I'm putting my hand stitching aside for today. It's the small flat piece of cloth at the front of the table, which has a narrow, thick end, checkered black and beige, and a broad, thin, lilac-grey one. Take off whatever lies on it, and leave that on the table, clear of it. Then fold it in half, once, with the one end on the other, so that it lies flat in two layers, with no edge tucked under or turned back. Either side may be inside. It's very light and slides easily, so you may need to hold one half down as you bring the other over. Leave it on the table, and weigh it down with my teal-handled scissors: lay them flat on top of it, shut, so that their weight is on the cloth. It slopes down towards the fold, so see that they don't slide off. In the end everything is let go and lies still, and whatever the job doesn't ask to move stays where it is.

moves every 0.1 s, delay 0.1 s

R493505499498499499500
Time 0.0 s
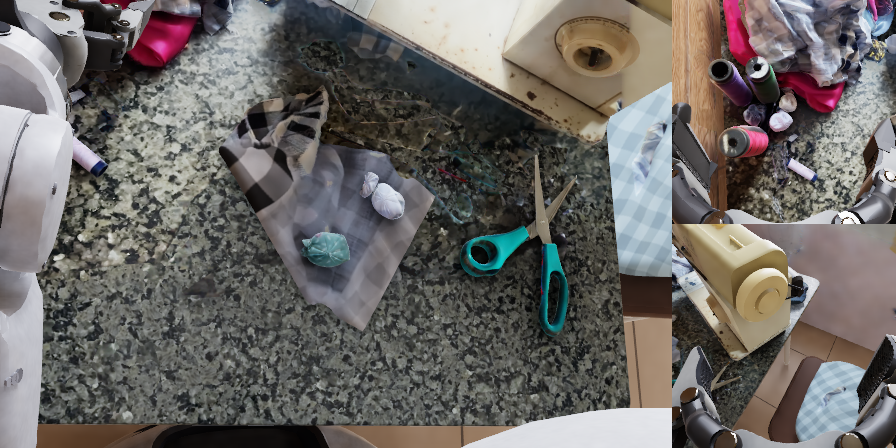C569 R654602317455527585588500547121e641623208 L483630327504563578600503492121e481624204

R487509499496499497500
R477516498493498495485e506492481
R470520497491497495485e510489476
R469522496490496494490
R470520497491496494487
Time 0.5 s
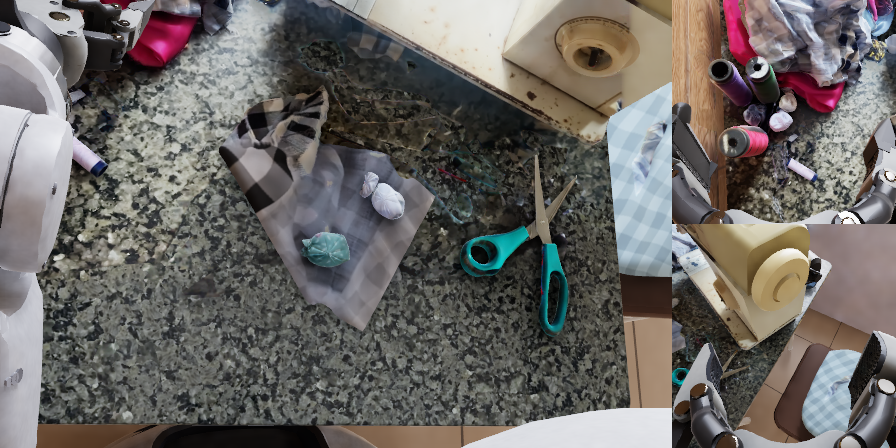C569 R643609316455540580587498550107e643620202 L483630327504563578600503492121e481624204

R469520497491496494488e509491488
R467521497491496494492e513489487
R477515497494497496500
R477514497494497496488
R473518497492497495488
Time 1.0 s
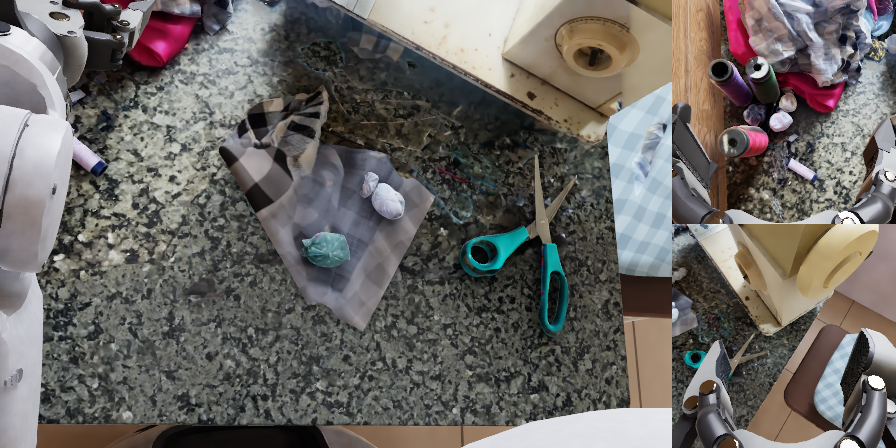C569 R631618314456554572584497554090e647617199 L483630327504563578600503492121e481624204

R467520497491496494493e515490500
R478512498495497496500e517489498
R478514496495497496488
R474519497492498495488
R466521496491496495492e519491514
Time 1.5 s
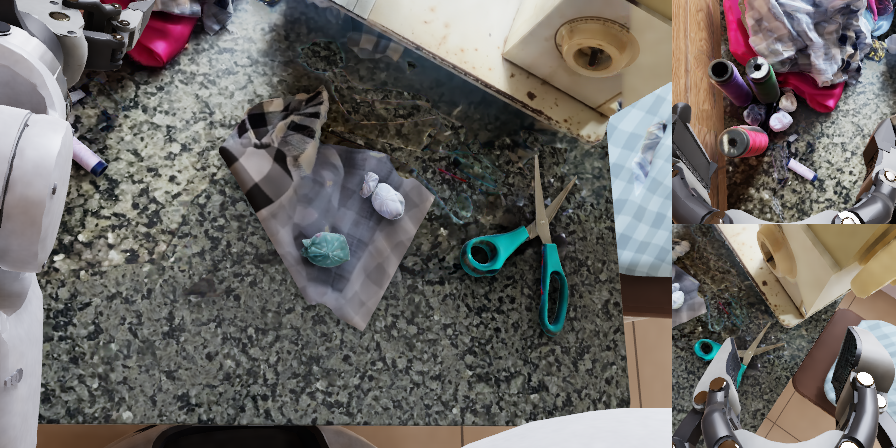C569 R621626312459565564582497556076e651614200 L483630327504563578600503492121e481624204

R477511498495496496500e520489509
R478513497495496495488
R474518498493497495488
R466519497492496495492
R478512499495497497500e519488521
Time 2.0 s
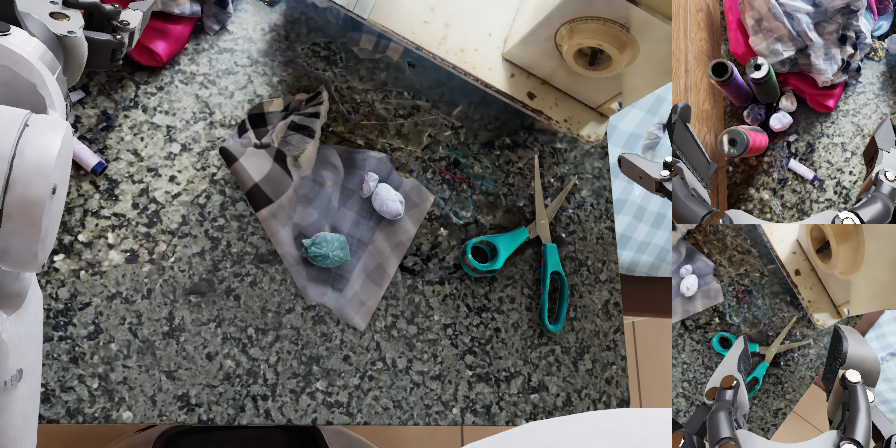C569 R606636310463577552579497561060e658612209 L483630327504563578600503492121e481624204

R478512499496497497493e521486523
R477519497493498494493
R469521496492496494500
R479512500496497497500e506495527
R478512500496498497500e505495528
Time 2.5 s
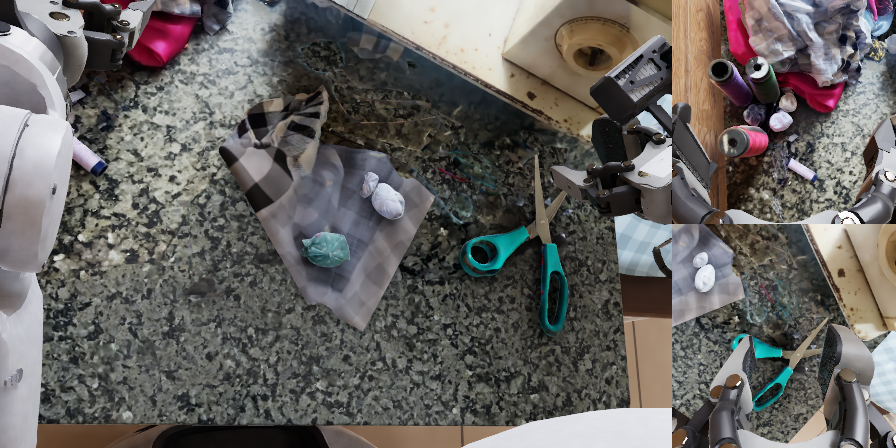C569 R594643308465584543577499564053e661611223 L483630327504563578600503492121e481624204

R477518499494498494500
R469519498493497495500
R477511500496498498500e494501526
R476511500496498499500e496498526
R477517500495498496500
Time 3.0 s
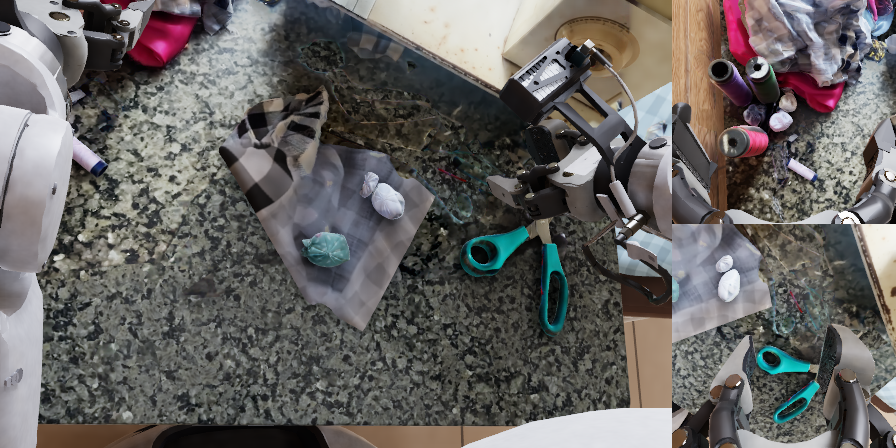C569 R584651306471589534575499566053e657612235 L483630327504563578600503492121e481624204

R469520498494497496500
R477512498496498498500
R479510499497499498500e493496524
R480512499496499497500e494493527
R482512500496498497500
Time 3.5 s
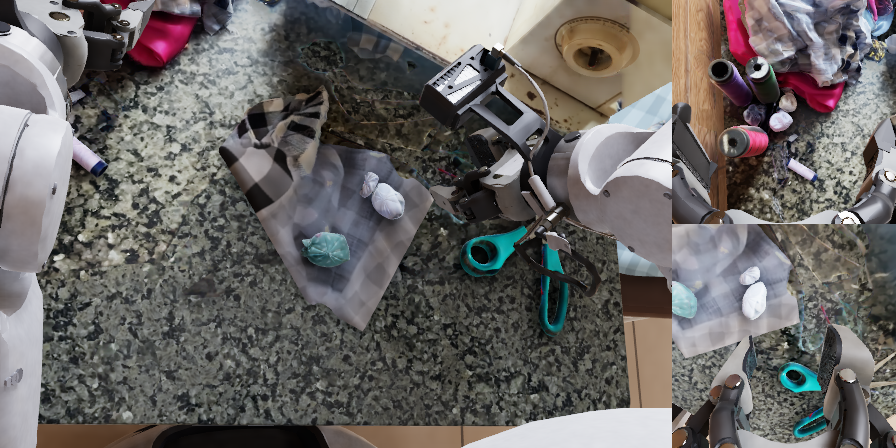C569 R572659304476594525573500568053e650614246 L483630327504563578600503492121e481624204

R484510500497499498500
R487508500498499498500e494495518
R489506499497499498500e498490520
R494504502498499498500
R494503501
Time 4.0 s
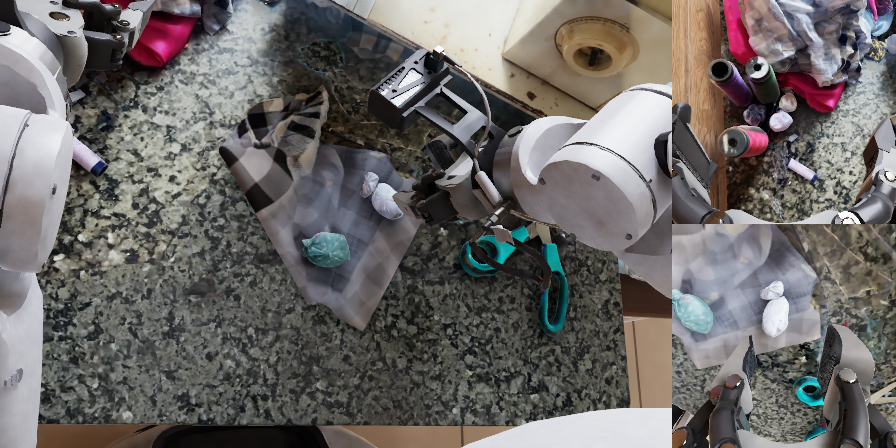C569 R566663304479596520572501570053e646611255 L483630327504563578600503492121e481624204

R494504499498499499500e499491514
R494504499e500488518
R497503503500499497500
R496503502499499498500
R496502500
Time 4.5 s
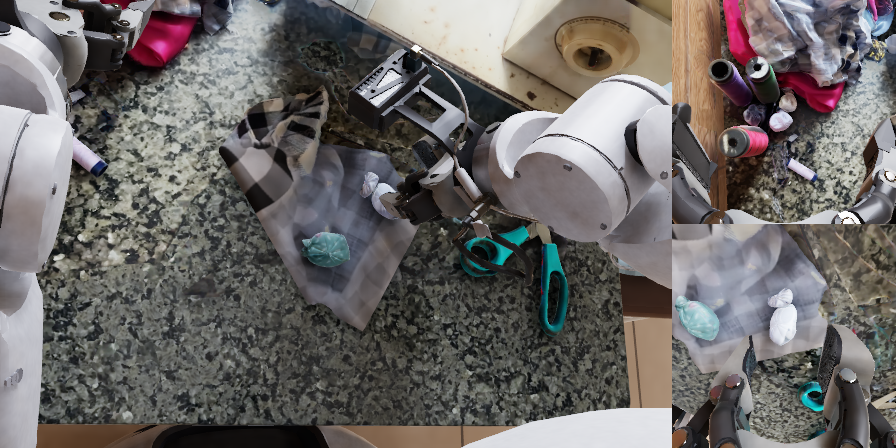C569 R563664303480596517571502571053e645609260 L483630327504563578600503492121e481624204

Re503490510
Re504490510
R503500503
R501500502
hold
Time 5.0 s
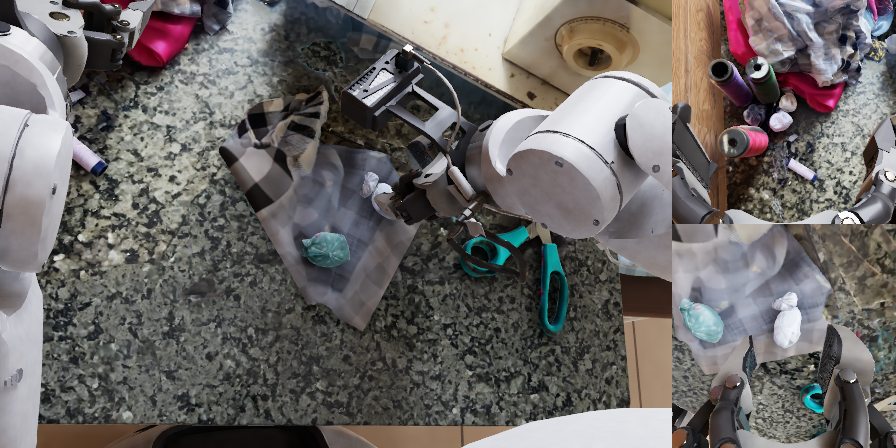C569 R563664303480597517571502571053e645607262 L483630327504563578600503492121e481624204

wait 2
R500505500500502499500
R501510500500504499500
R500518499499504500500
R501523498499505500500e501497503
R501521497499503500500e502494505
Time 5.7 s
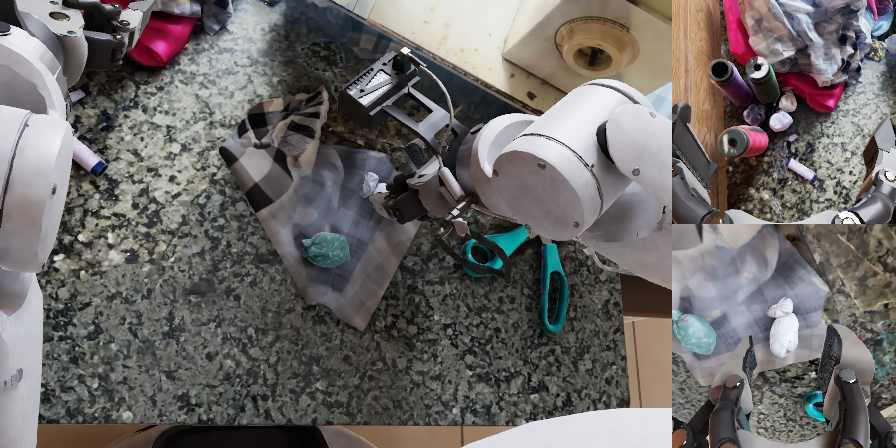C569 R562671303481597518575503566053e645607262 L483630327504563578600503492121e481624204

R503516500
R502509501501500499460
R501504499500500499460
R500501499500500500460
R500501499500500500479
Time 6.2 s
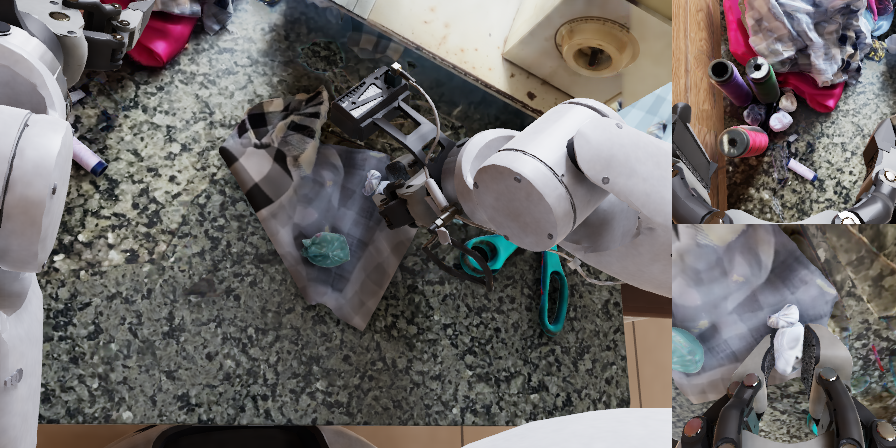C569 R563674303482597518576502565021e645607263 L483630327504563578600503492121e481624204

R500500499500500500479
R500500499500500500479
R500497499
R500494500
R500487500e504489510
R500482501e505485512
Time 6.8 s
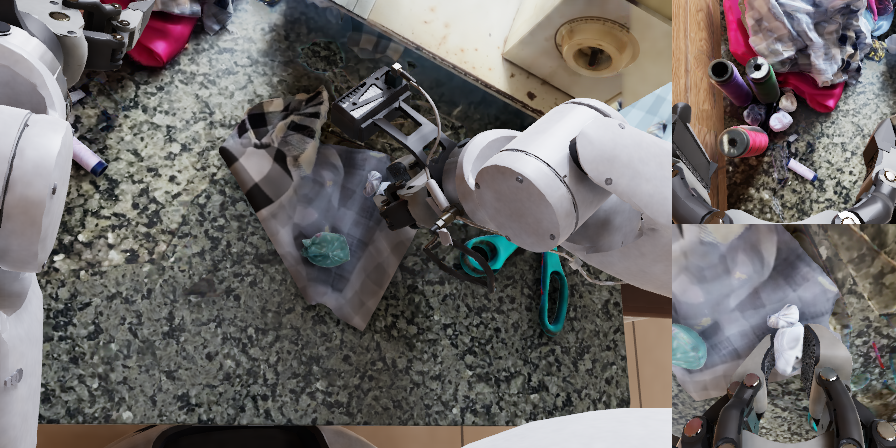C569 R563673303482597518576502565021e645606263 L483630327504563578600503492121e481624204

R501480504
R500481502
R500488501
R499494502e502493505
R500498501e501494504
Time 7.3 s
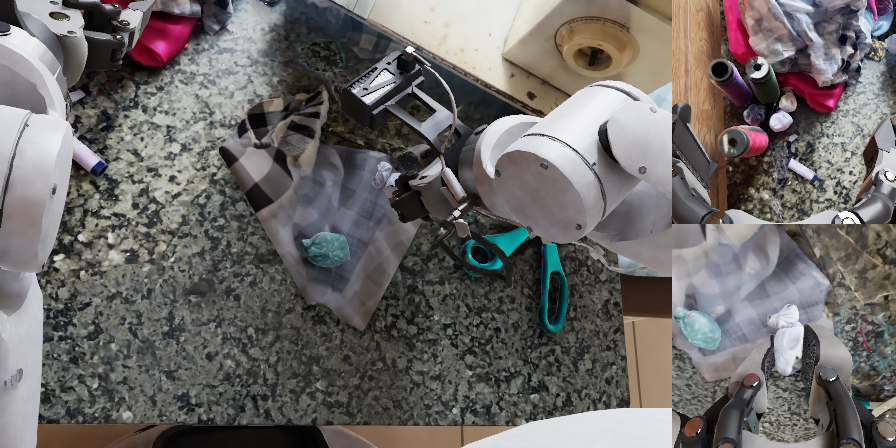C569 R563666303482597518576502565021e647601267 L483630327504563578600503492121e481624204

R501499502
hold
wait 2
R504500494500498500490
R508500487
R515502476500495500490
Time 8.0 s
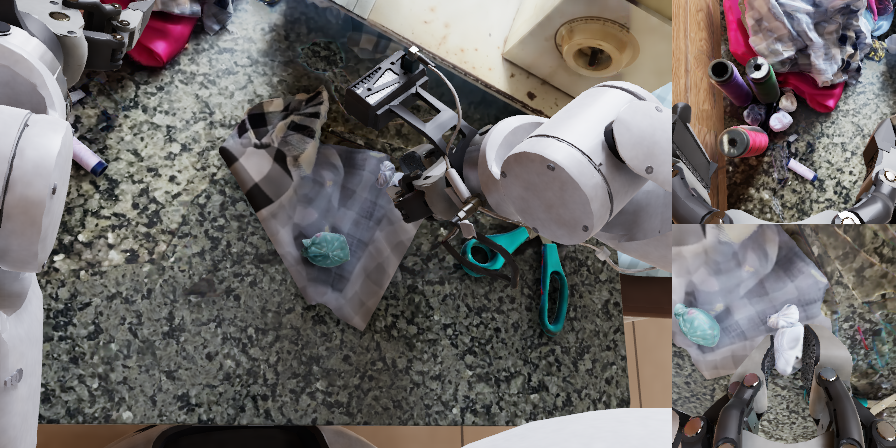C569 R565665301482597518574502567021e650599266 L483630327504563578600503492121e481624204

R519503470500494500490e526487487
R520503470499494499490e525485488
R522502471499494499490
R521501471500494500490
R523503467500494500490
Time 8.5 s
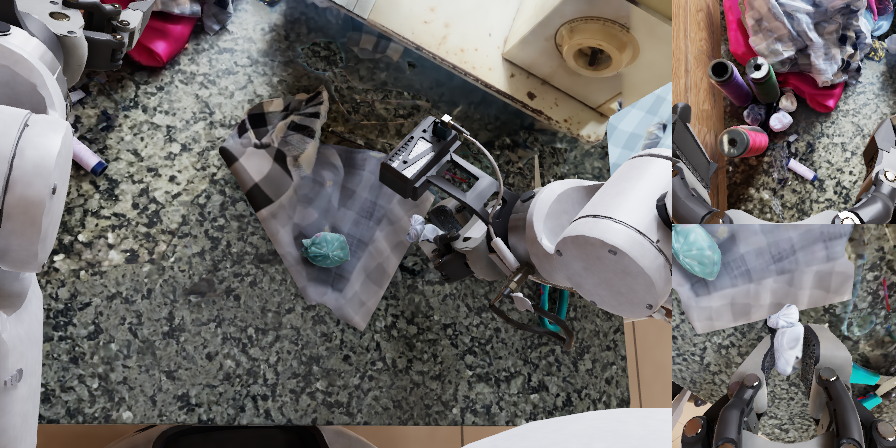C569 R574666288480597516567502575021e660594259 L483630327504563578600503492121e481624204

R515502478499496499490
R515503477499496499490
R517502473500494500490
R522503465499493500490
R516502478499496499490
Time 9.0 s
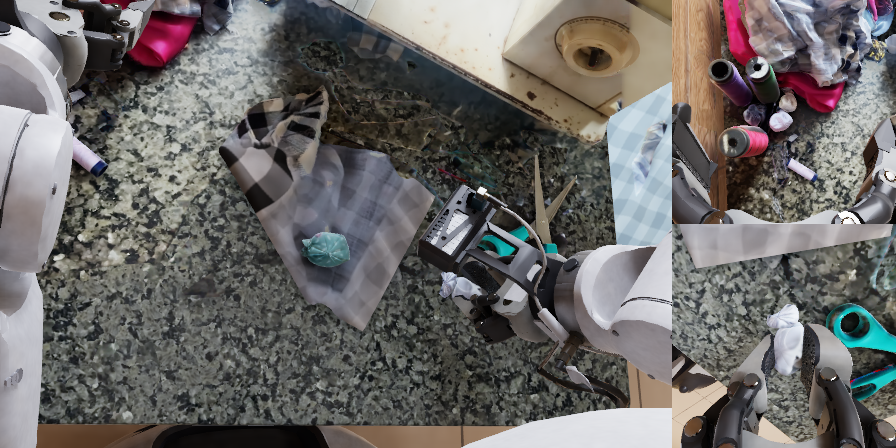C569 R583667275478596514559501581021e670589251 L483630327504563578600503492121e481624204

R516503478499497499490
R516504475500495500490
R518505471499495499490
R514504479499497499490
R509508485499498500490
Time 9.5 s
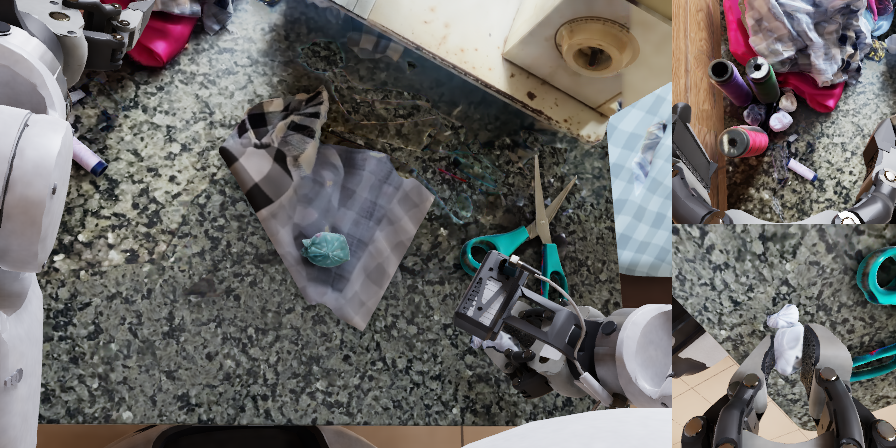C569 R590668265477597513553501585021e676582243 L483630327504563578600503492121e481624204

R507511489499498500490
R507512489
R507510492499499499490
R505508493
R503507496
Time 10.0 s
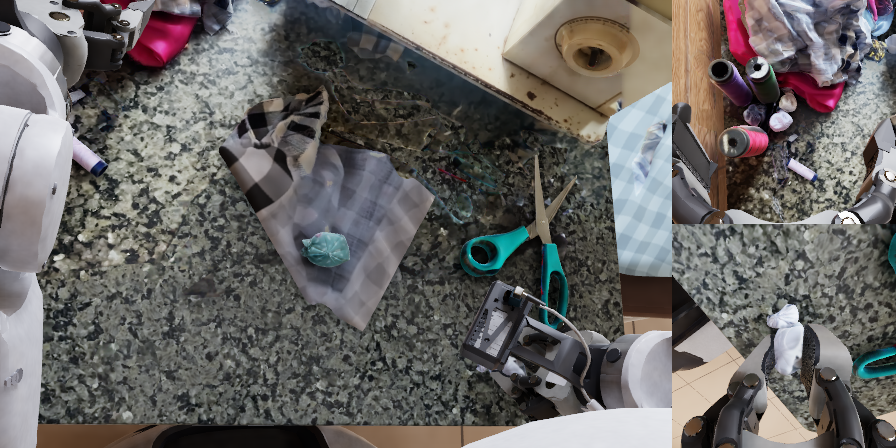C569 R593672261477597512551502586021e677581240 L483630327504563578600503492121e481624204

R502508498
R501508499
R500508499
R500507499
R500505499
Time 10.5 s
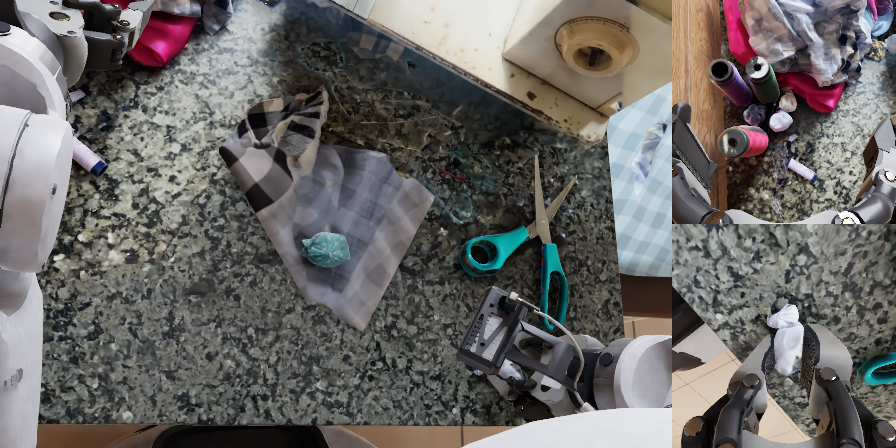C569 R593675261477597512551502586021e677581240 L483630327504563578600503492121e481624204

R500502499
hold
hold
R500501499500499500516
R500501499500499500516
R500501499500500500513
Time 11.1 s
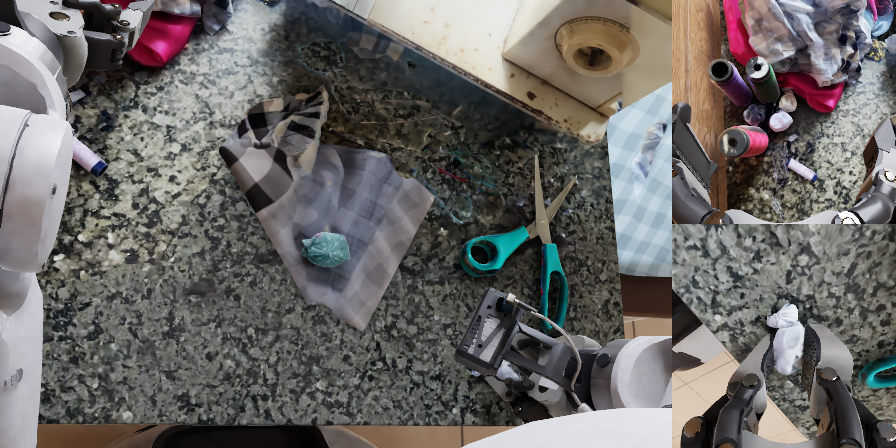C569 R593676261477597511550502587033e677582240 L483630327504563578600503492121e481624204

hold
hold
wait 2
R500493500
R500486500
R496475506500499500500
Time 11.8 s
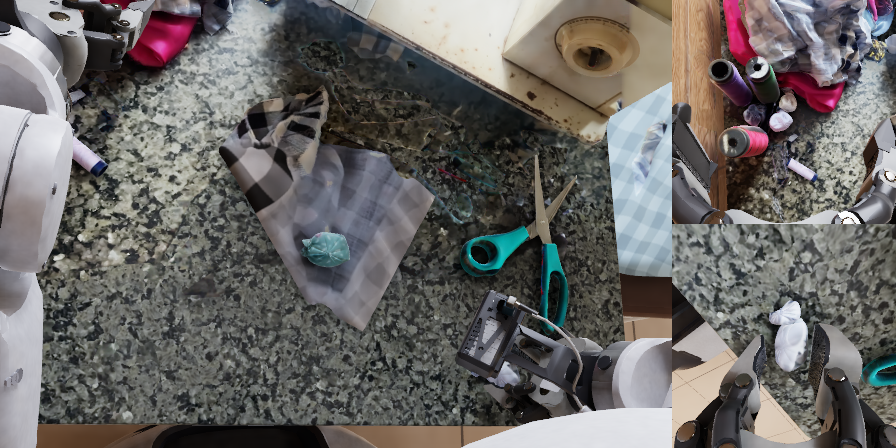C569 R593674260477597511550502587036e677582241 L483630327504563578600503492121e481624204

R493468512501498501500
R484475523502495501506
R480485530502493500506
R479491526502493501500
R478494527502493501506
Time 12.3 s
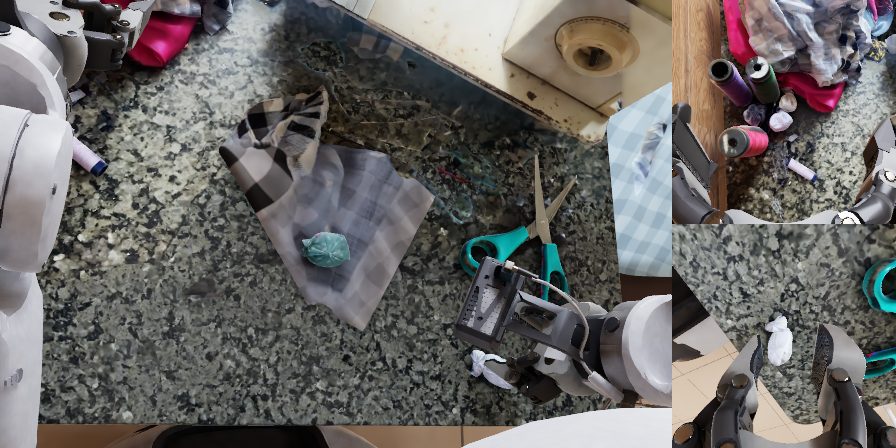C569 R587665269476597509543502590041e674584247 L483630327504563578600503492121e481624204

R476497526500492501506
R473498530501491501500
R471498528502490500508e476519525
R468497525501489501507e473518526
R467497522501490501505
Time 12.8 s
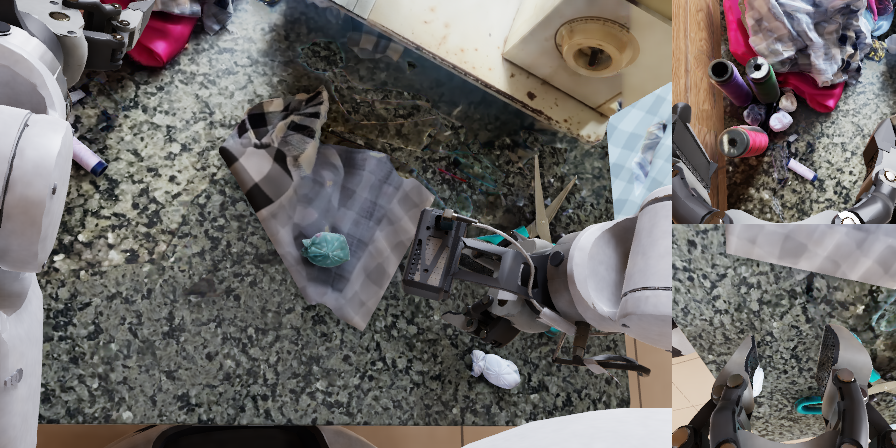C569 R574665280475597504527502596053e663591258 L483630327504563578600503492121e481624204

R466496517501489501500
R463495512500487501500
R467496509500488500500
R471497507501490500500
R476498504501491501500e480495520
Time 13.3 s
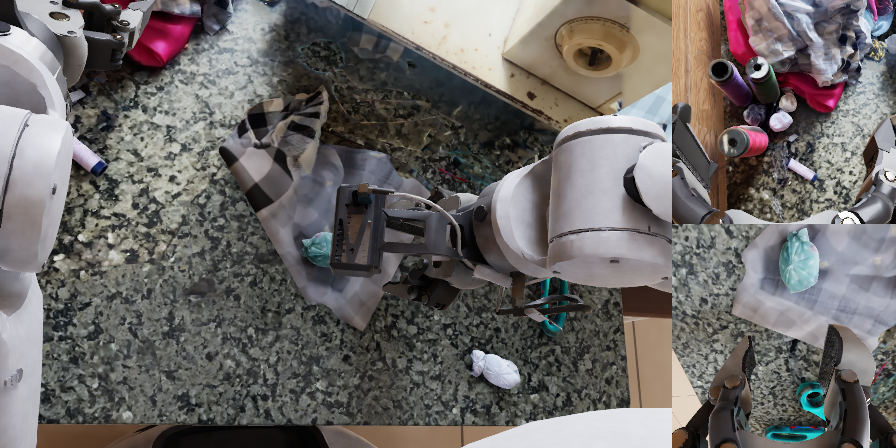C569 R558663286474597500508502600054e650595269 L483630327504563578600503492121e481624204

R480499502500492500500e484491519
R486498504501494499500
R489498503501496500500
R492500502500496500500
R493502503500496500500e493492509
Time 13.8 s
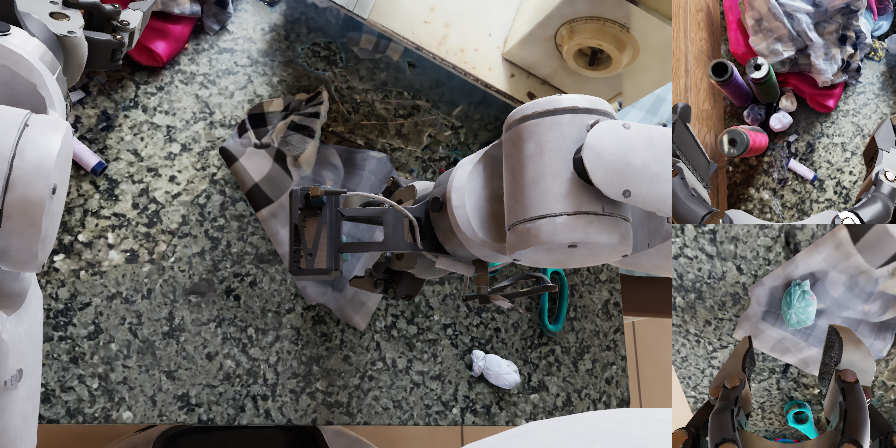C569 R551663287474597498498502600054e643594275 L483630327504563578600503492121e481624204

R493502504e494490510
R495501505500497500500
R495501504
R495502503500497500500
R496501501
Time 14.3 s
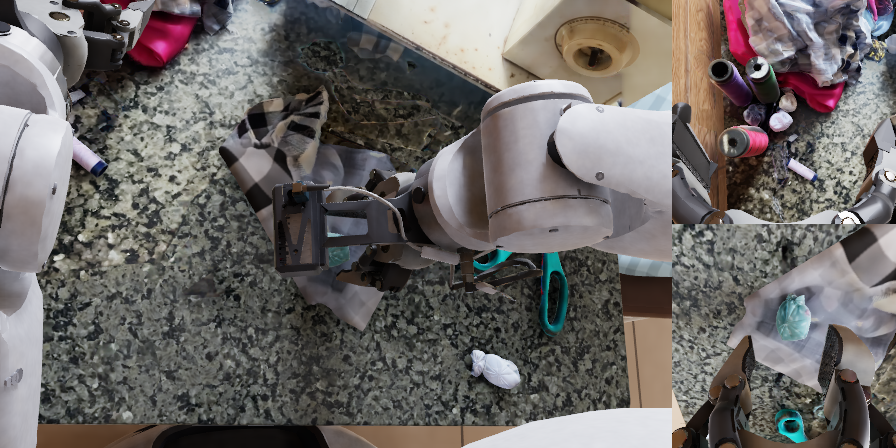C569 R548665288474596496493502600054e640592278 L483630327504563578600503492121e481624204

R498500501e498494505
Re499493504
hold
hold
hold
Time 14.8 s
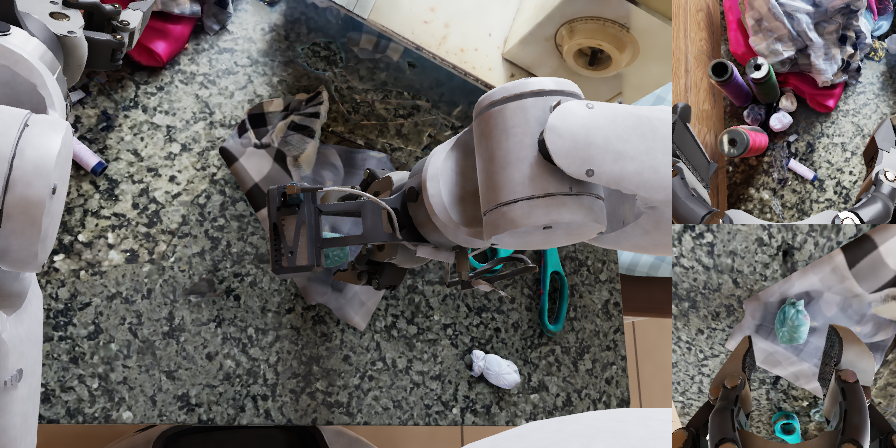C569 R548665288474596496492502600054e639591279 L483630327504563578600503492121e481624204

hold
R500504501
R500509502
R501517501501500499500
R501522500
R500521499
R501517499
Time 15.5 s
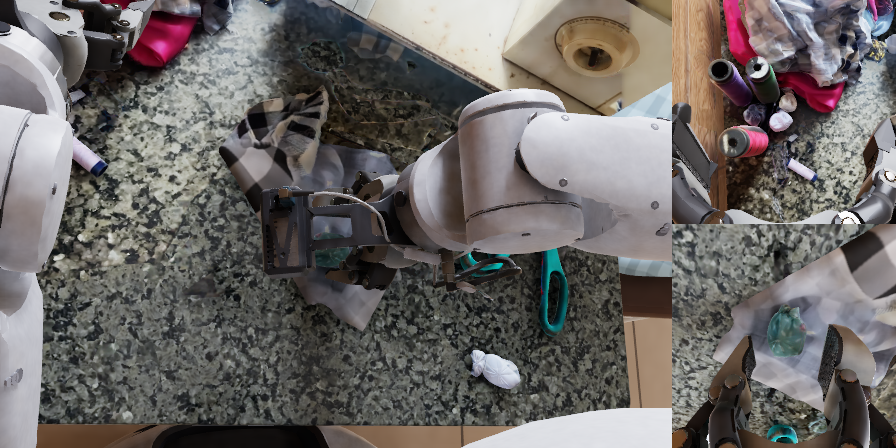C569 R547671290474597497493501600054e638592278 L483630327504563578600503492121e481624204

R500509498499500500460
R501504498499500500460
R500501499500499500460
R500500499500499500475
R500500499500500500475
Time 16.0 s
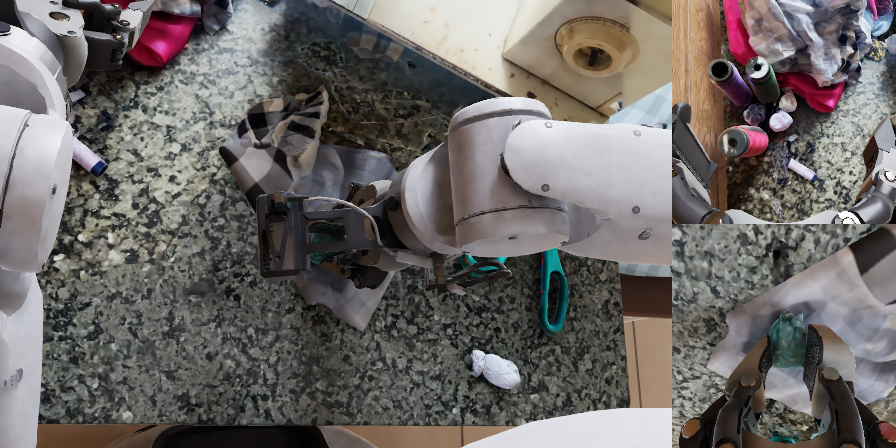C569 R547674289474597497493501600026e638594278 L483630327504563578600503492121e481624204

R500501499500500500475
R500497499
R500494499
R500487500
R500482502
R500479503
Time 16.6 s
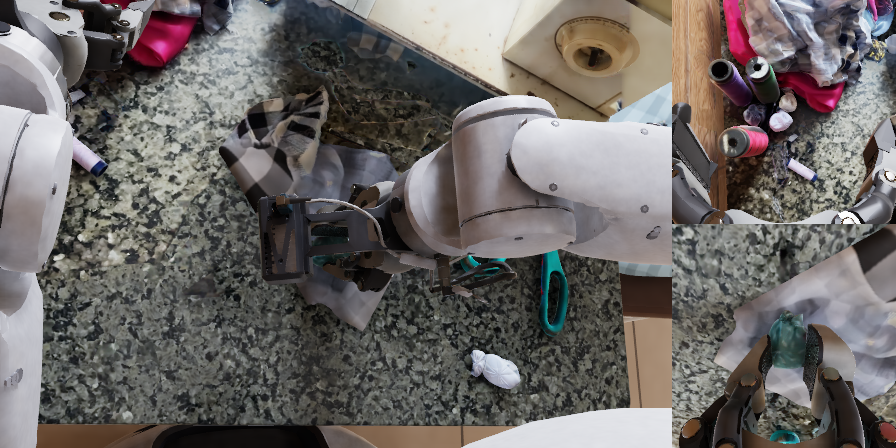C569 R548671288475597496492502600026e638593278 L483630327504563578600503492121e481624204

R500480502
R500487502
R499495502
R500499502
hold
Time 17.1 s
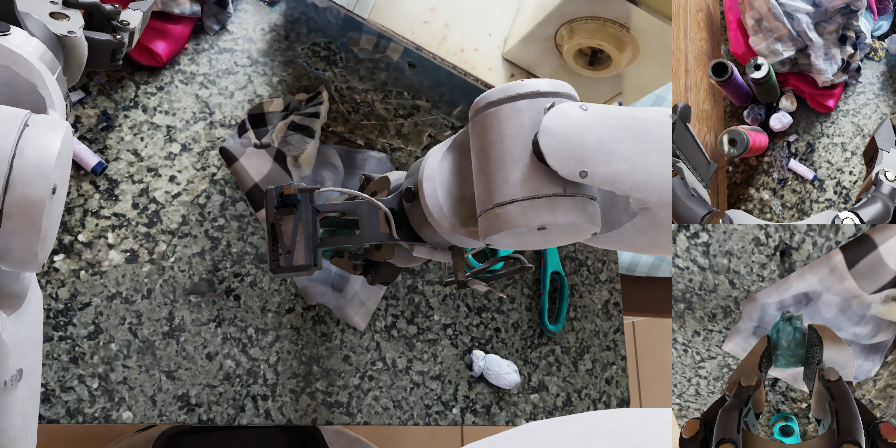C569 R547666289474597497492502600026e640591279 L483630327504563578600503492121e481624204

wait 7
R505500495500497500490
R510500491500494500490
R518502482500489500490
R525503475500486500490
R521503479499490499490
R521502479499489499490
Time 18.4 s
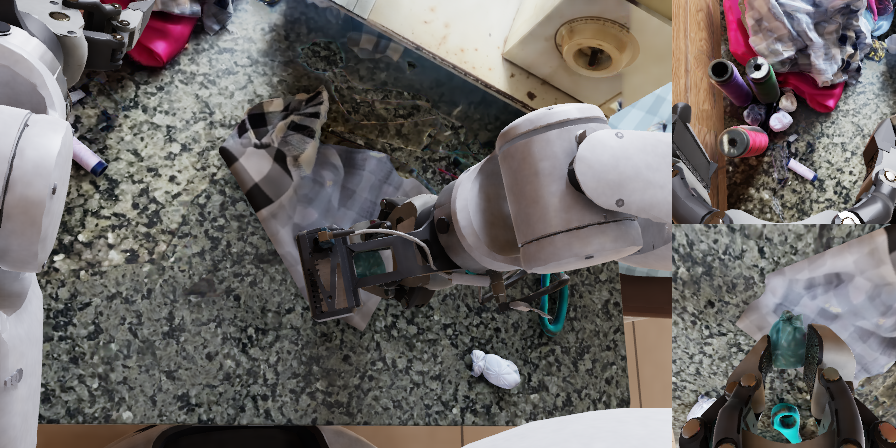C569 R556666282476597493477502597026e647589276 L483630327504563578600503492121e481624204

R523502476500486500490
R523503477500488500490
R523504477499488500490
R523504477499487500490
R521505479499489499490
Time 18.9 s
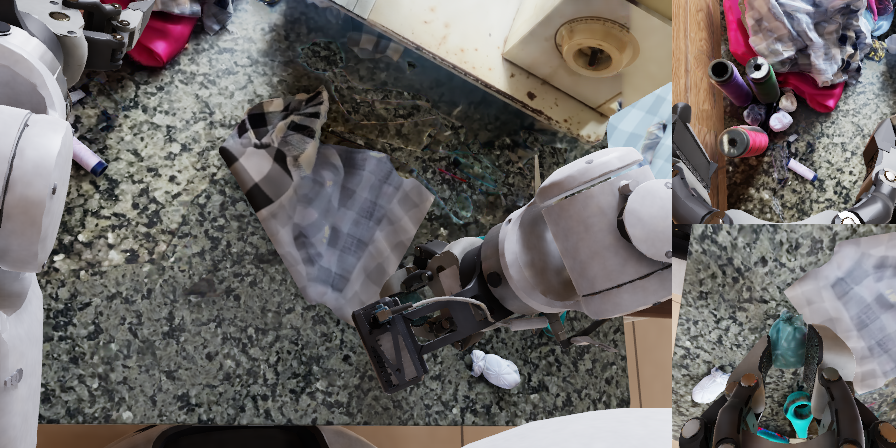C569 R567667273478597487455501589026e655586271 L483630327504563578600503492121e481624204

R512503487499494499490
R507507490499496500490
R506510491500496500490
R508512489499496500490
R506510491499496500490
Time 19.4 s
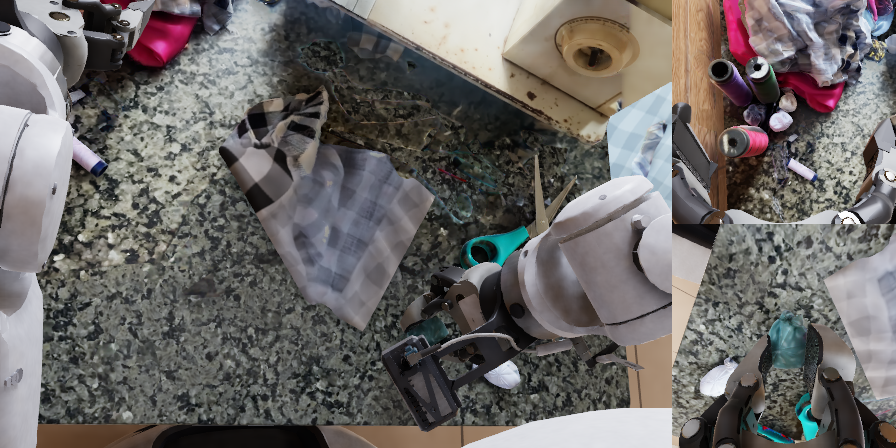C569 R571671269479597486447501585026e659586268 L483630327504563578600503492121e481624204

R505508493
R503507495
R502507496
R501508497
R501508496
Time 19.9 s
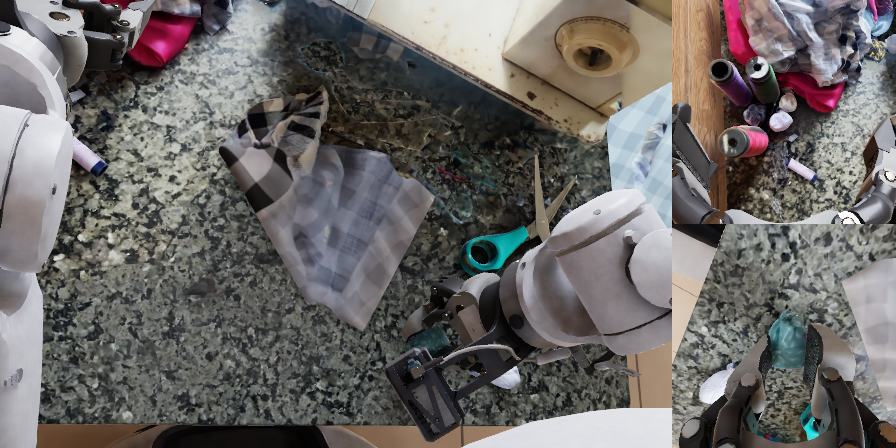C569 R572674268480597486446501584026e659586267 L483630327504563578600503492121e481624204

R500508496
R500505496
R500502497
R500501497
R500501497
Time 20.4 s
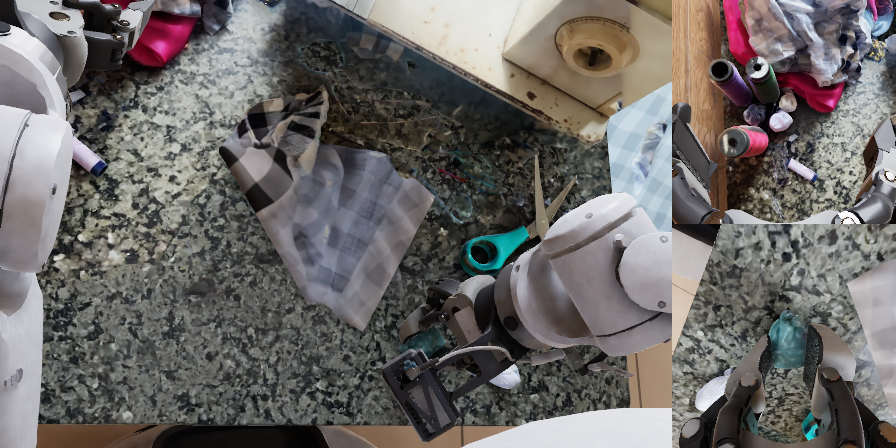C569 R573676268480597486446501584026e659587267 L483630327504563578600503492121e481624204

R500501497
R500501498
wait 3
R500500499500500500516
R500500500500500500516
R500500500500500500513
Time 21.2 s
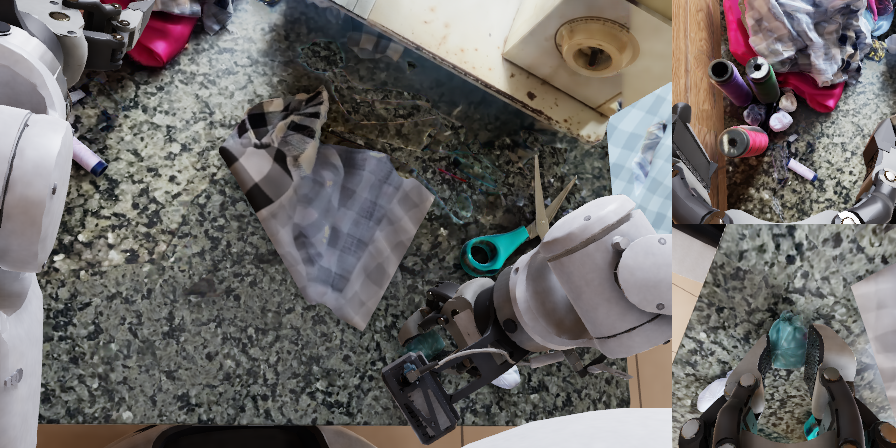C569 R573676267480597485445502584038e659587267 L483630327504563578600503492121e481624204

hold
hold
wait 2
R500493500
R500487500
R499477503500498501500
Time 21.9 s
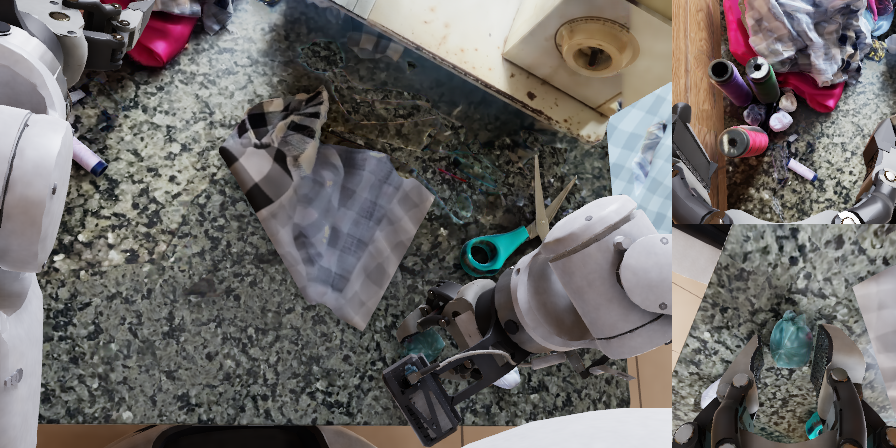C569 R573674266480597484445502584040e659586268 L483630327504563578600503492121e481624204

R498470506500497501500
R497474513499493502500
R497481518499489503500
R496490524498487503493
R495495525497485504493
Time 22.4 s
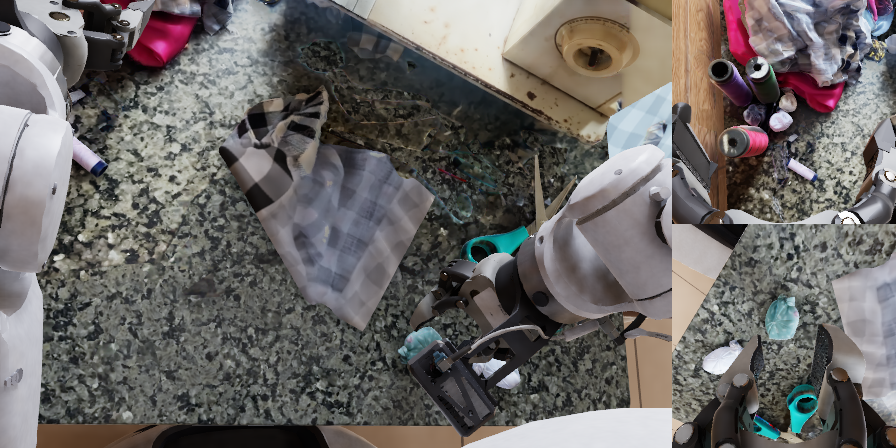C569 R571664271480595476432504573038e658579272 L483630327504563578600503492121e481624204

R495498527498485504494
R496499526498486504500e476451536
R500501525499487501500
R502503525500490500500
R500503519500493500500
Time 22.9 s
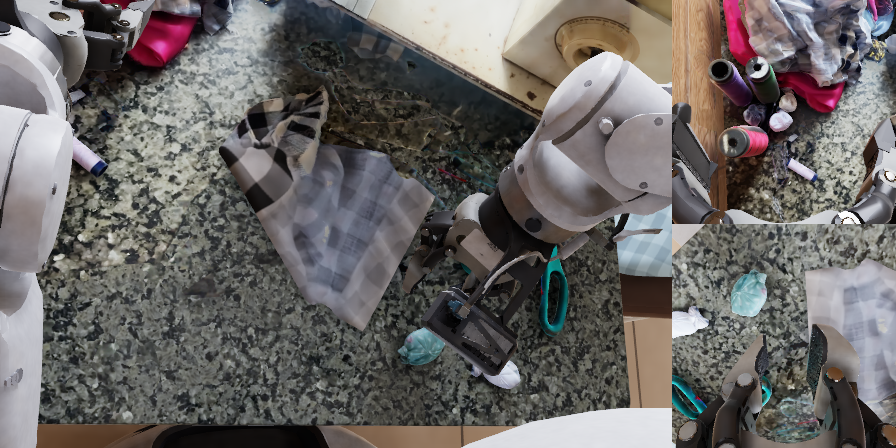C569 R568664280480592467417502556032e650568281 L483630327504563578600503492121e481624204

R500503513500495500500e483484512
R499503509500496500500e485486510
R500503509500497500500
R499503508
R499503507500498500500e487489507
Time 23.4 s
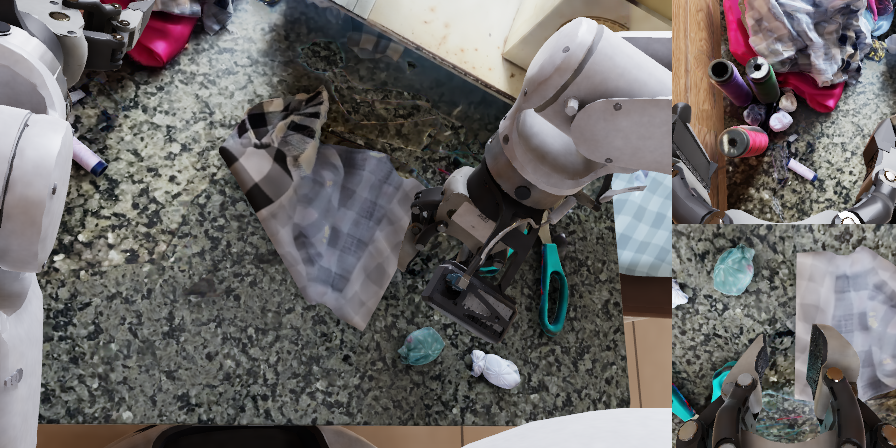C569 R567666286482592464413502549032e642562286 L483630327504563578600503492121e481624204

R499503505e484486508
R501503509500497500500
R500502506
R500501503e496496502
Re497496501
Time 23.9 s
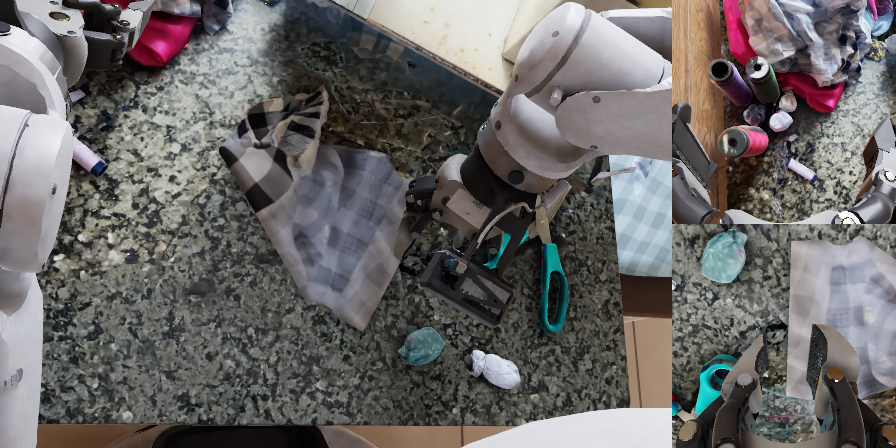C569 R567667288482591462411502546032e638559288 L483630327504563578600503492121e481624204

hold
hold
hold
R499505502501501500500
R498510503
R499513501e486496505
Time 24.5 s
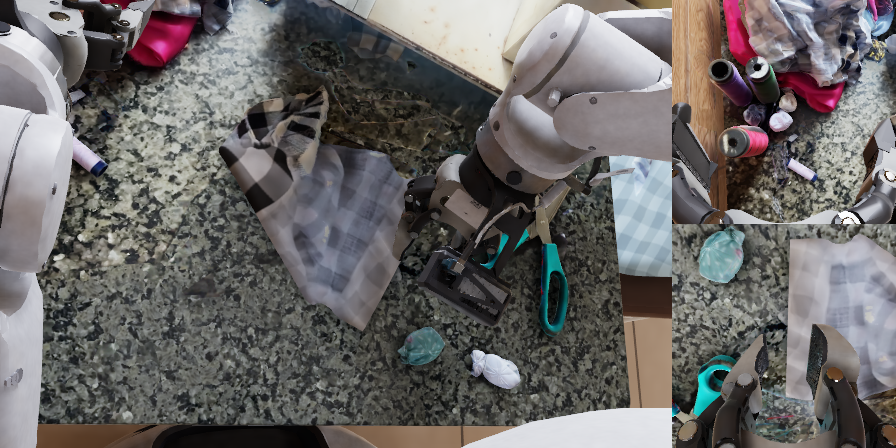C569 R567668289482591463412501547032e636559289 L483630327504563578600503492121e481624204

R500513500e483492506
R503510501
R501508501
R500506501501500499500
R500506499e487492504
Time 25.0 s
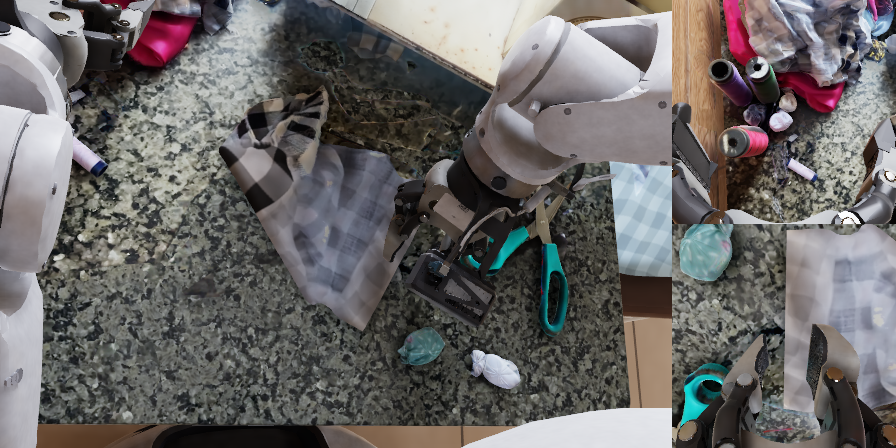C569 R566673289483592464412502547032e631558290 L483630327504563578600503492121e481624204

R500506499e485490504
R503507501
R502505501
R501503500500500500468
R500501499500500500468e495496501
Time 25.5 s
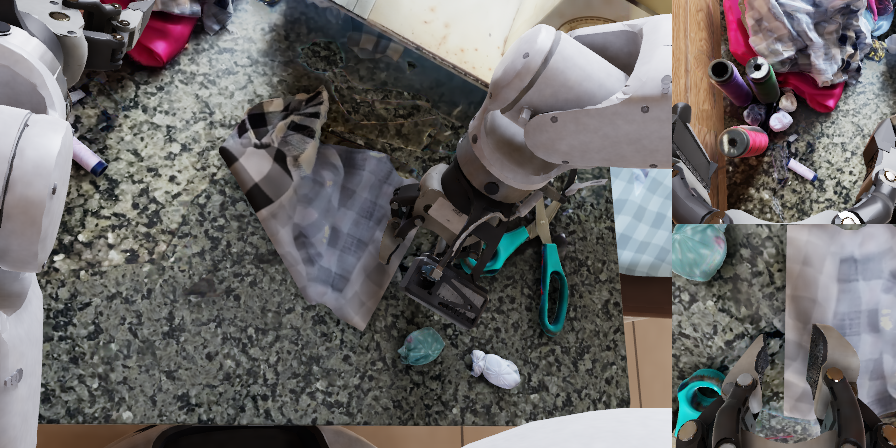C569 R566675289483592464412502547020e628556291 L483630327504563578600503492121e481624204

R500501500500500500481e495496501
R501500500500500500492
R501500500500500500492
R500500500500500500492
hold
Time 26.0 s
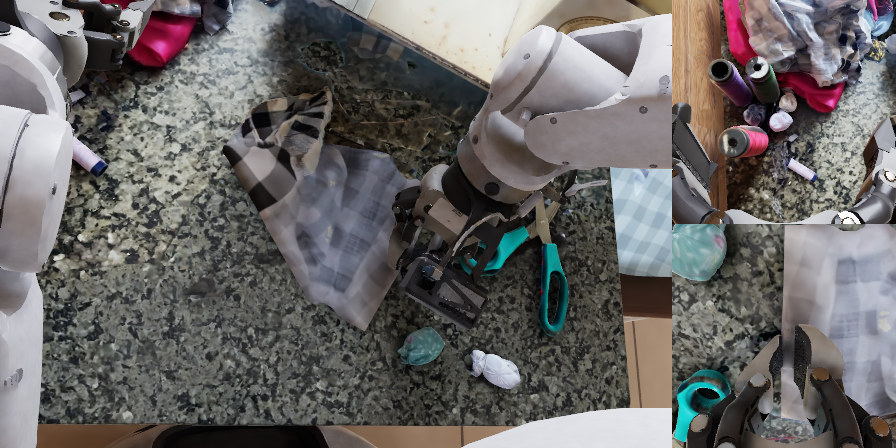C569 R566676289483592464412502547009e627556291 L483630327504563578600503492121e481624204

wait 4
R497499498499503500492
R493499496499505500492
R486498490500510500492
R480497486499515501492
R477496482498517501492
R476496482499518501492e502503500
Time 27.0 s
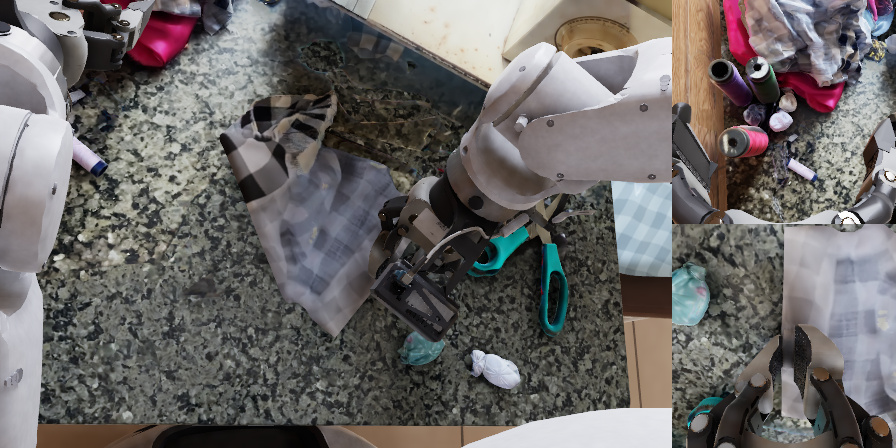C569 R560675284475591468425502566009e628557291 L483630327504563578600503492121e481624204

R475496480498518501492
R476496481498518501492
R475496481498517501492
R475496480498517501492
R475496480498518501492
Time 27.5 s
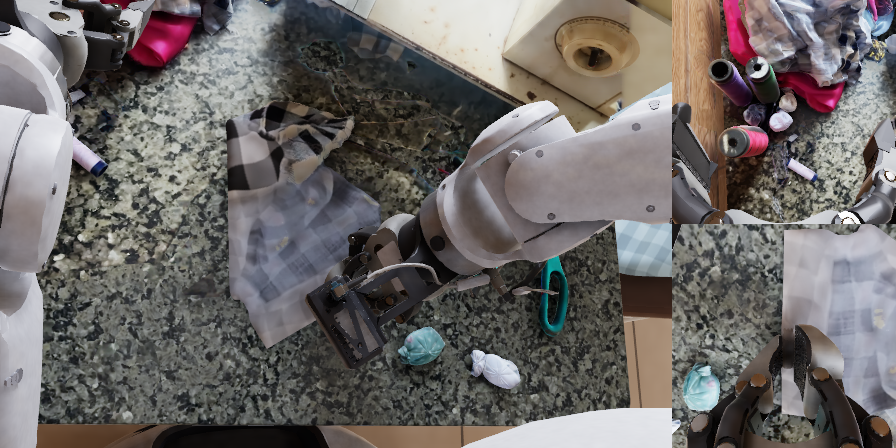C569 R549673276465590476448503586009e628559291 L483630327504563578600503492121e481624204

R475495479498518501492e501520499
R475495479498517501492e500523498
R474495479497518501492
R475496479498518501492
R475496479498516501492
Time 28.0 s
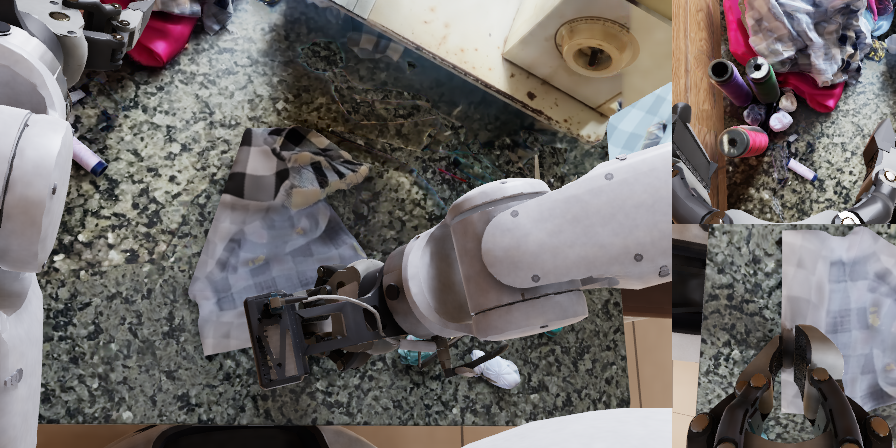C569 R536671267457590490485504599009e626569291 L483630327504563578600503492121e481624204

R484497483498509501492
R486497487499507501492
R487498490499509501492
R486497488498508501492e494517497
R489498490498507501492
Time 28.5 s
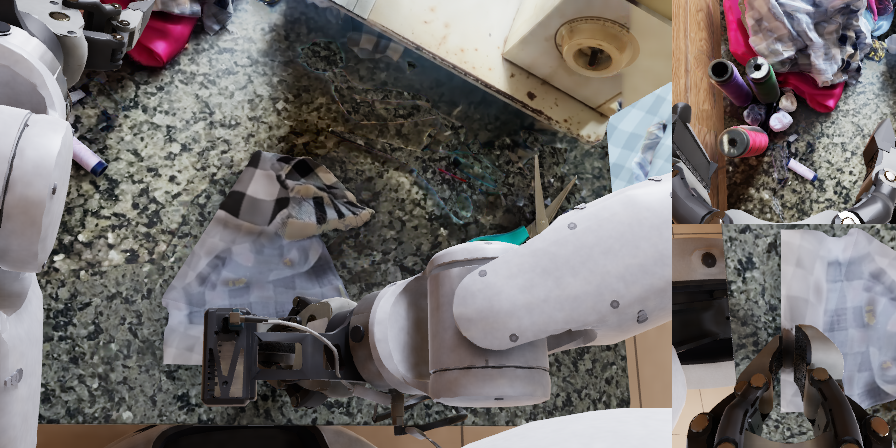C569 R529670261456589496503506600009e621575290 L483630327504563578600503492121e481624204

R492498493499504501492
R494498494499503500492
R494498495500504500492
R493498494500504501492
R493498493499503501492
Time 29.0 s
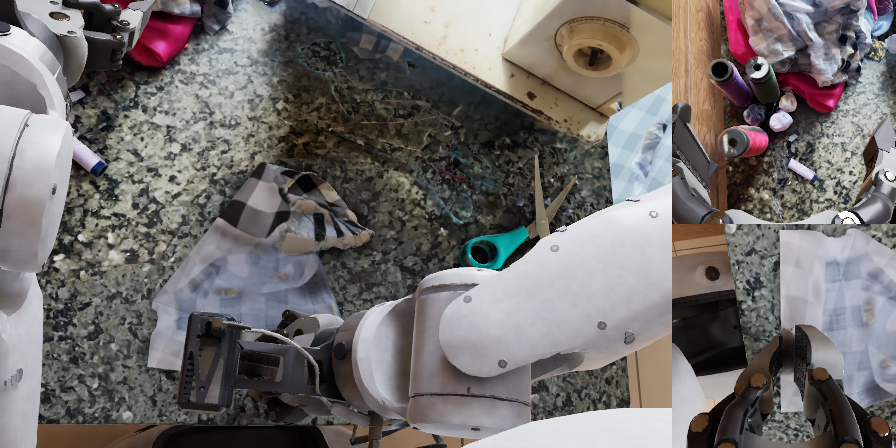C569 R526670259455589499511506599009e619580289 L483630327504563578600503492121e481624204

R493498494499503500492
R494499495499503500492
R497499497
hold
hold
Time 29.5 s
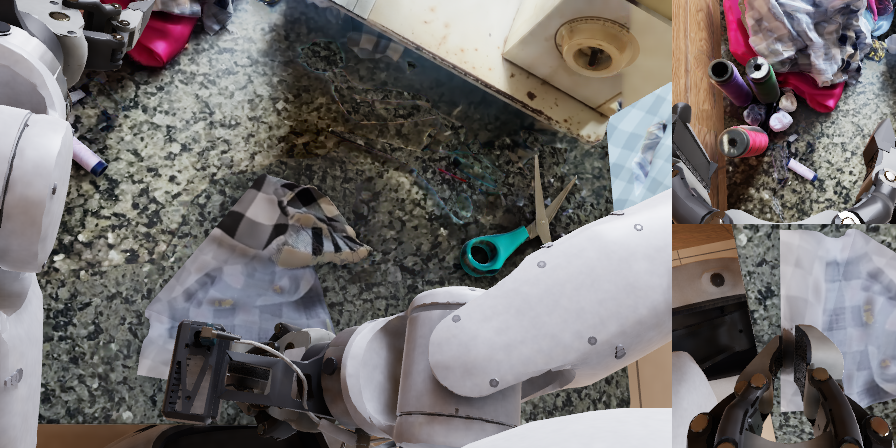C569 R524670257455589500514507599009e618581289 L483630327504563578600503492121e481624204

hold
R500493503499501502492
R501487505498501504492
R503473510494502507492
R505463515492504509492
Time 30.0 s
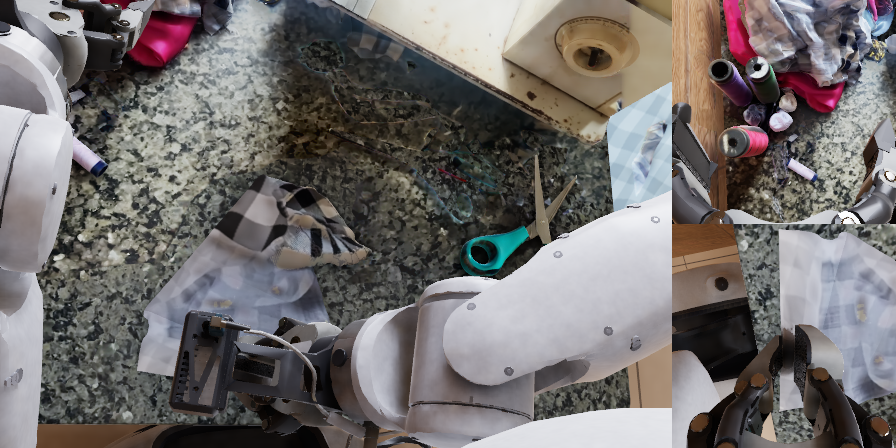C569 R525664257451587495515514598009e624580288 L483630327504563578600503492121e481624204

R508459526490505511492
R511461529488505511492
R513470536489507509492e543497482
R514479536490506508492e534501482
R513487531492505505492
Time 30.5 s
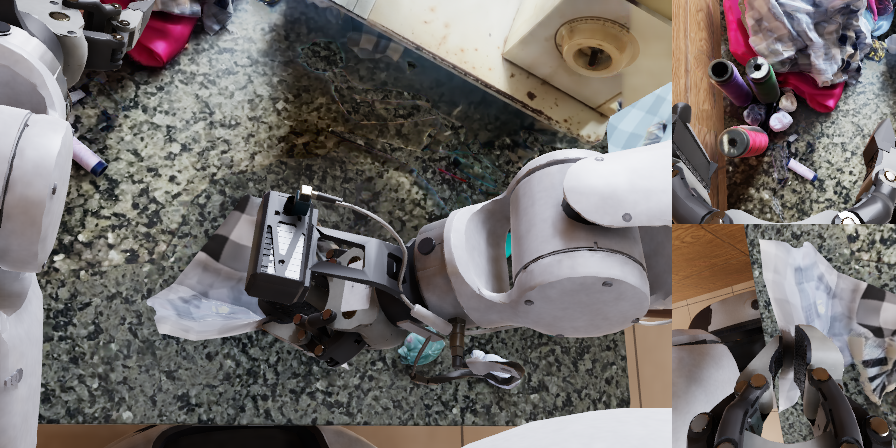C569 R528647269436575482517537591008e643576283 L483630327504563578600503492121e481624204

R513495532493505504492
R514500534492505505492
R514504535492505504492
R514510533493505503492
R513515531493505502492e502513494
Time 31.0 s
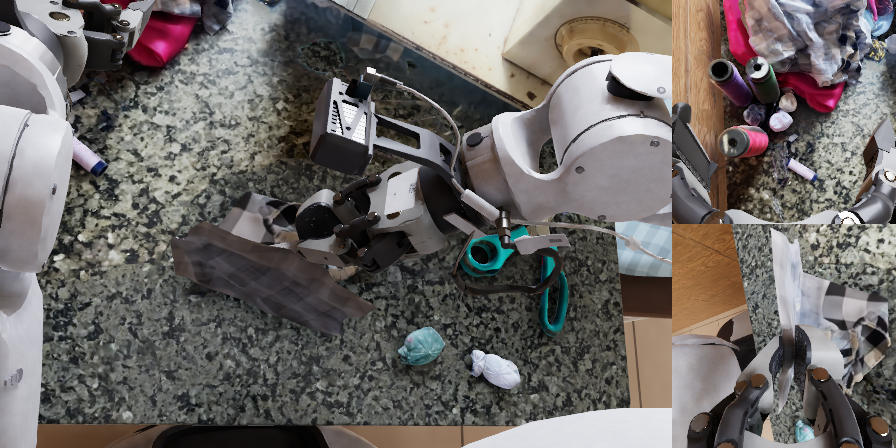C569 R534647284429567477520551584008e649577279 L483630327504563578600503492121e481624204

R513518529494505501492e500515495
R511521527495505501492
R511523525495505500492
R509522521496504500492
R507519517498503499492
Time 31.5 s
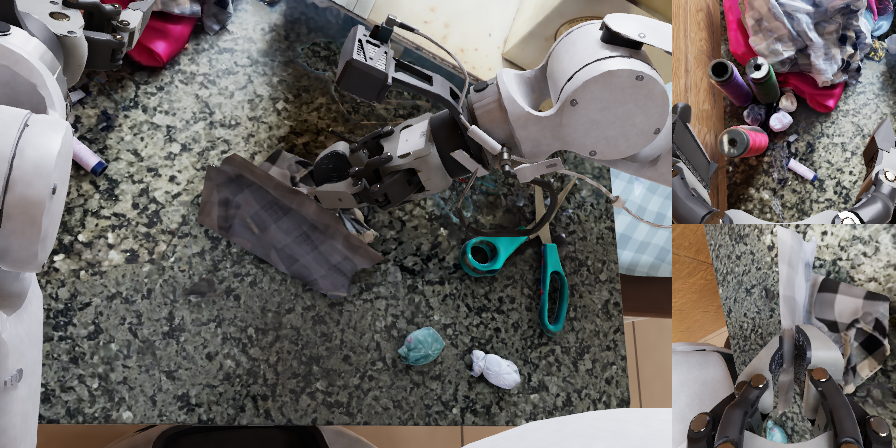C569 R538656296427564477526558578008e649581278 L483630327504563578600503492121e481624204

R505516513498503498492
R504513510498503499492
R504511507
R503509506499501499492
R502508505
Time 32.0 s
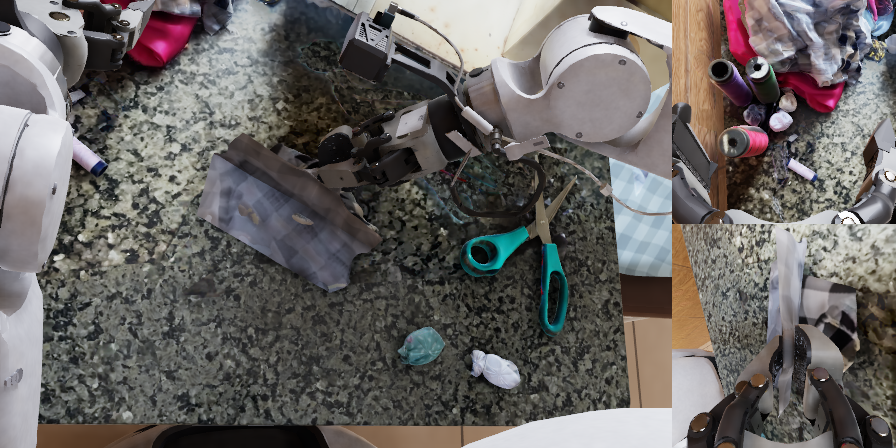C569 R541662303427565479531559575008e646584279 L483630327504563578600503492121e481624204

R502507503500501499492
R502507502
R502506503499501499492
R502506503
R502505502e498506498
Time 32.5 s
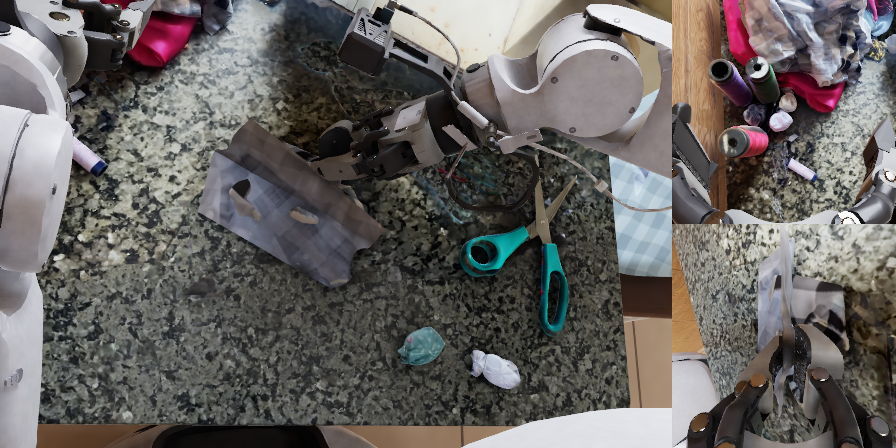C569 R541665305427566480533559574008e645585279 L483630327504563578600503492121e481624204

R501504500e499506498
R500502499
R500502499
R501502499
R501502499
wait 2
R501501499500500499522
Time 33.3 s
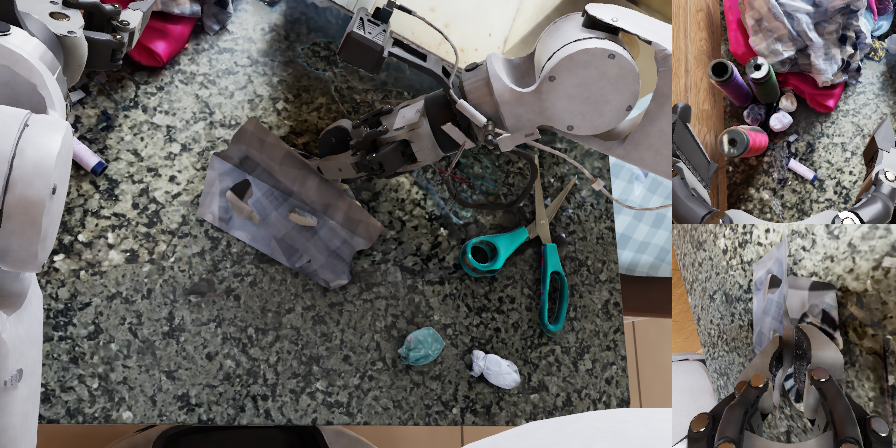C569 R542666306427565479533559574008e645586279 L483630327504563578600503492121e481624204

R500501499500501499522
R499500500500501500517
hold
hold
hold
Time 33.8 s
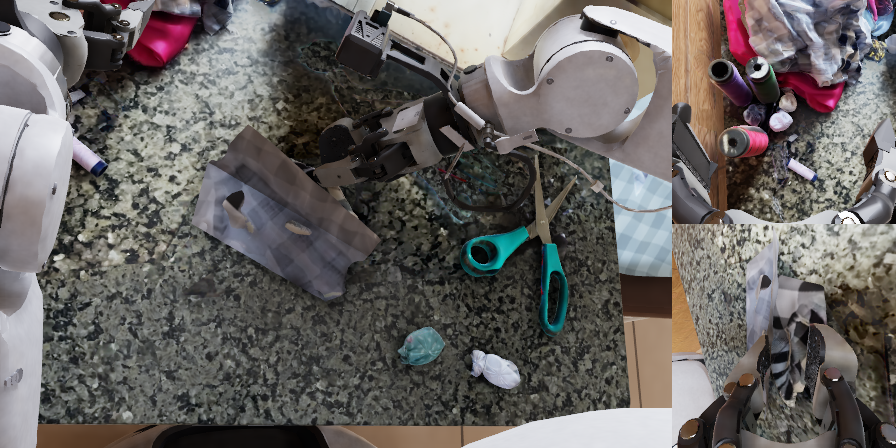C569 R542666305428566480533559573029e645586278 L483630327504563578600503492121e481624204

hold
R501496503502500499500
R502493505505500498500
R505489507507501496500
R508486508508503495500
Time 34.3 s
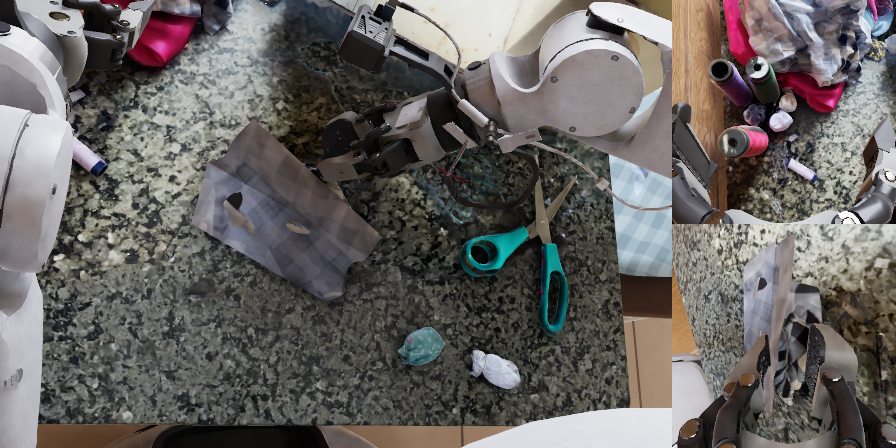C569 R543664307430569484536554576029e647584278 L483630327504563578600503492121e481624204

R514488504503508496512
R518493499496512498512
R522497496494515498519
R522499495496517497513
R523499493498517495519
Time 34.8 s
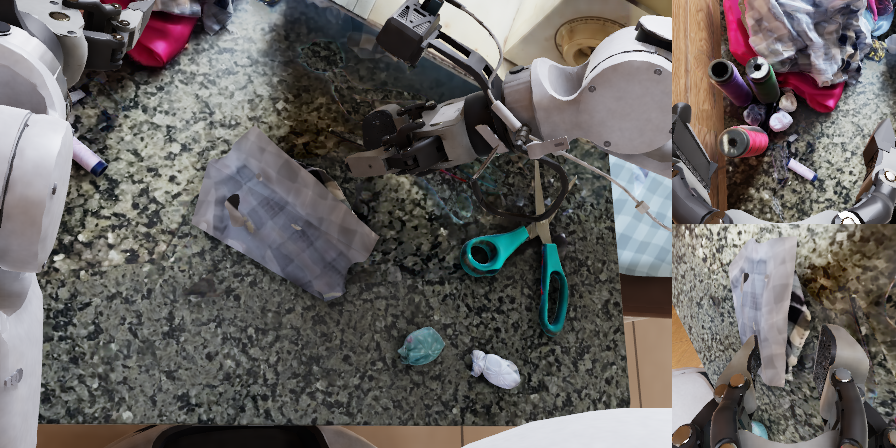C569 R552661308433574498556552564051e656581273 L483630327504563578600503492121e481624204

R524499493500517494513
R523498493501517493519e519501478
R524499491500517493513e516503479
R522499491501517494519
R523500492501517493513
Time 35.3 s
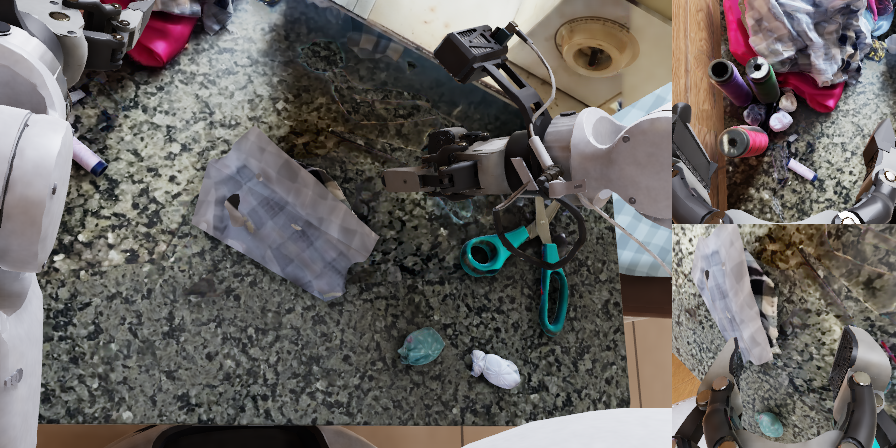C569 R564662306446582520580542543080e665581264 L483630327504563578600503492121e481624204

R523499492500517493519
R523498493501517493513
R522499492501517493519
R521499491501517493513
R522499492501517493515
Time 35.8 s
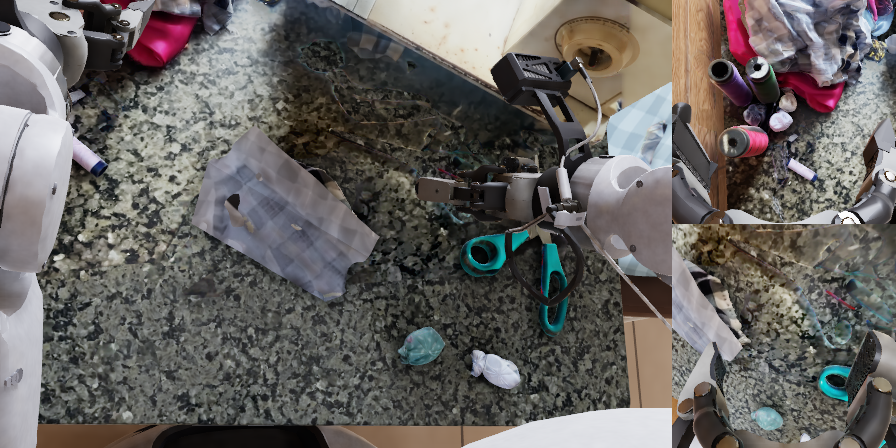C569 R577662303468588536595529514109e668579260 L483630327504563578600503492121e481624204

R522499492501516493508
R522500492501517493508
R530498497502518490500e487456536
R534497497502519488500e487469527
R533497496502519488500e489486518
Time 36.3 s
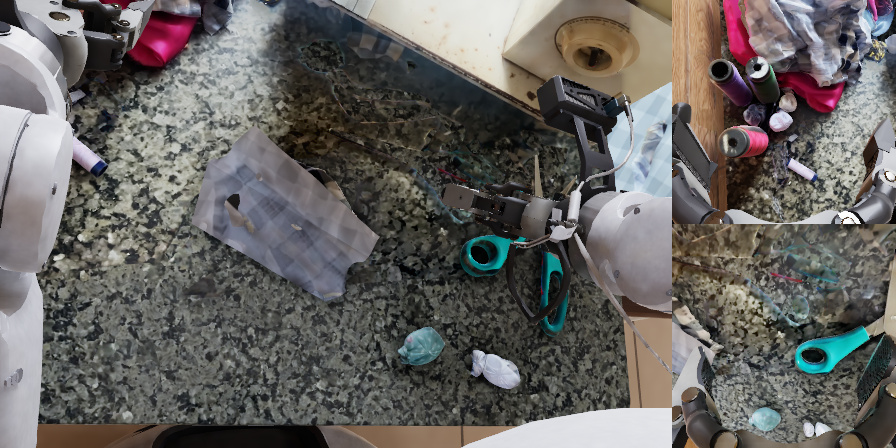C569 R589663300490590543597518484120e666572266 L483630327504563578600503492121e481624204

R527497494502518490500
R522499493502517492500
R518502493501514494500
R514504494500510496500e491493512
R513504496500508497500e490487514
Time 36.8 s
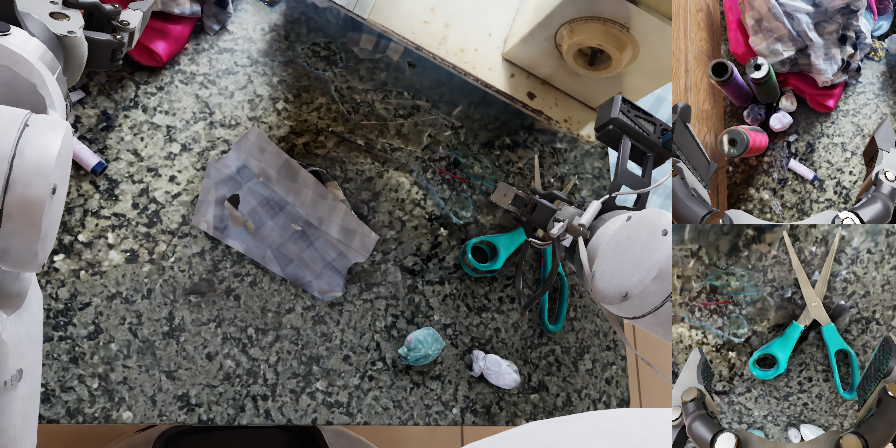C569 R601663298515588544591506459120e663571270 L483630327504563578600503492121e481624204

R510501500501504497500
R507502501501503498500
R507503499501503498500e493491509
R506503498500503498500e491488511
R506502501
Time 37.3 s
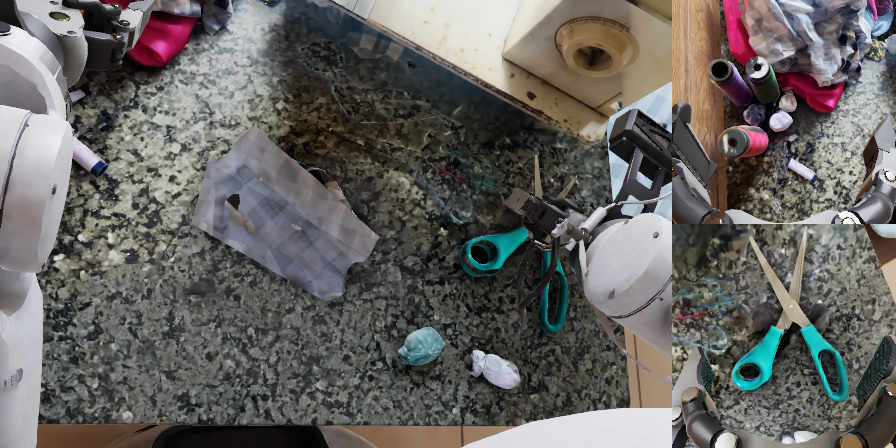C569 R606665296523587543587502450120e659567274 L483630327504563578600503492121e481624204

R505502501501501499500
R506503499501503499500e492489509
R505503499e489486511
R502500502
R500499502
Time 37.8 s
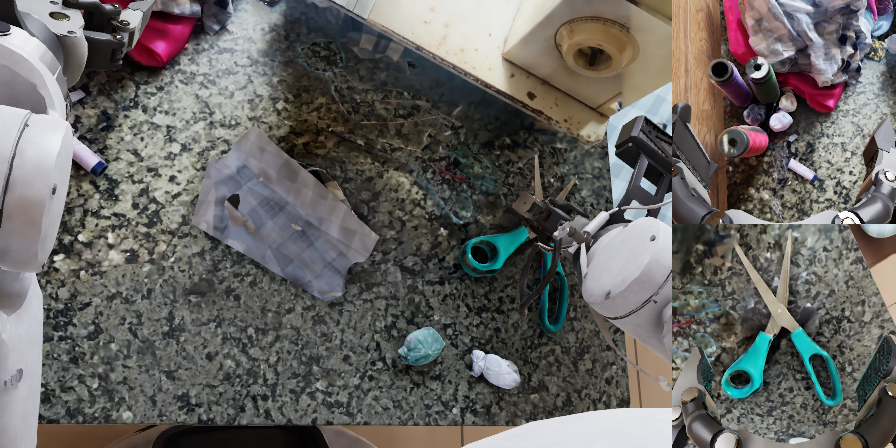C569 R608666296525587543585501448120e656563277 L483630327504563578600503492121e481624204

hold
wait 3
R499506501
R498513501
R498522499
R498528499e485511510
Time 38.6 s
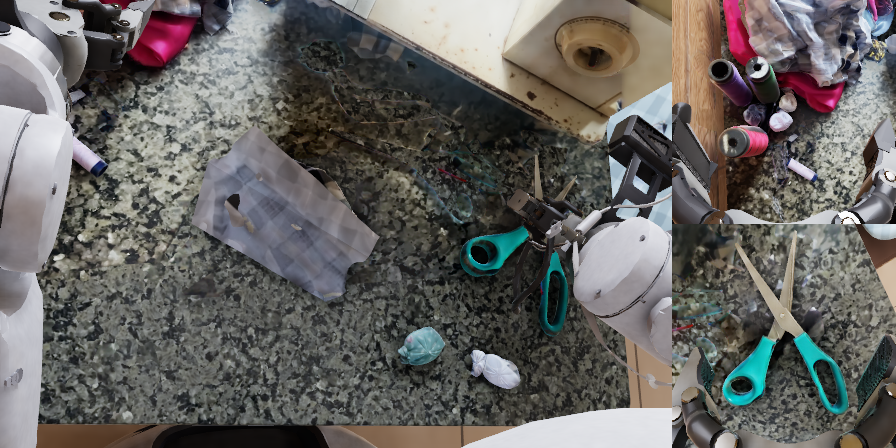C569 R607670297524586544585502448120e654564279 L483630327504563578600503492121e481624204

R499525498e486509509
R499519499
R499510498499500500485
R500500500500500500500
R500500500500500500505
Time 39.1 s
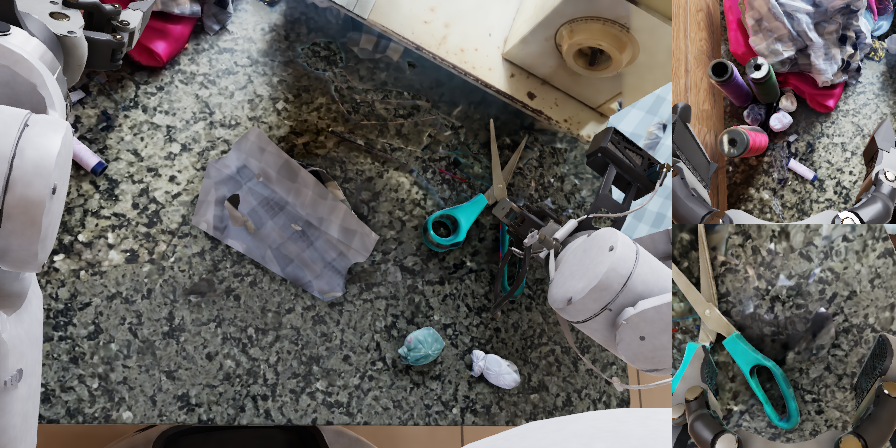C569 R607675297524586545585503448107e651567281 L483630327504563578600503492121e481624204

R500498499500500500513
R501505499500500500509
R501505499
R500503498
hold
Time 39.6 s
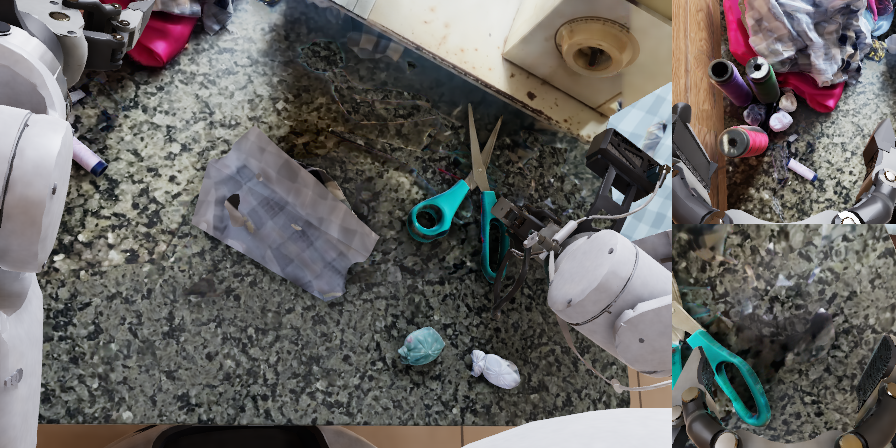C569 R607676297524586545585503448119e651567281 L483630327504563578600503492121e481624204

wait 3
R500495500
R500489500
R491482506500498500500
R483479511500495500500
R474484517500493500500
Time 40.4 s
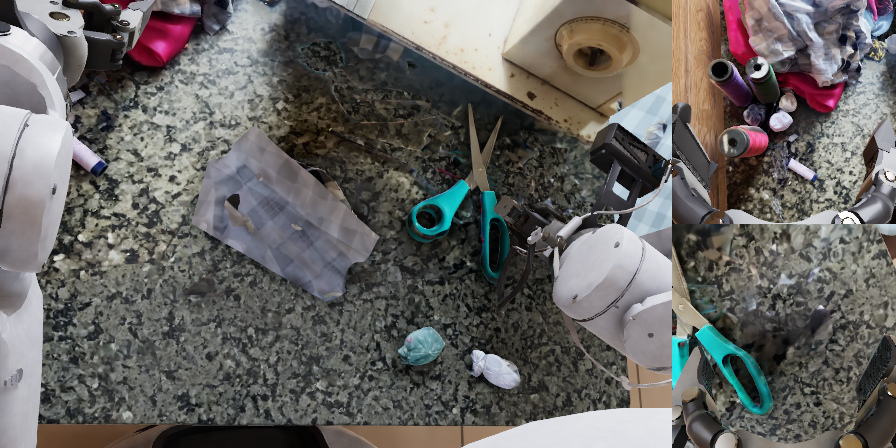C569 R604670298524586545587502450119e649564282 L483630327504563578600503492121e481624204

R473492516500493501500e477487515
R475496515500494501500e476488515
R482496512500495499500
R490498507500497499500
R491498506500497500500
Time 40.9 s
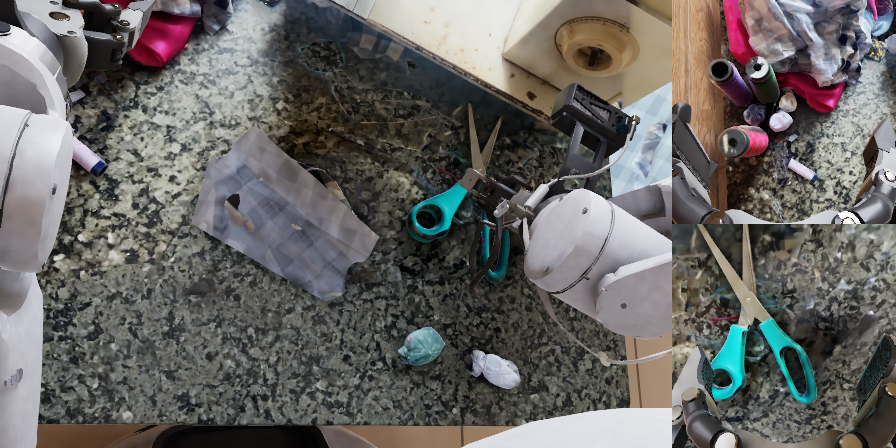C569 R594668304520587546591502458119e641560287 L483630327504563578600503492121e481624204

R491499506500497500500
R490498507e487491506
R491499505500498500500e487490506
R493499505
R495499504500498500500
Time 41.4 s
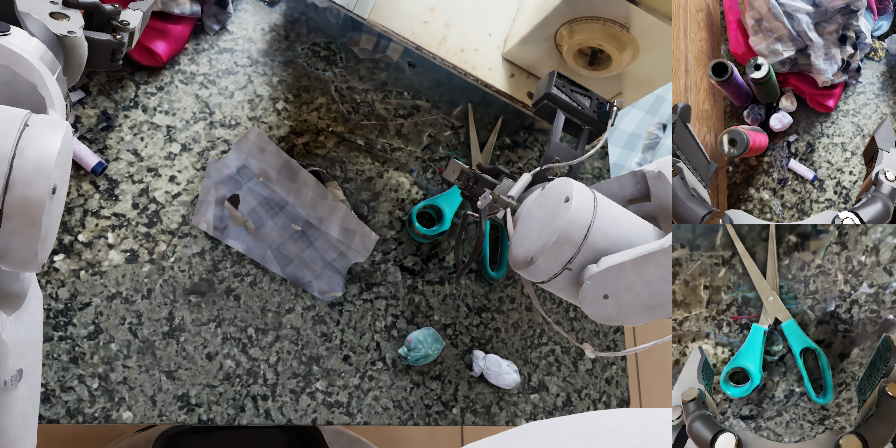C569 R590668306518587546592502461119e637558288 L483630327504563578600503492121e481624204

R495499504500498500500
R494499505500498500500
R495499503e492494503
R497499502e493494502
hold
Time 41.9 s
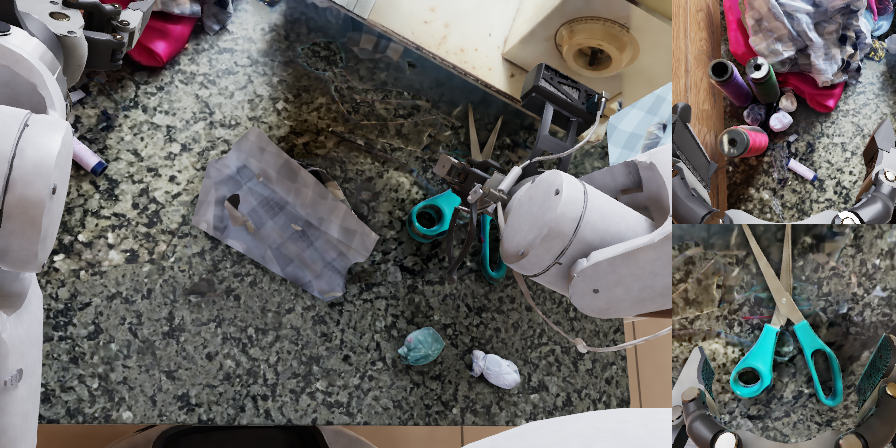C569 R588668307517587546593502463119e635557289 L483630327504563578600503492121e481624204

hold
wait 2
R500505499
R500510499
R500518498
R500522498
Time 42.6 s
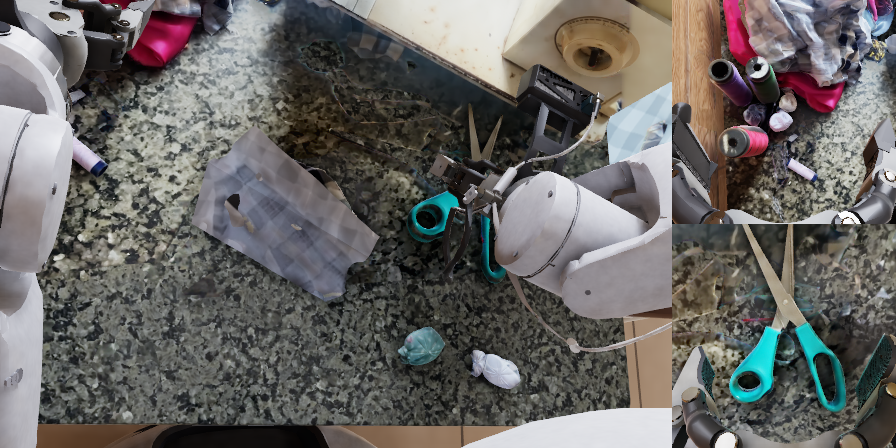C569 R588671307516587547593502463119e633559290 L483630327504563578600503492121e481624204

R500520497
R500516498
R500509499500499500489
R500503499500499500489
R500499499500500500480
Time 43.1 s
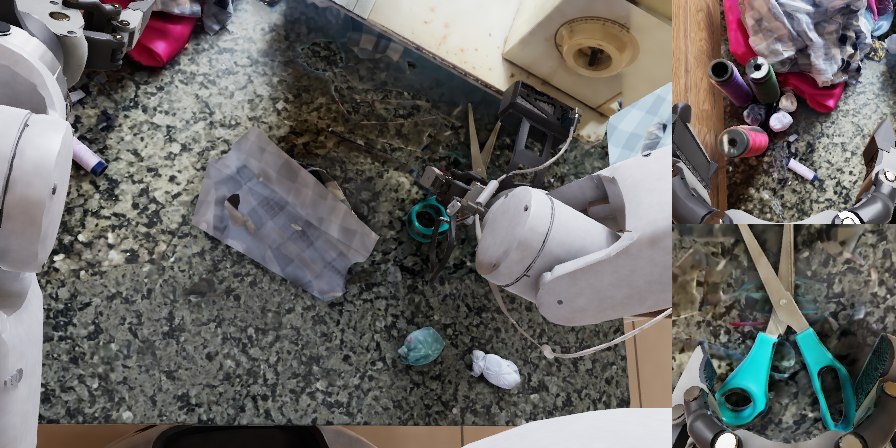C569 R588677307517587547593501464112e631563290 L483630327504563578600503492121e481624204

R499498499500500500484
R498497500501500501477
R496496501501500502482
R497497500501500501477
R499498500500500500486
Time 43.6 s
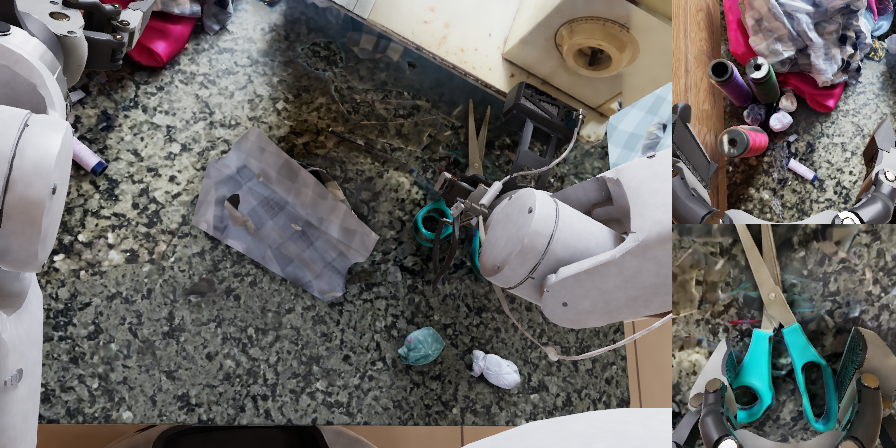C569 R589676307517587547593502464080e632563290 L483630327504563578600503492121e481624204

R498499500500500501492
R498499500
hold
hold
hold
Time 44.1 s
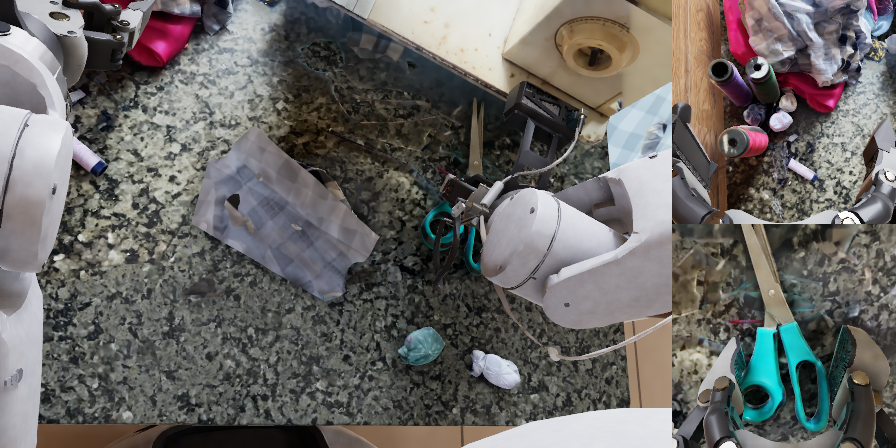C569 R588676306516587547593502464072e632562290 L483630327504563578600503492121e481624204

hold
hold
R500500500500500500529
R500500500500500500529
R500500500500500500519
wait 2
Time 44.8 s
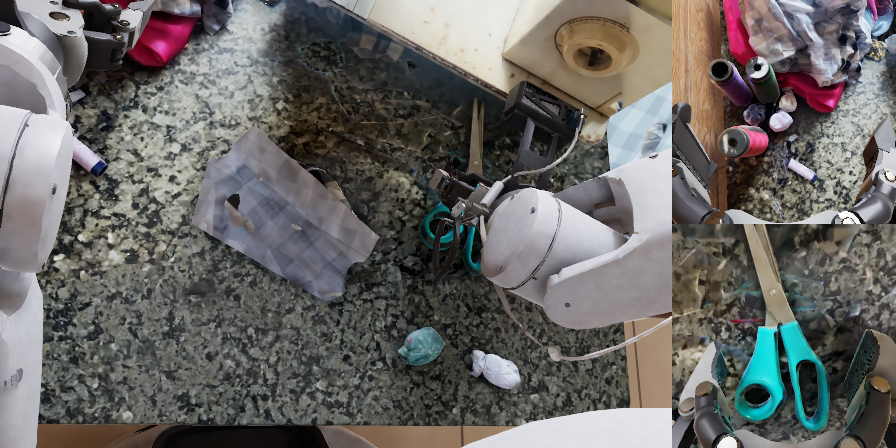C569 R588676306516587547593502464101e632562290 L483630327504563578600503492121e481624204

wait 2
R499496497
R498492495499500500500
R495489489495500502500
R493487486493500503500
R493489486492500503500
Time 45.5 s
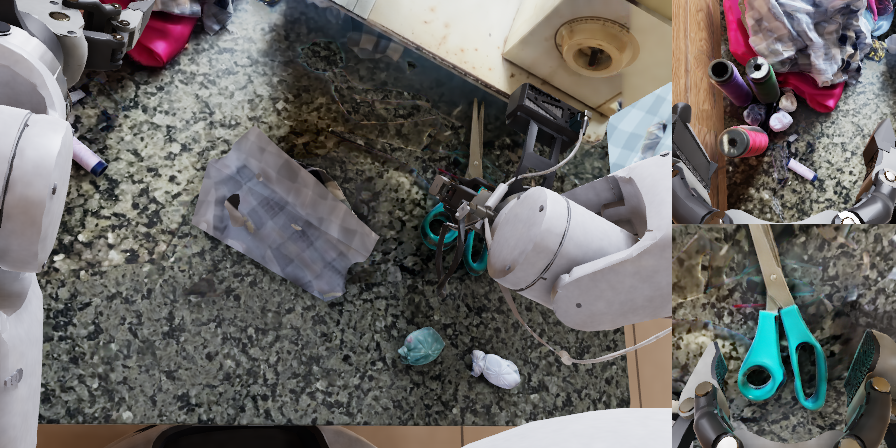C569 R586672302514590541593502463101e634560290 L483630327504563578600503492121e481624204

R494493489492499503500
R496496491493500503500
R497497493495500502500
R499498496497500501500e497490501
R499498496497500501500e496489501
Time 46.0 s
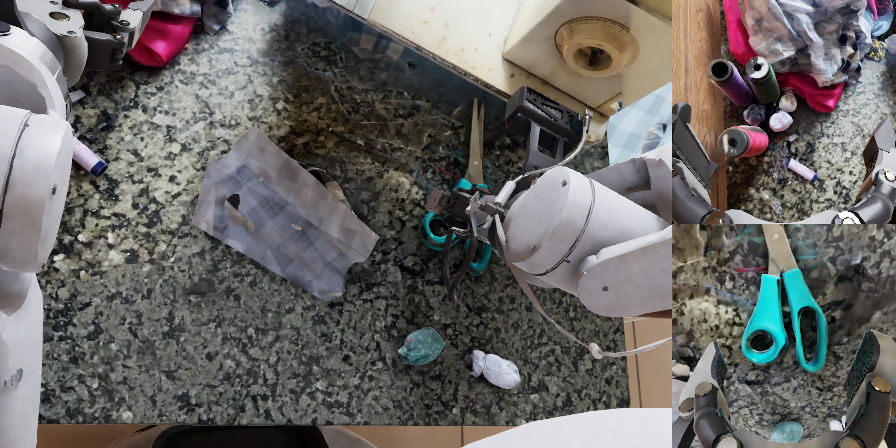C569 R584670297510595531593502463101e636556289 L483630327504563578600503492121e481624204

R499498495496500501500
R499499494495500501500
R499499494495500501500
R499499497
Re496493501
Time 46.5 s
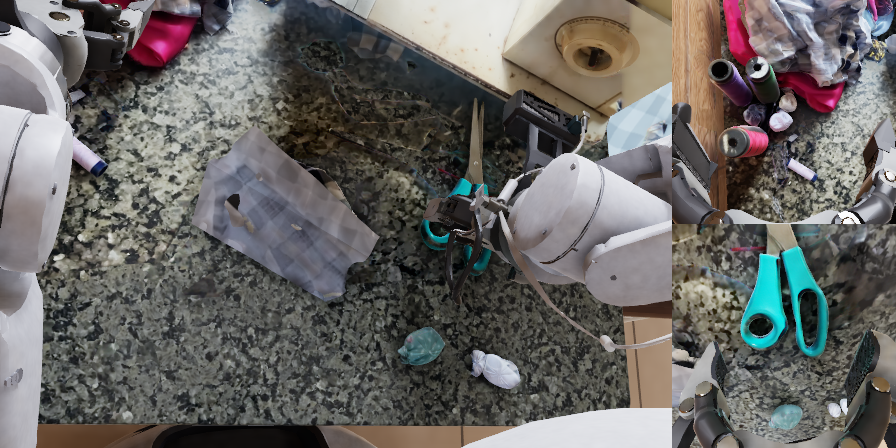C569 R583669294508597524593501463101e636553289 L483630327504563578600503492121e481624204

Re495493501
hold
hold
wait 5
R500503502500498501500
R500507504500497501500
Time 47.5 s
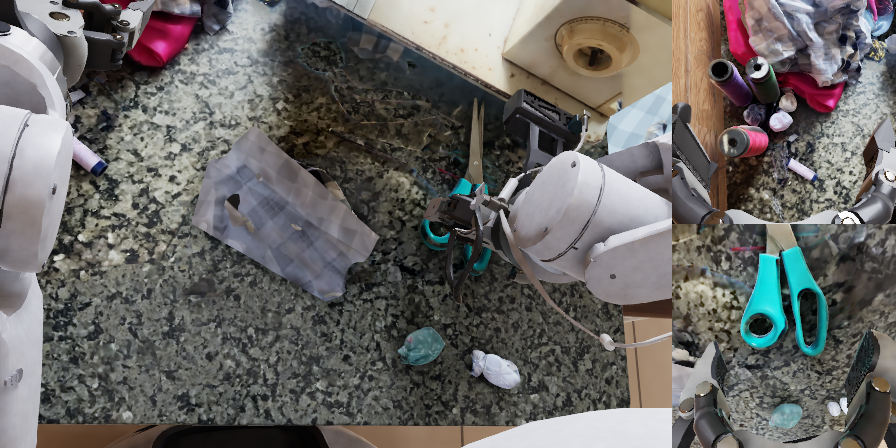C569 R583669294507597524594502465101e634552289 L483630327504563578600503492121e481624204

R501514504500497500500
R501518504500497499500
R500517501e490506504
R500513500e491504503
R500507500500499500460
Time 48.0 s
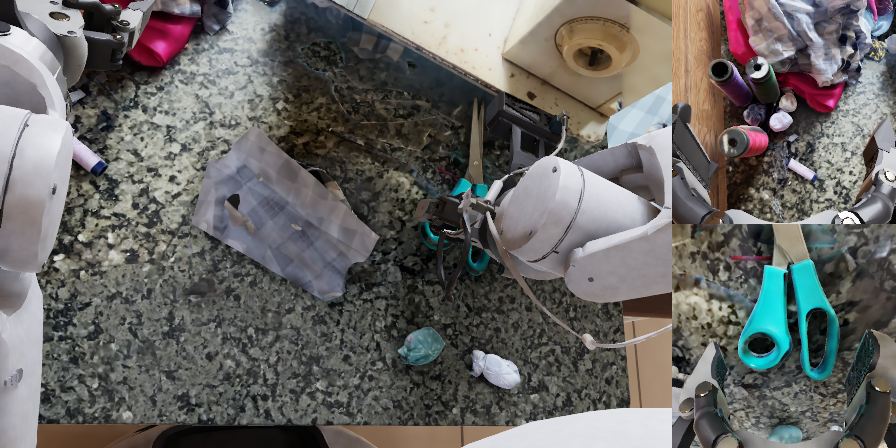C569 R583676296507597525595502468101e633555290 L483630327504563578600503492121e481624204

R500503500500499500460
R500500500500500500460
R501501499500500500460
R501501499500500500460
R501501499500500500460
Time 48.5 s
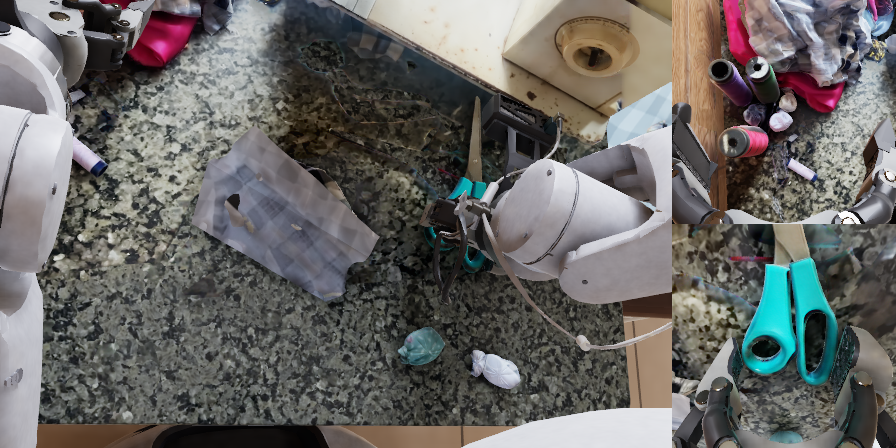C569 R583677296506597525595502469076e631555290 L483630327504563578600503492121e481624204

R499500496
R498499493
R495496486
R491493482
R488486481
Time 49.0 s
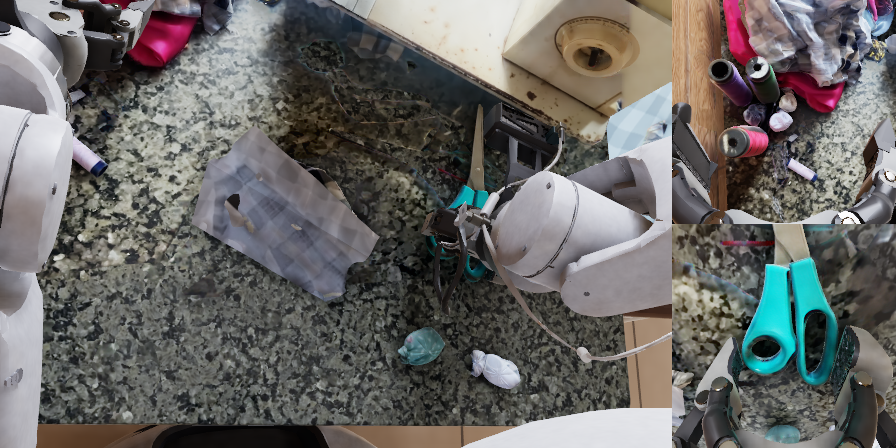C569 R582676292507597525595501468076e631555290 L483630327504563578600503492121e481624204

R488480481
R490477487
R492477491
R495485497
R497494500
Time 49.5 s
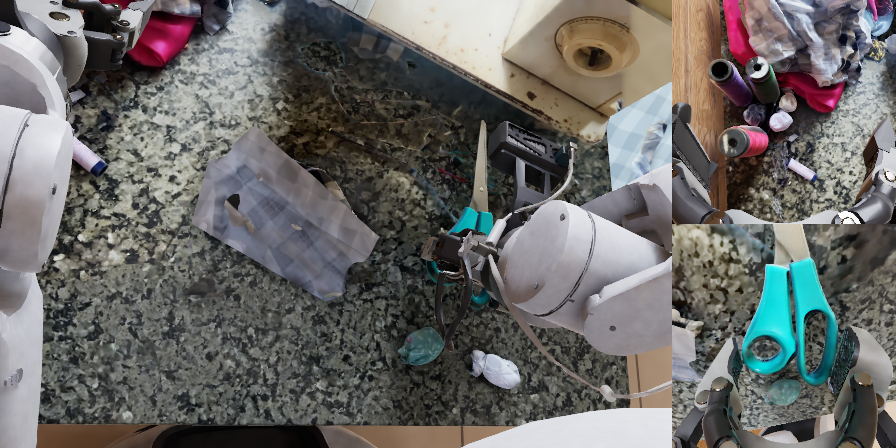C569 R579667285507597525595502468076e630552290 L483630327504563578600503492121e481624204

R499498501
hold
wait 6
R498500501500497500490
R496500501500494500490
R491500502500489500490
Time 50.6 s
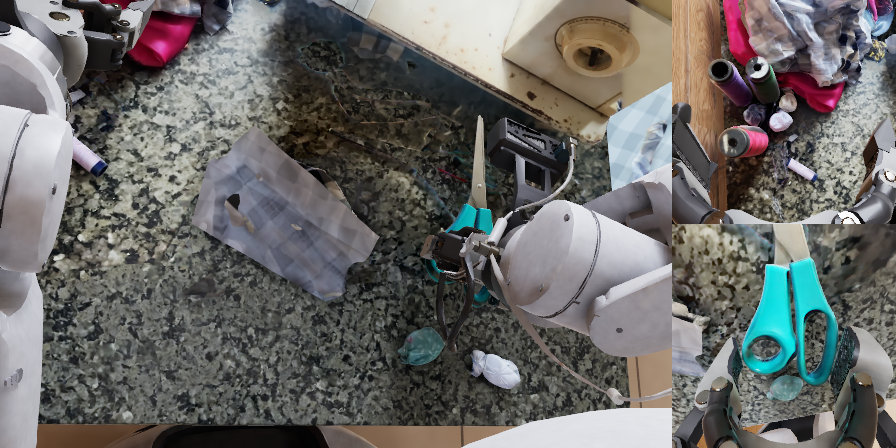C569 R578666286505597525596502472076e630550290 L483630327504563578600503492121e481624204

R488500503500485500490
R487500504500482500490
R487500505500481499490e481484502
R488500505500482499490e477481502
R487499507501481499490
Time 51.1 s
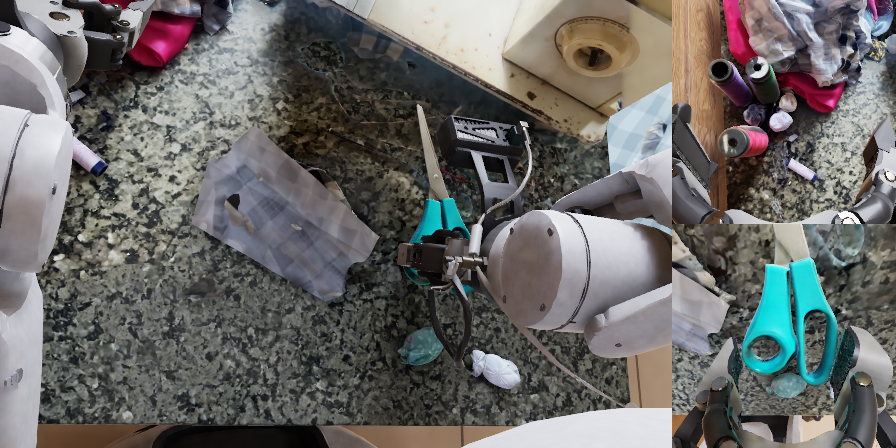C569 R571666287497597525600502504076e624546291 L483630327504563578600503492121e481624204

R487500507501481499490
R487500506500481499490
R487500506500481499490e477483499
R487500507501481500490e476483498
R488500507501481499490
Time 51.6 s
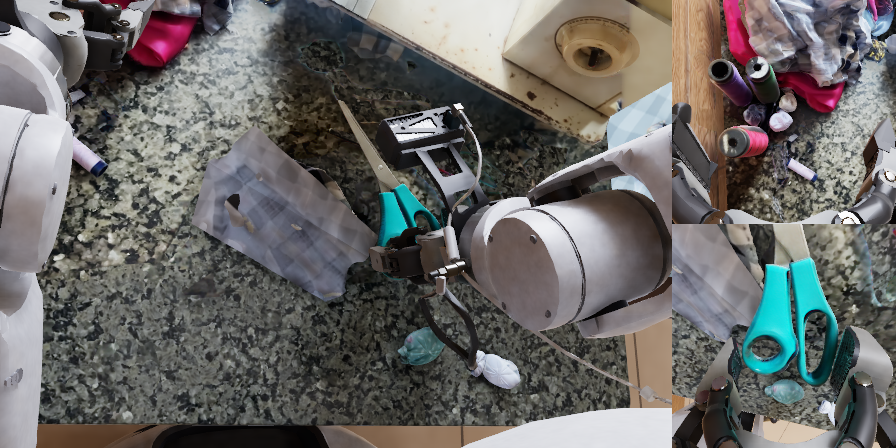C569 R563666289488597523592503539076e615539290 L483630327504563578600503492121e481624204

R488500506501481499490
R487499506501481500490
R488500506500481499490
R487500507500481499490
R487500507501481499490e487495498
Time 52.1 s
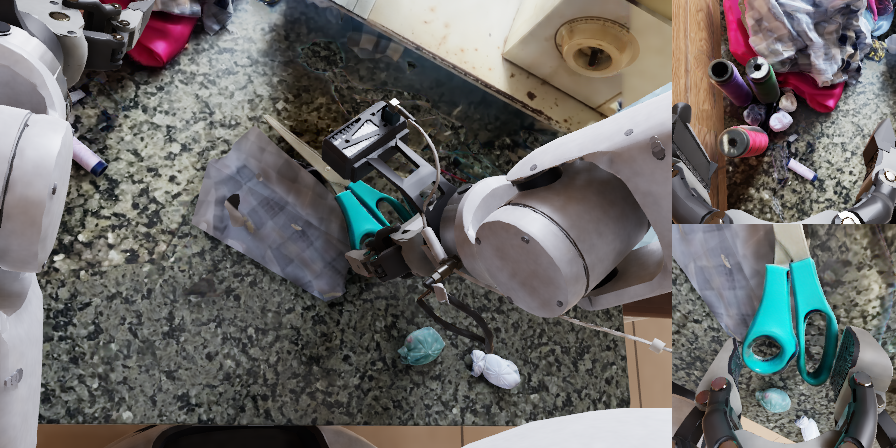C569 R556665291480597517573503568076e606534288 L483630327504563578600503492121e481624204

R488501506501482499490e489498499
R488502505500484500490
R494502504501490500490
R498505504501495499490
R499508502500496499490
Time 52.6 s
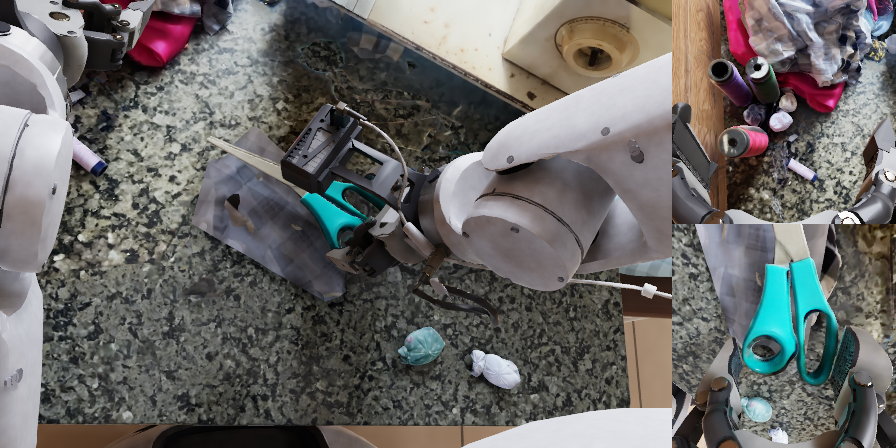C569 R552666293477596513555502583076e601533288 L483630327504563578600503492121e481624204

R498509501500496499490
R499508500499497499490
R500508500
R502508501
R502508500
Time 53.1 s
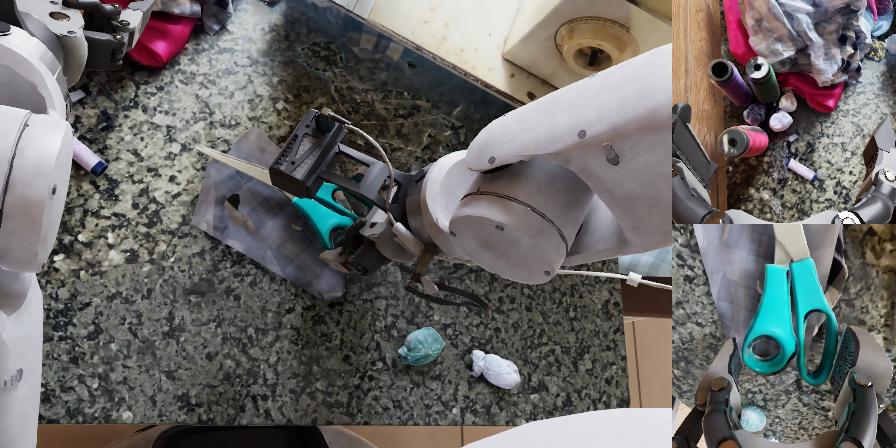C569 R551669293477597512552502585076e599535288 L483630327504563578600503492121e481624204

R501505500
R500503500
hold
hold
hold
R501501500500500500520
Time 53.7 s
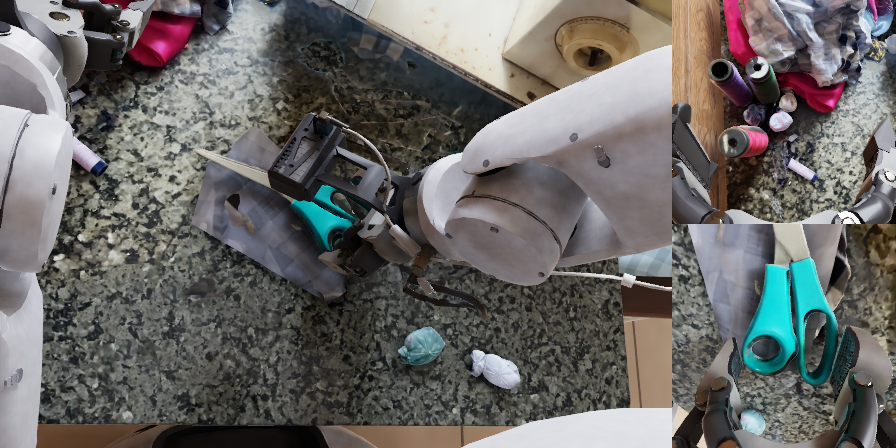C569 R551670293477597512552502585076e599536288 L483630327504563578600503492121e481624204

R501501500500500500520
R501501499500500500517
R500500499
hold
hold
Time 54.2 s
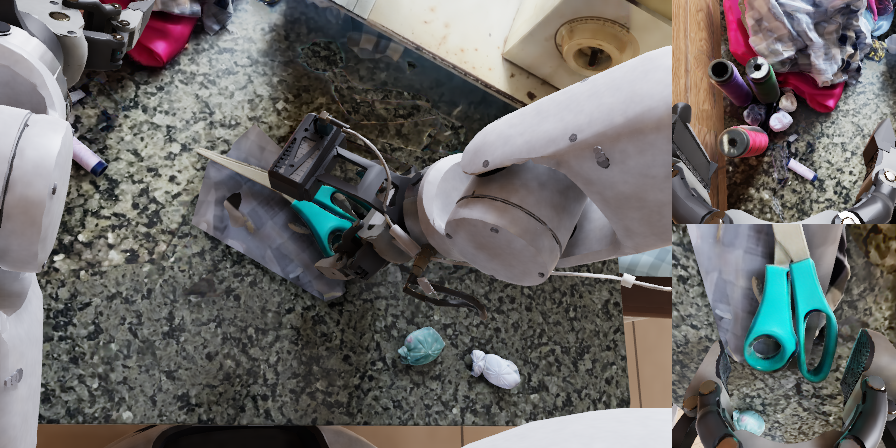C569 R551671293477597512552502586095e600534288 L483630327504563578600503492121e481624204

hold
R500492500
R500484500
R506469501
R513458500
R527456501
R537458501e546464480
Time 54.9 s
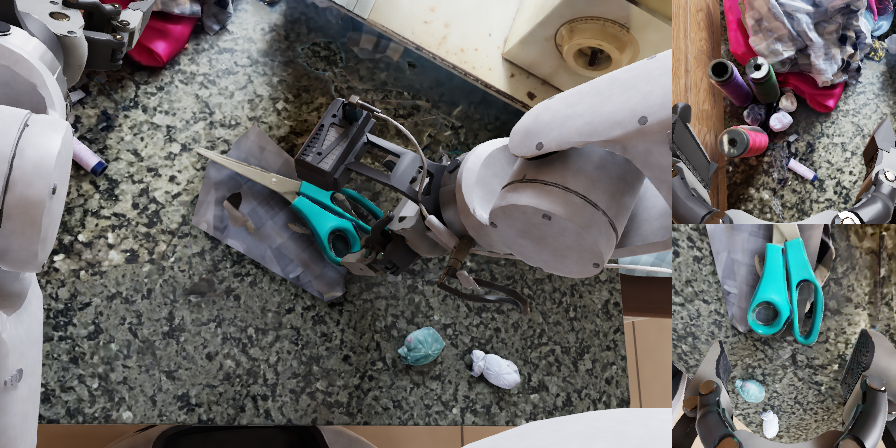C569 R557656293477597511551502586095e608523283 L483630327504563578600503492121e481624204

R546462501e552467475
R546462501
R540468501
R533473502
R518484501
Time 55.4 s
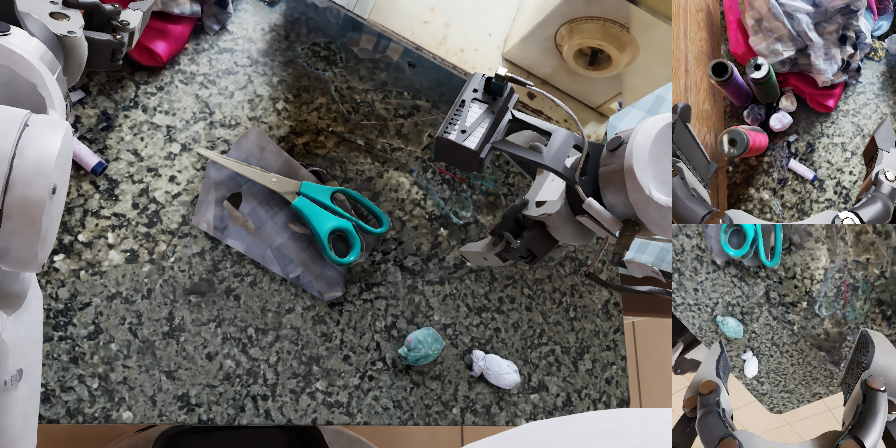C569 R576641293477597511551502586095e625510273 L483630327504563578600503492121e481624204

R506494502e511498494
Re506502500
hold
hold
hold
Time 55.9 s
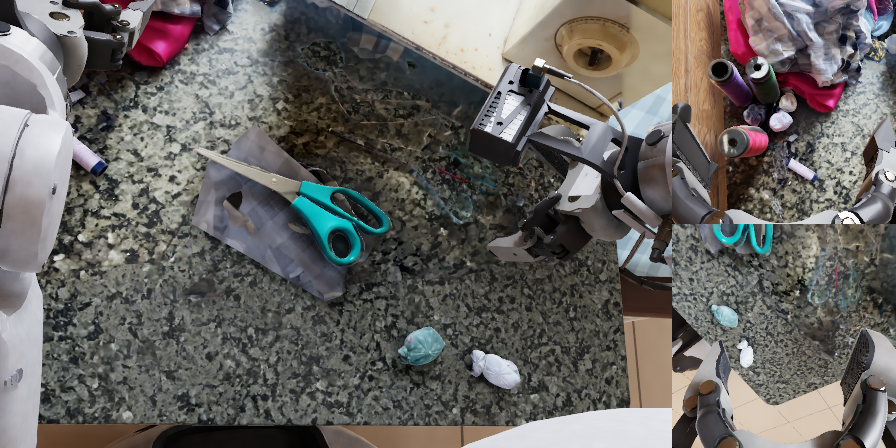C569 R579638293477597512552502585095e630508269 L483630327504563578600503492121e481624204

hold
hold
hold
hold
hold
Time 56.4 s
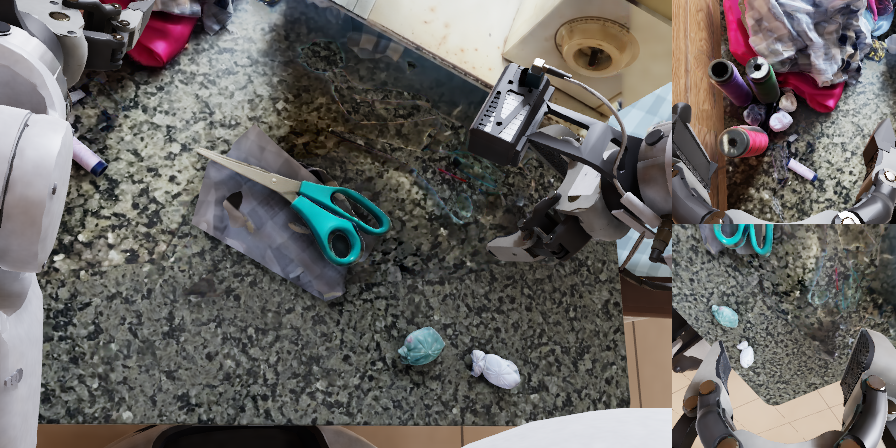C569 R579638293477597512552502585095e630508269 L483630327504563578600503492121e481624204

hold
hold
hold
hold
hold
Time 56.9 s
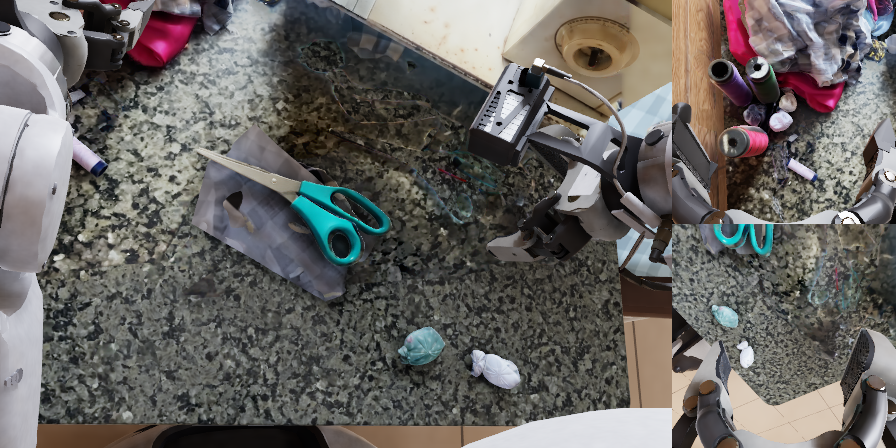C569 R579638293477597512552502586095e630508269 L483630327504563578600503492121e481624204

done
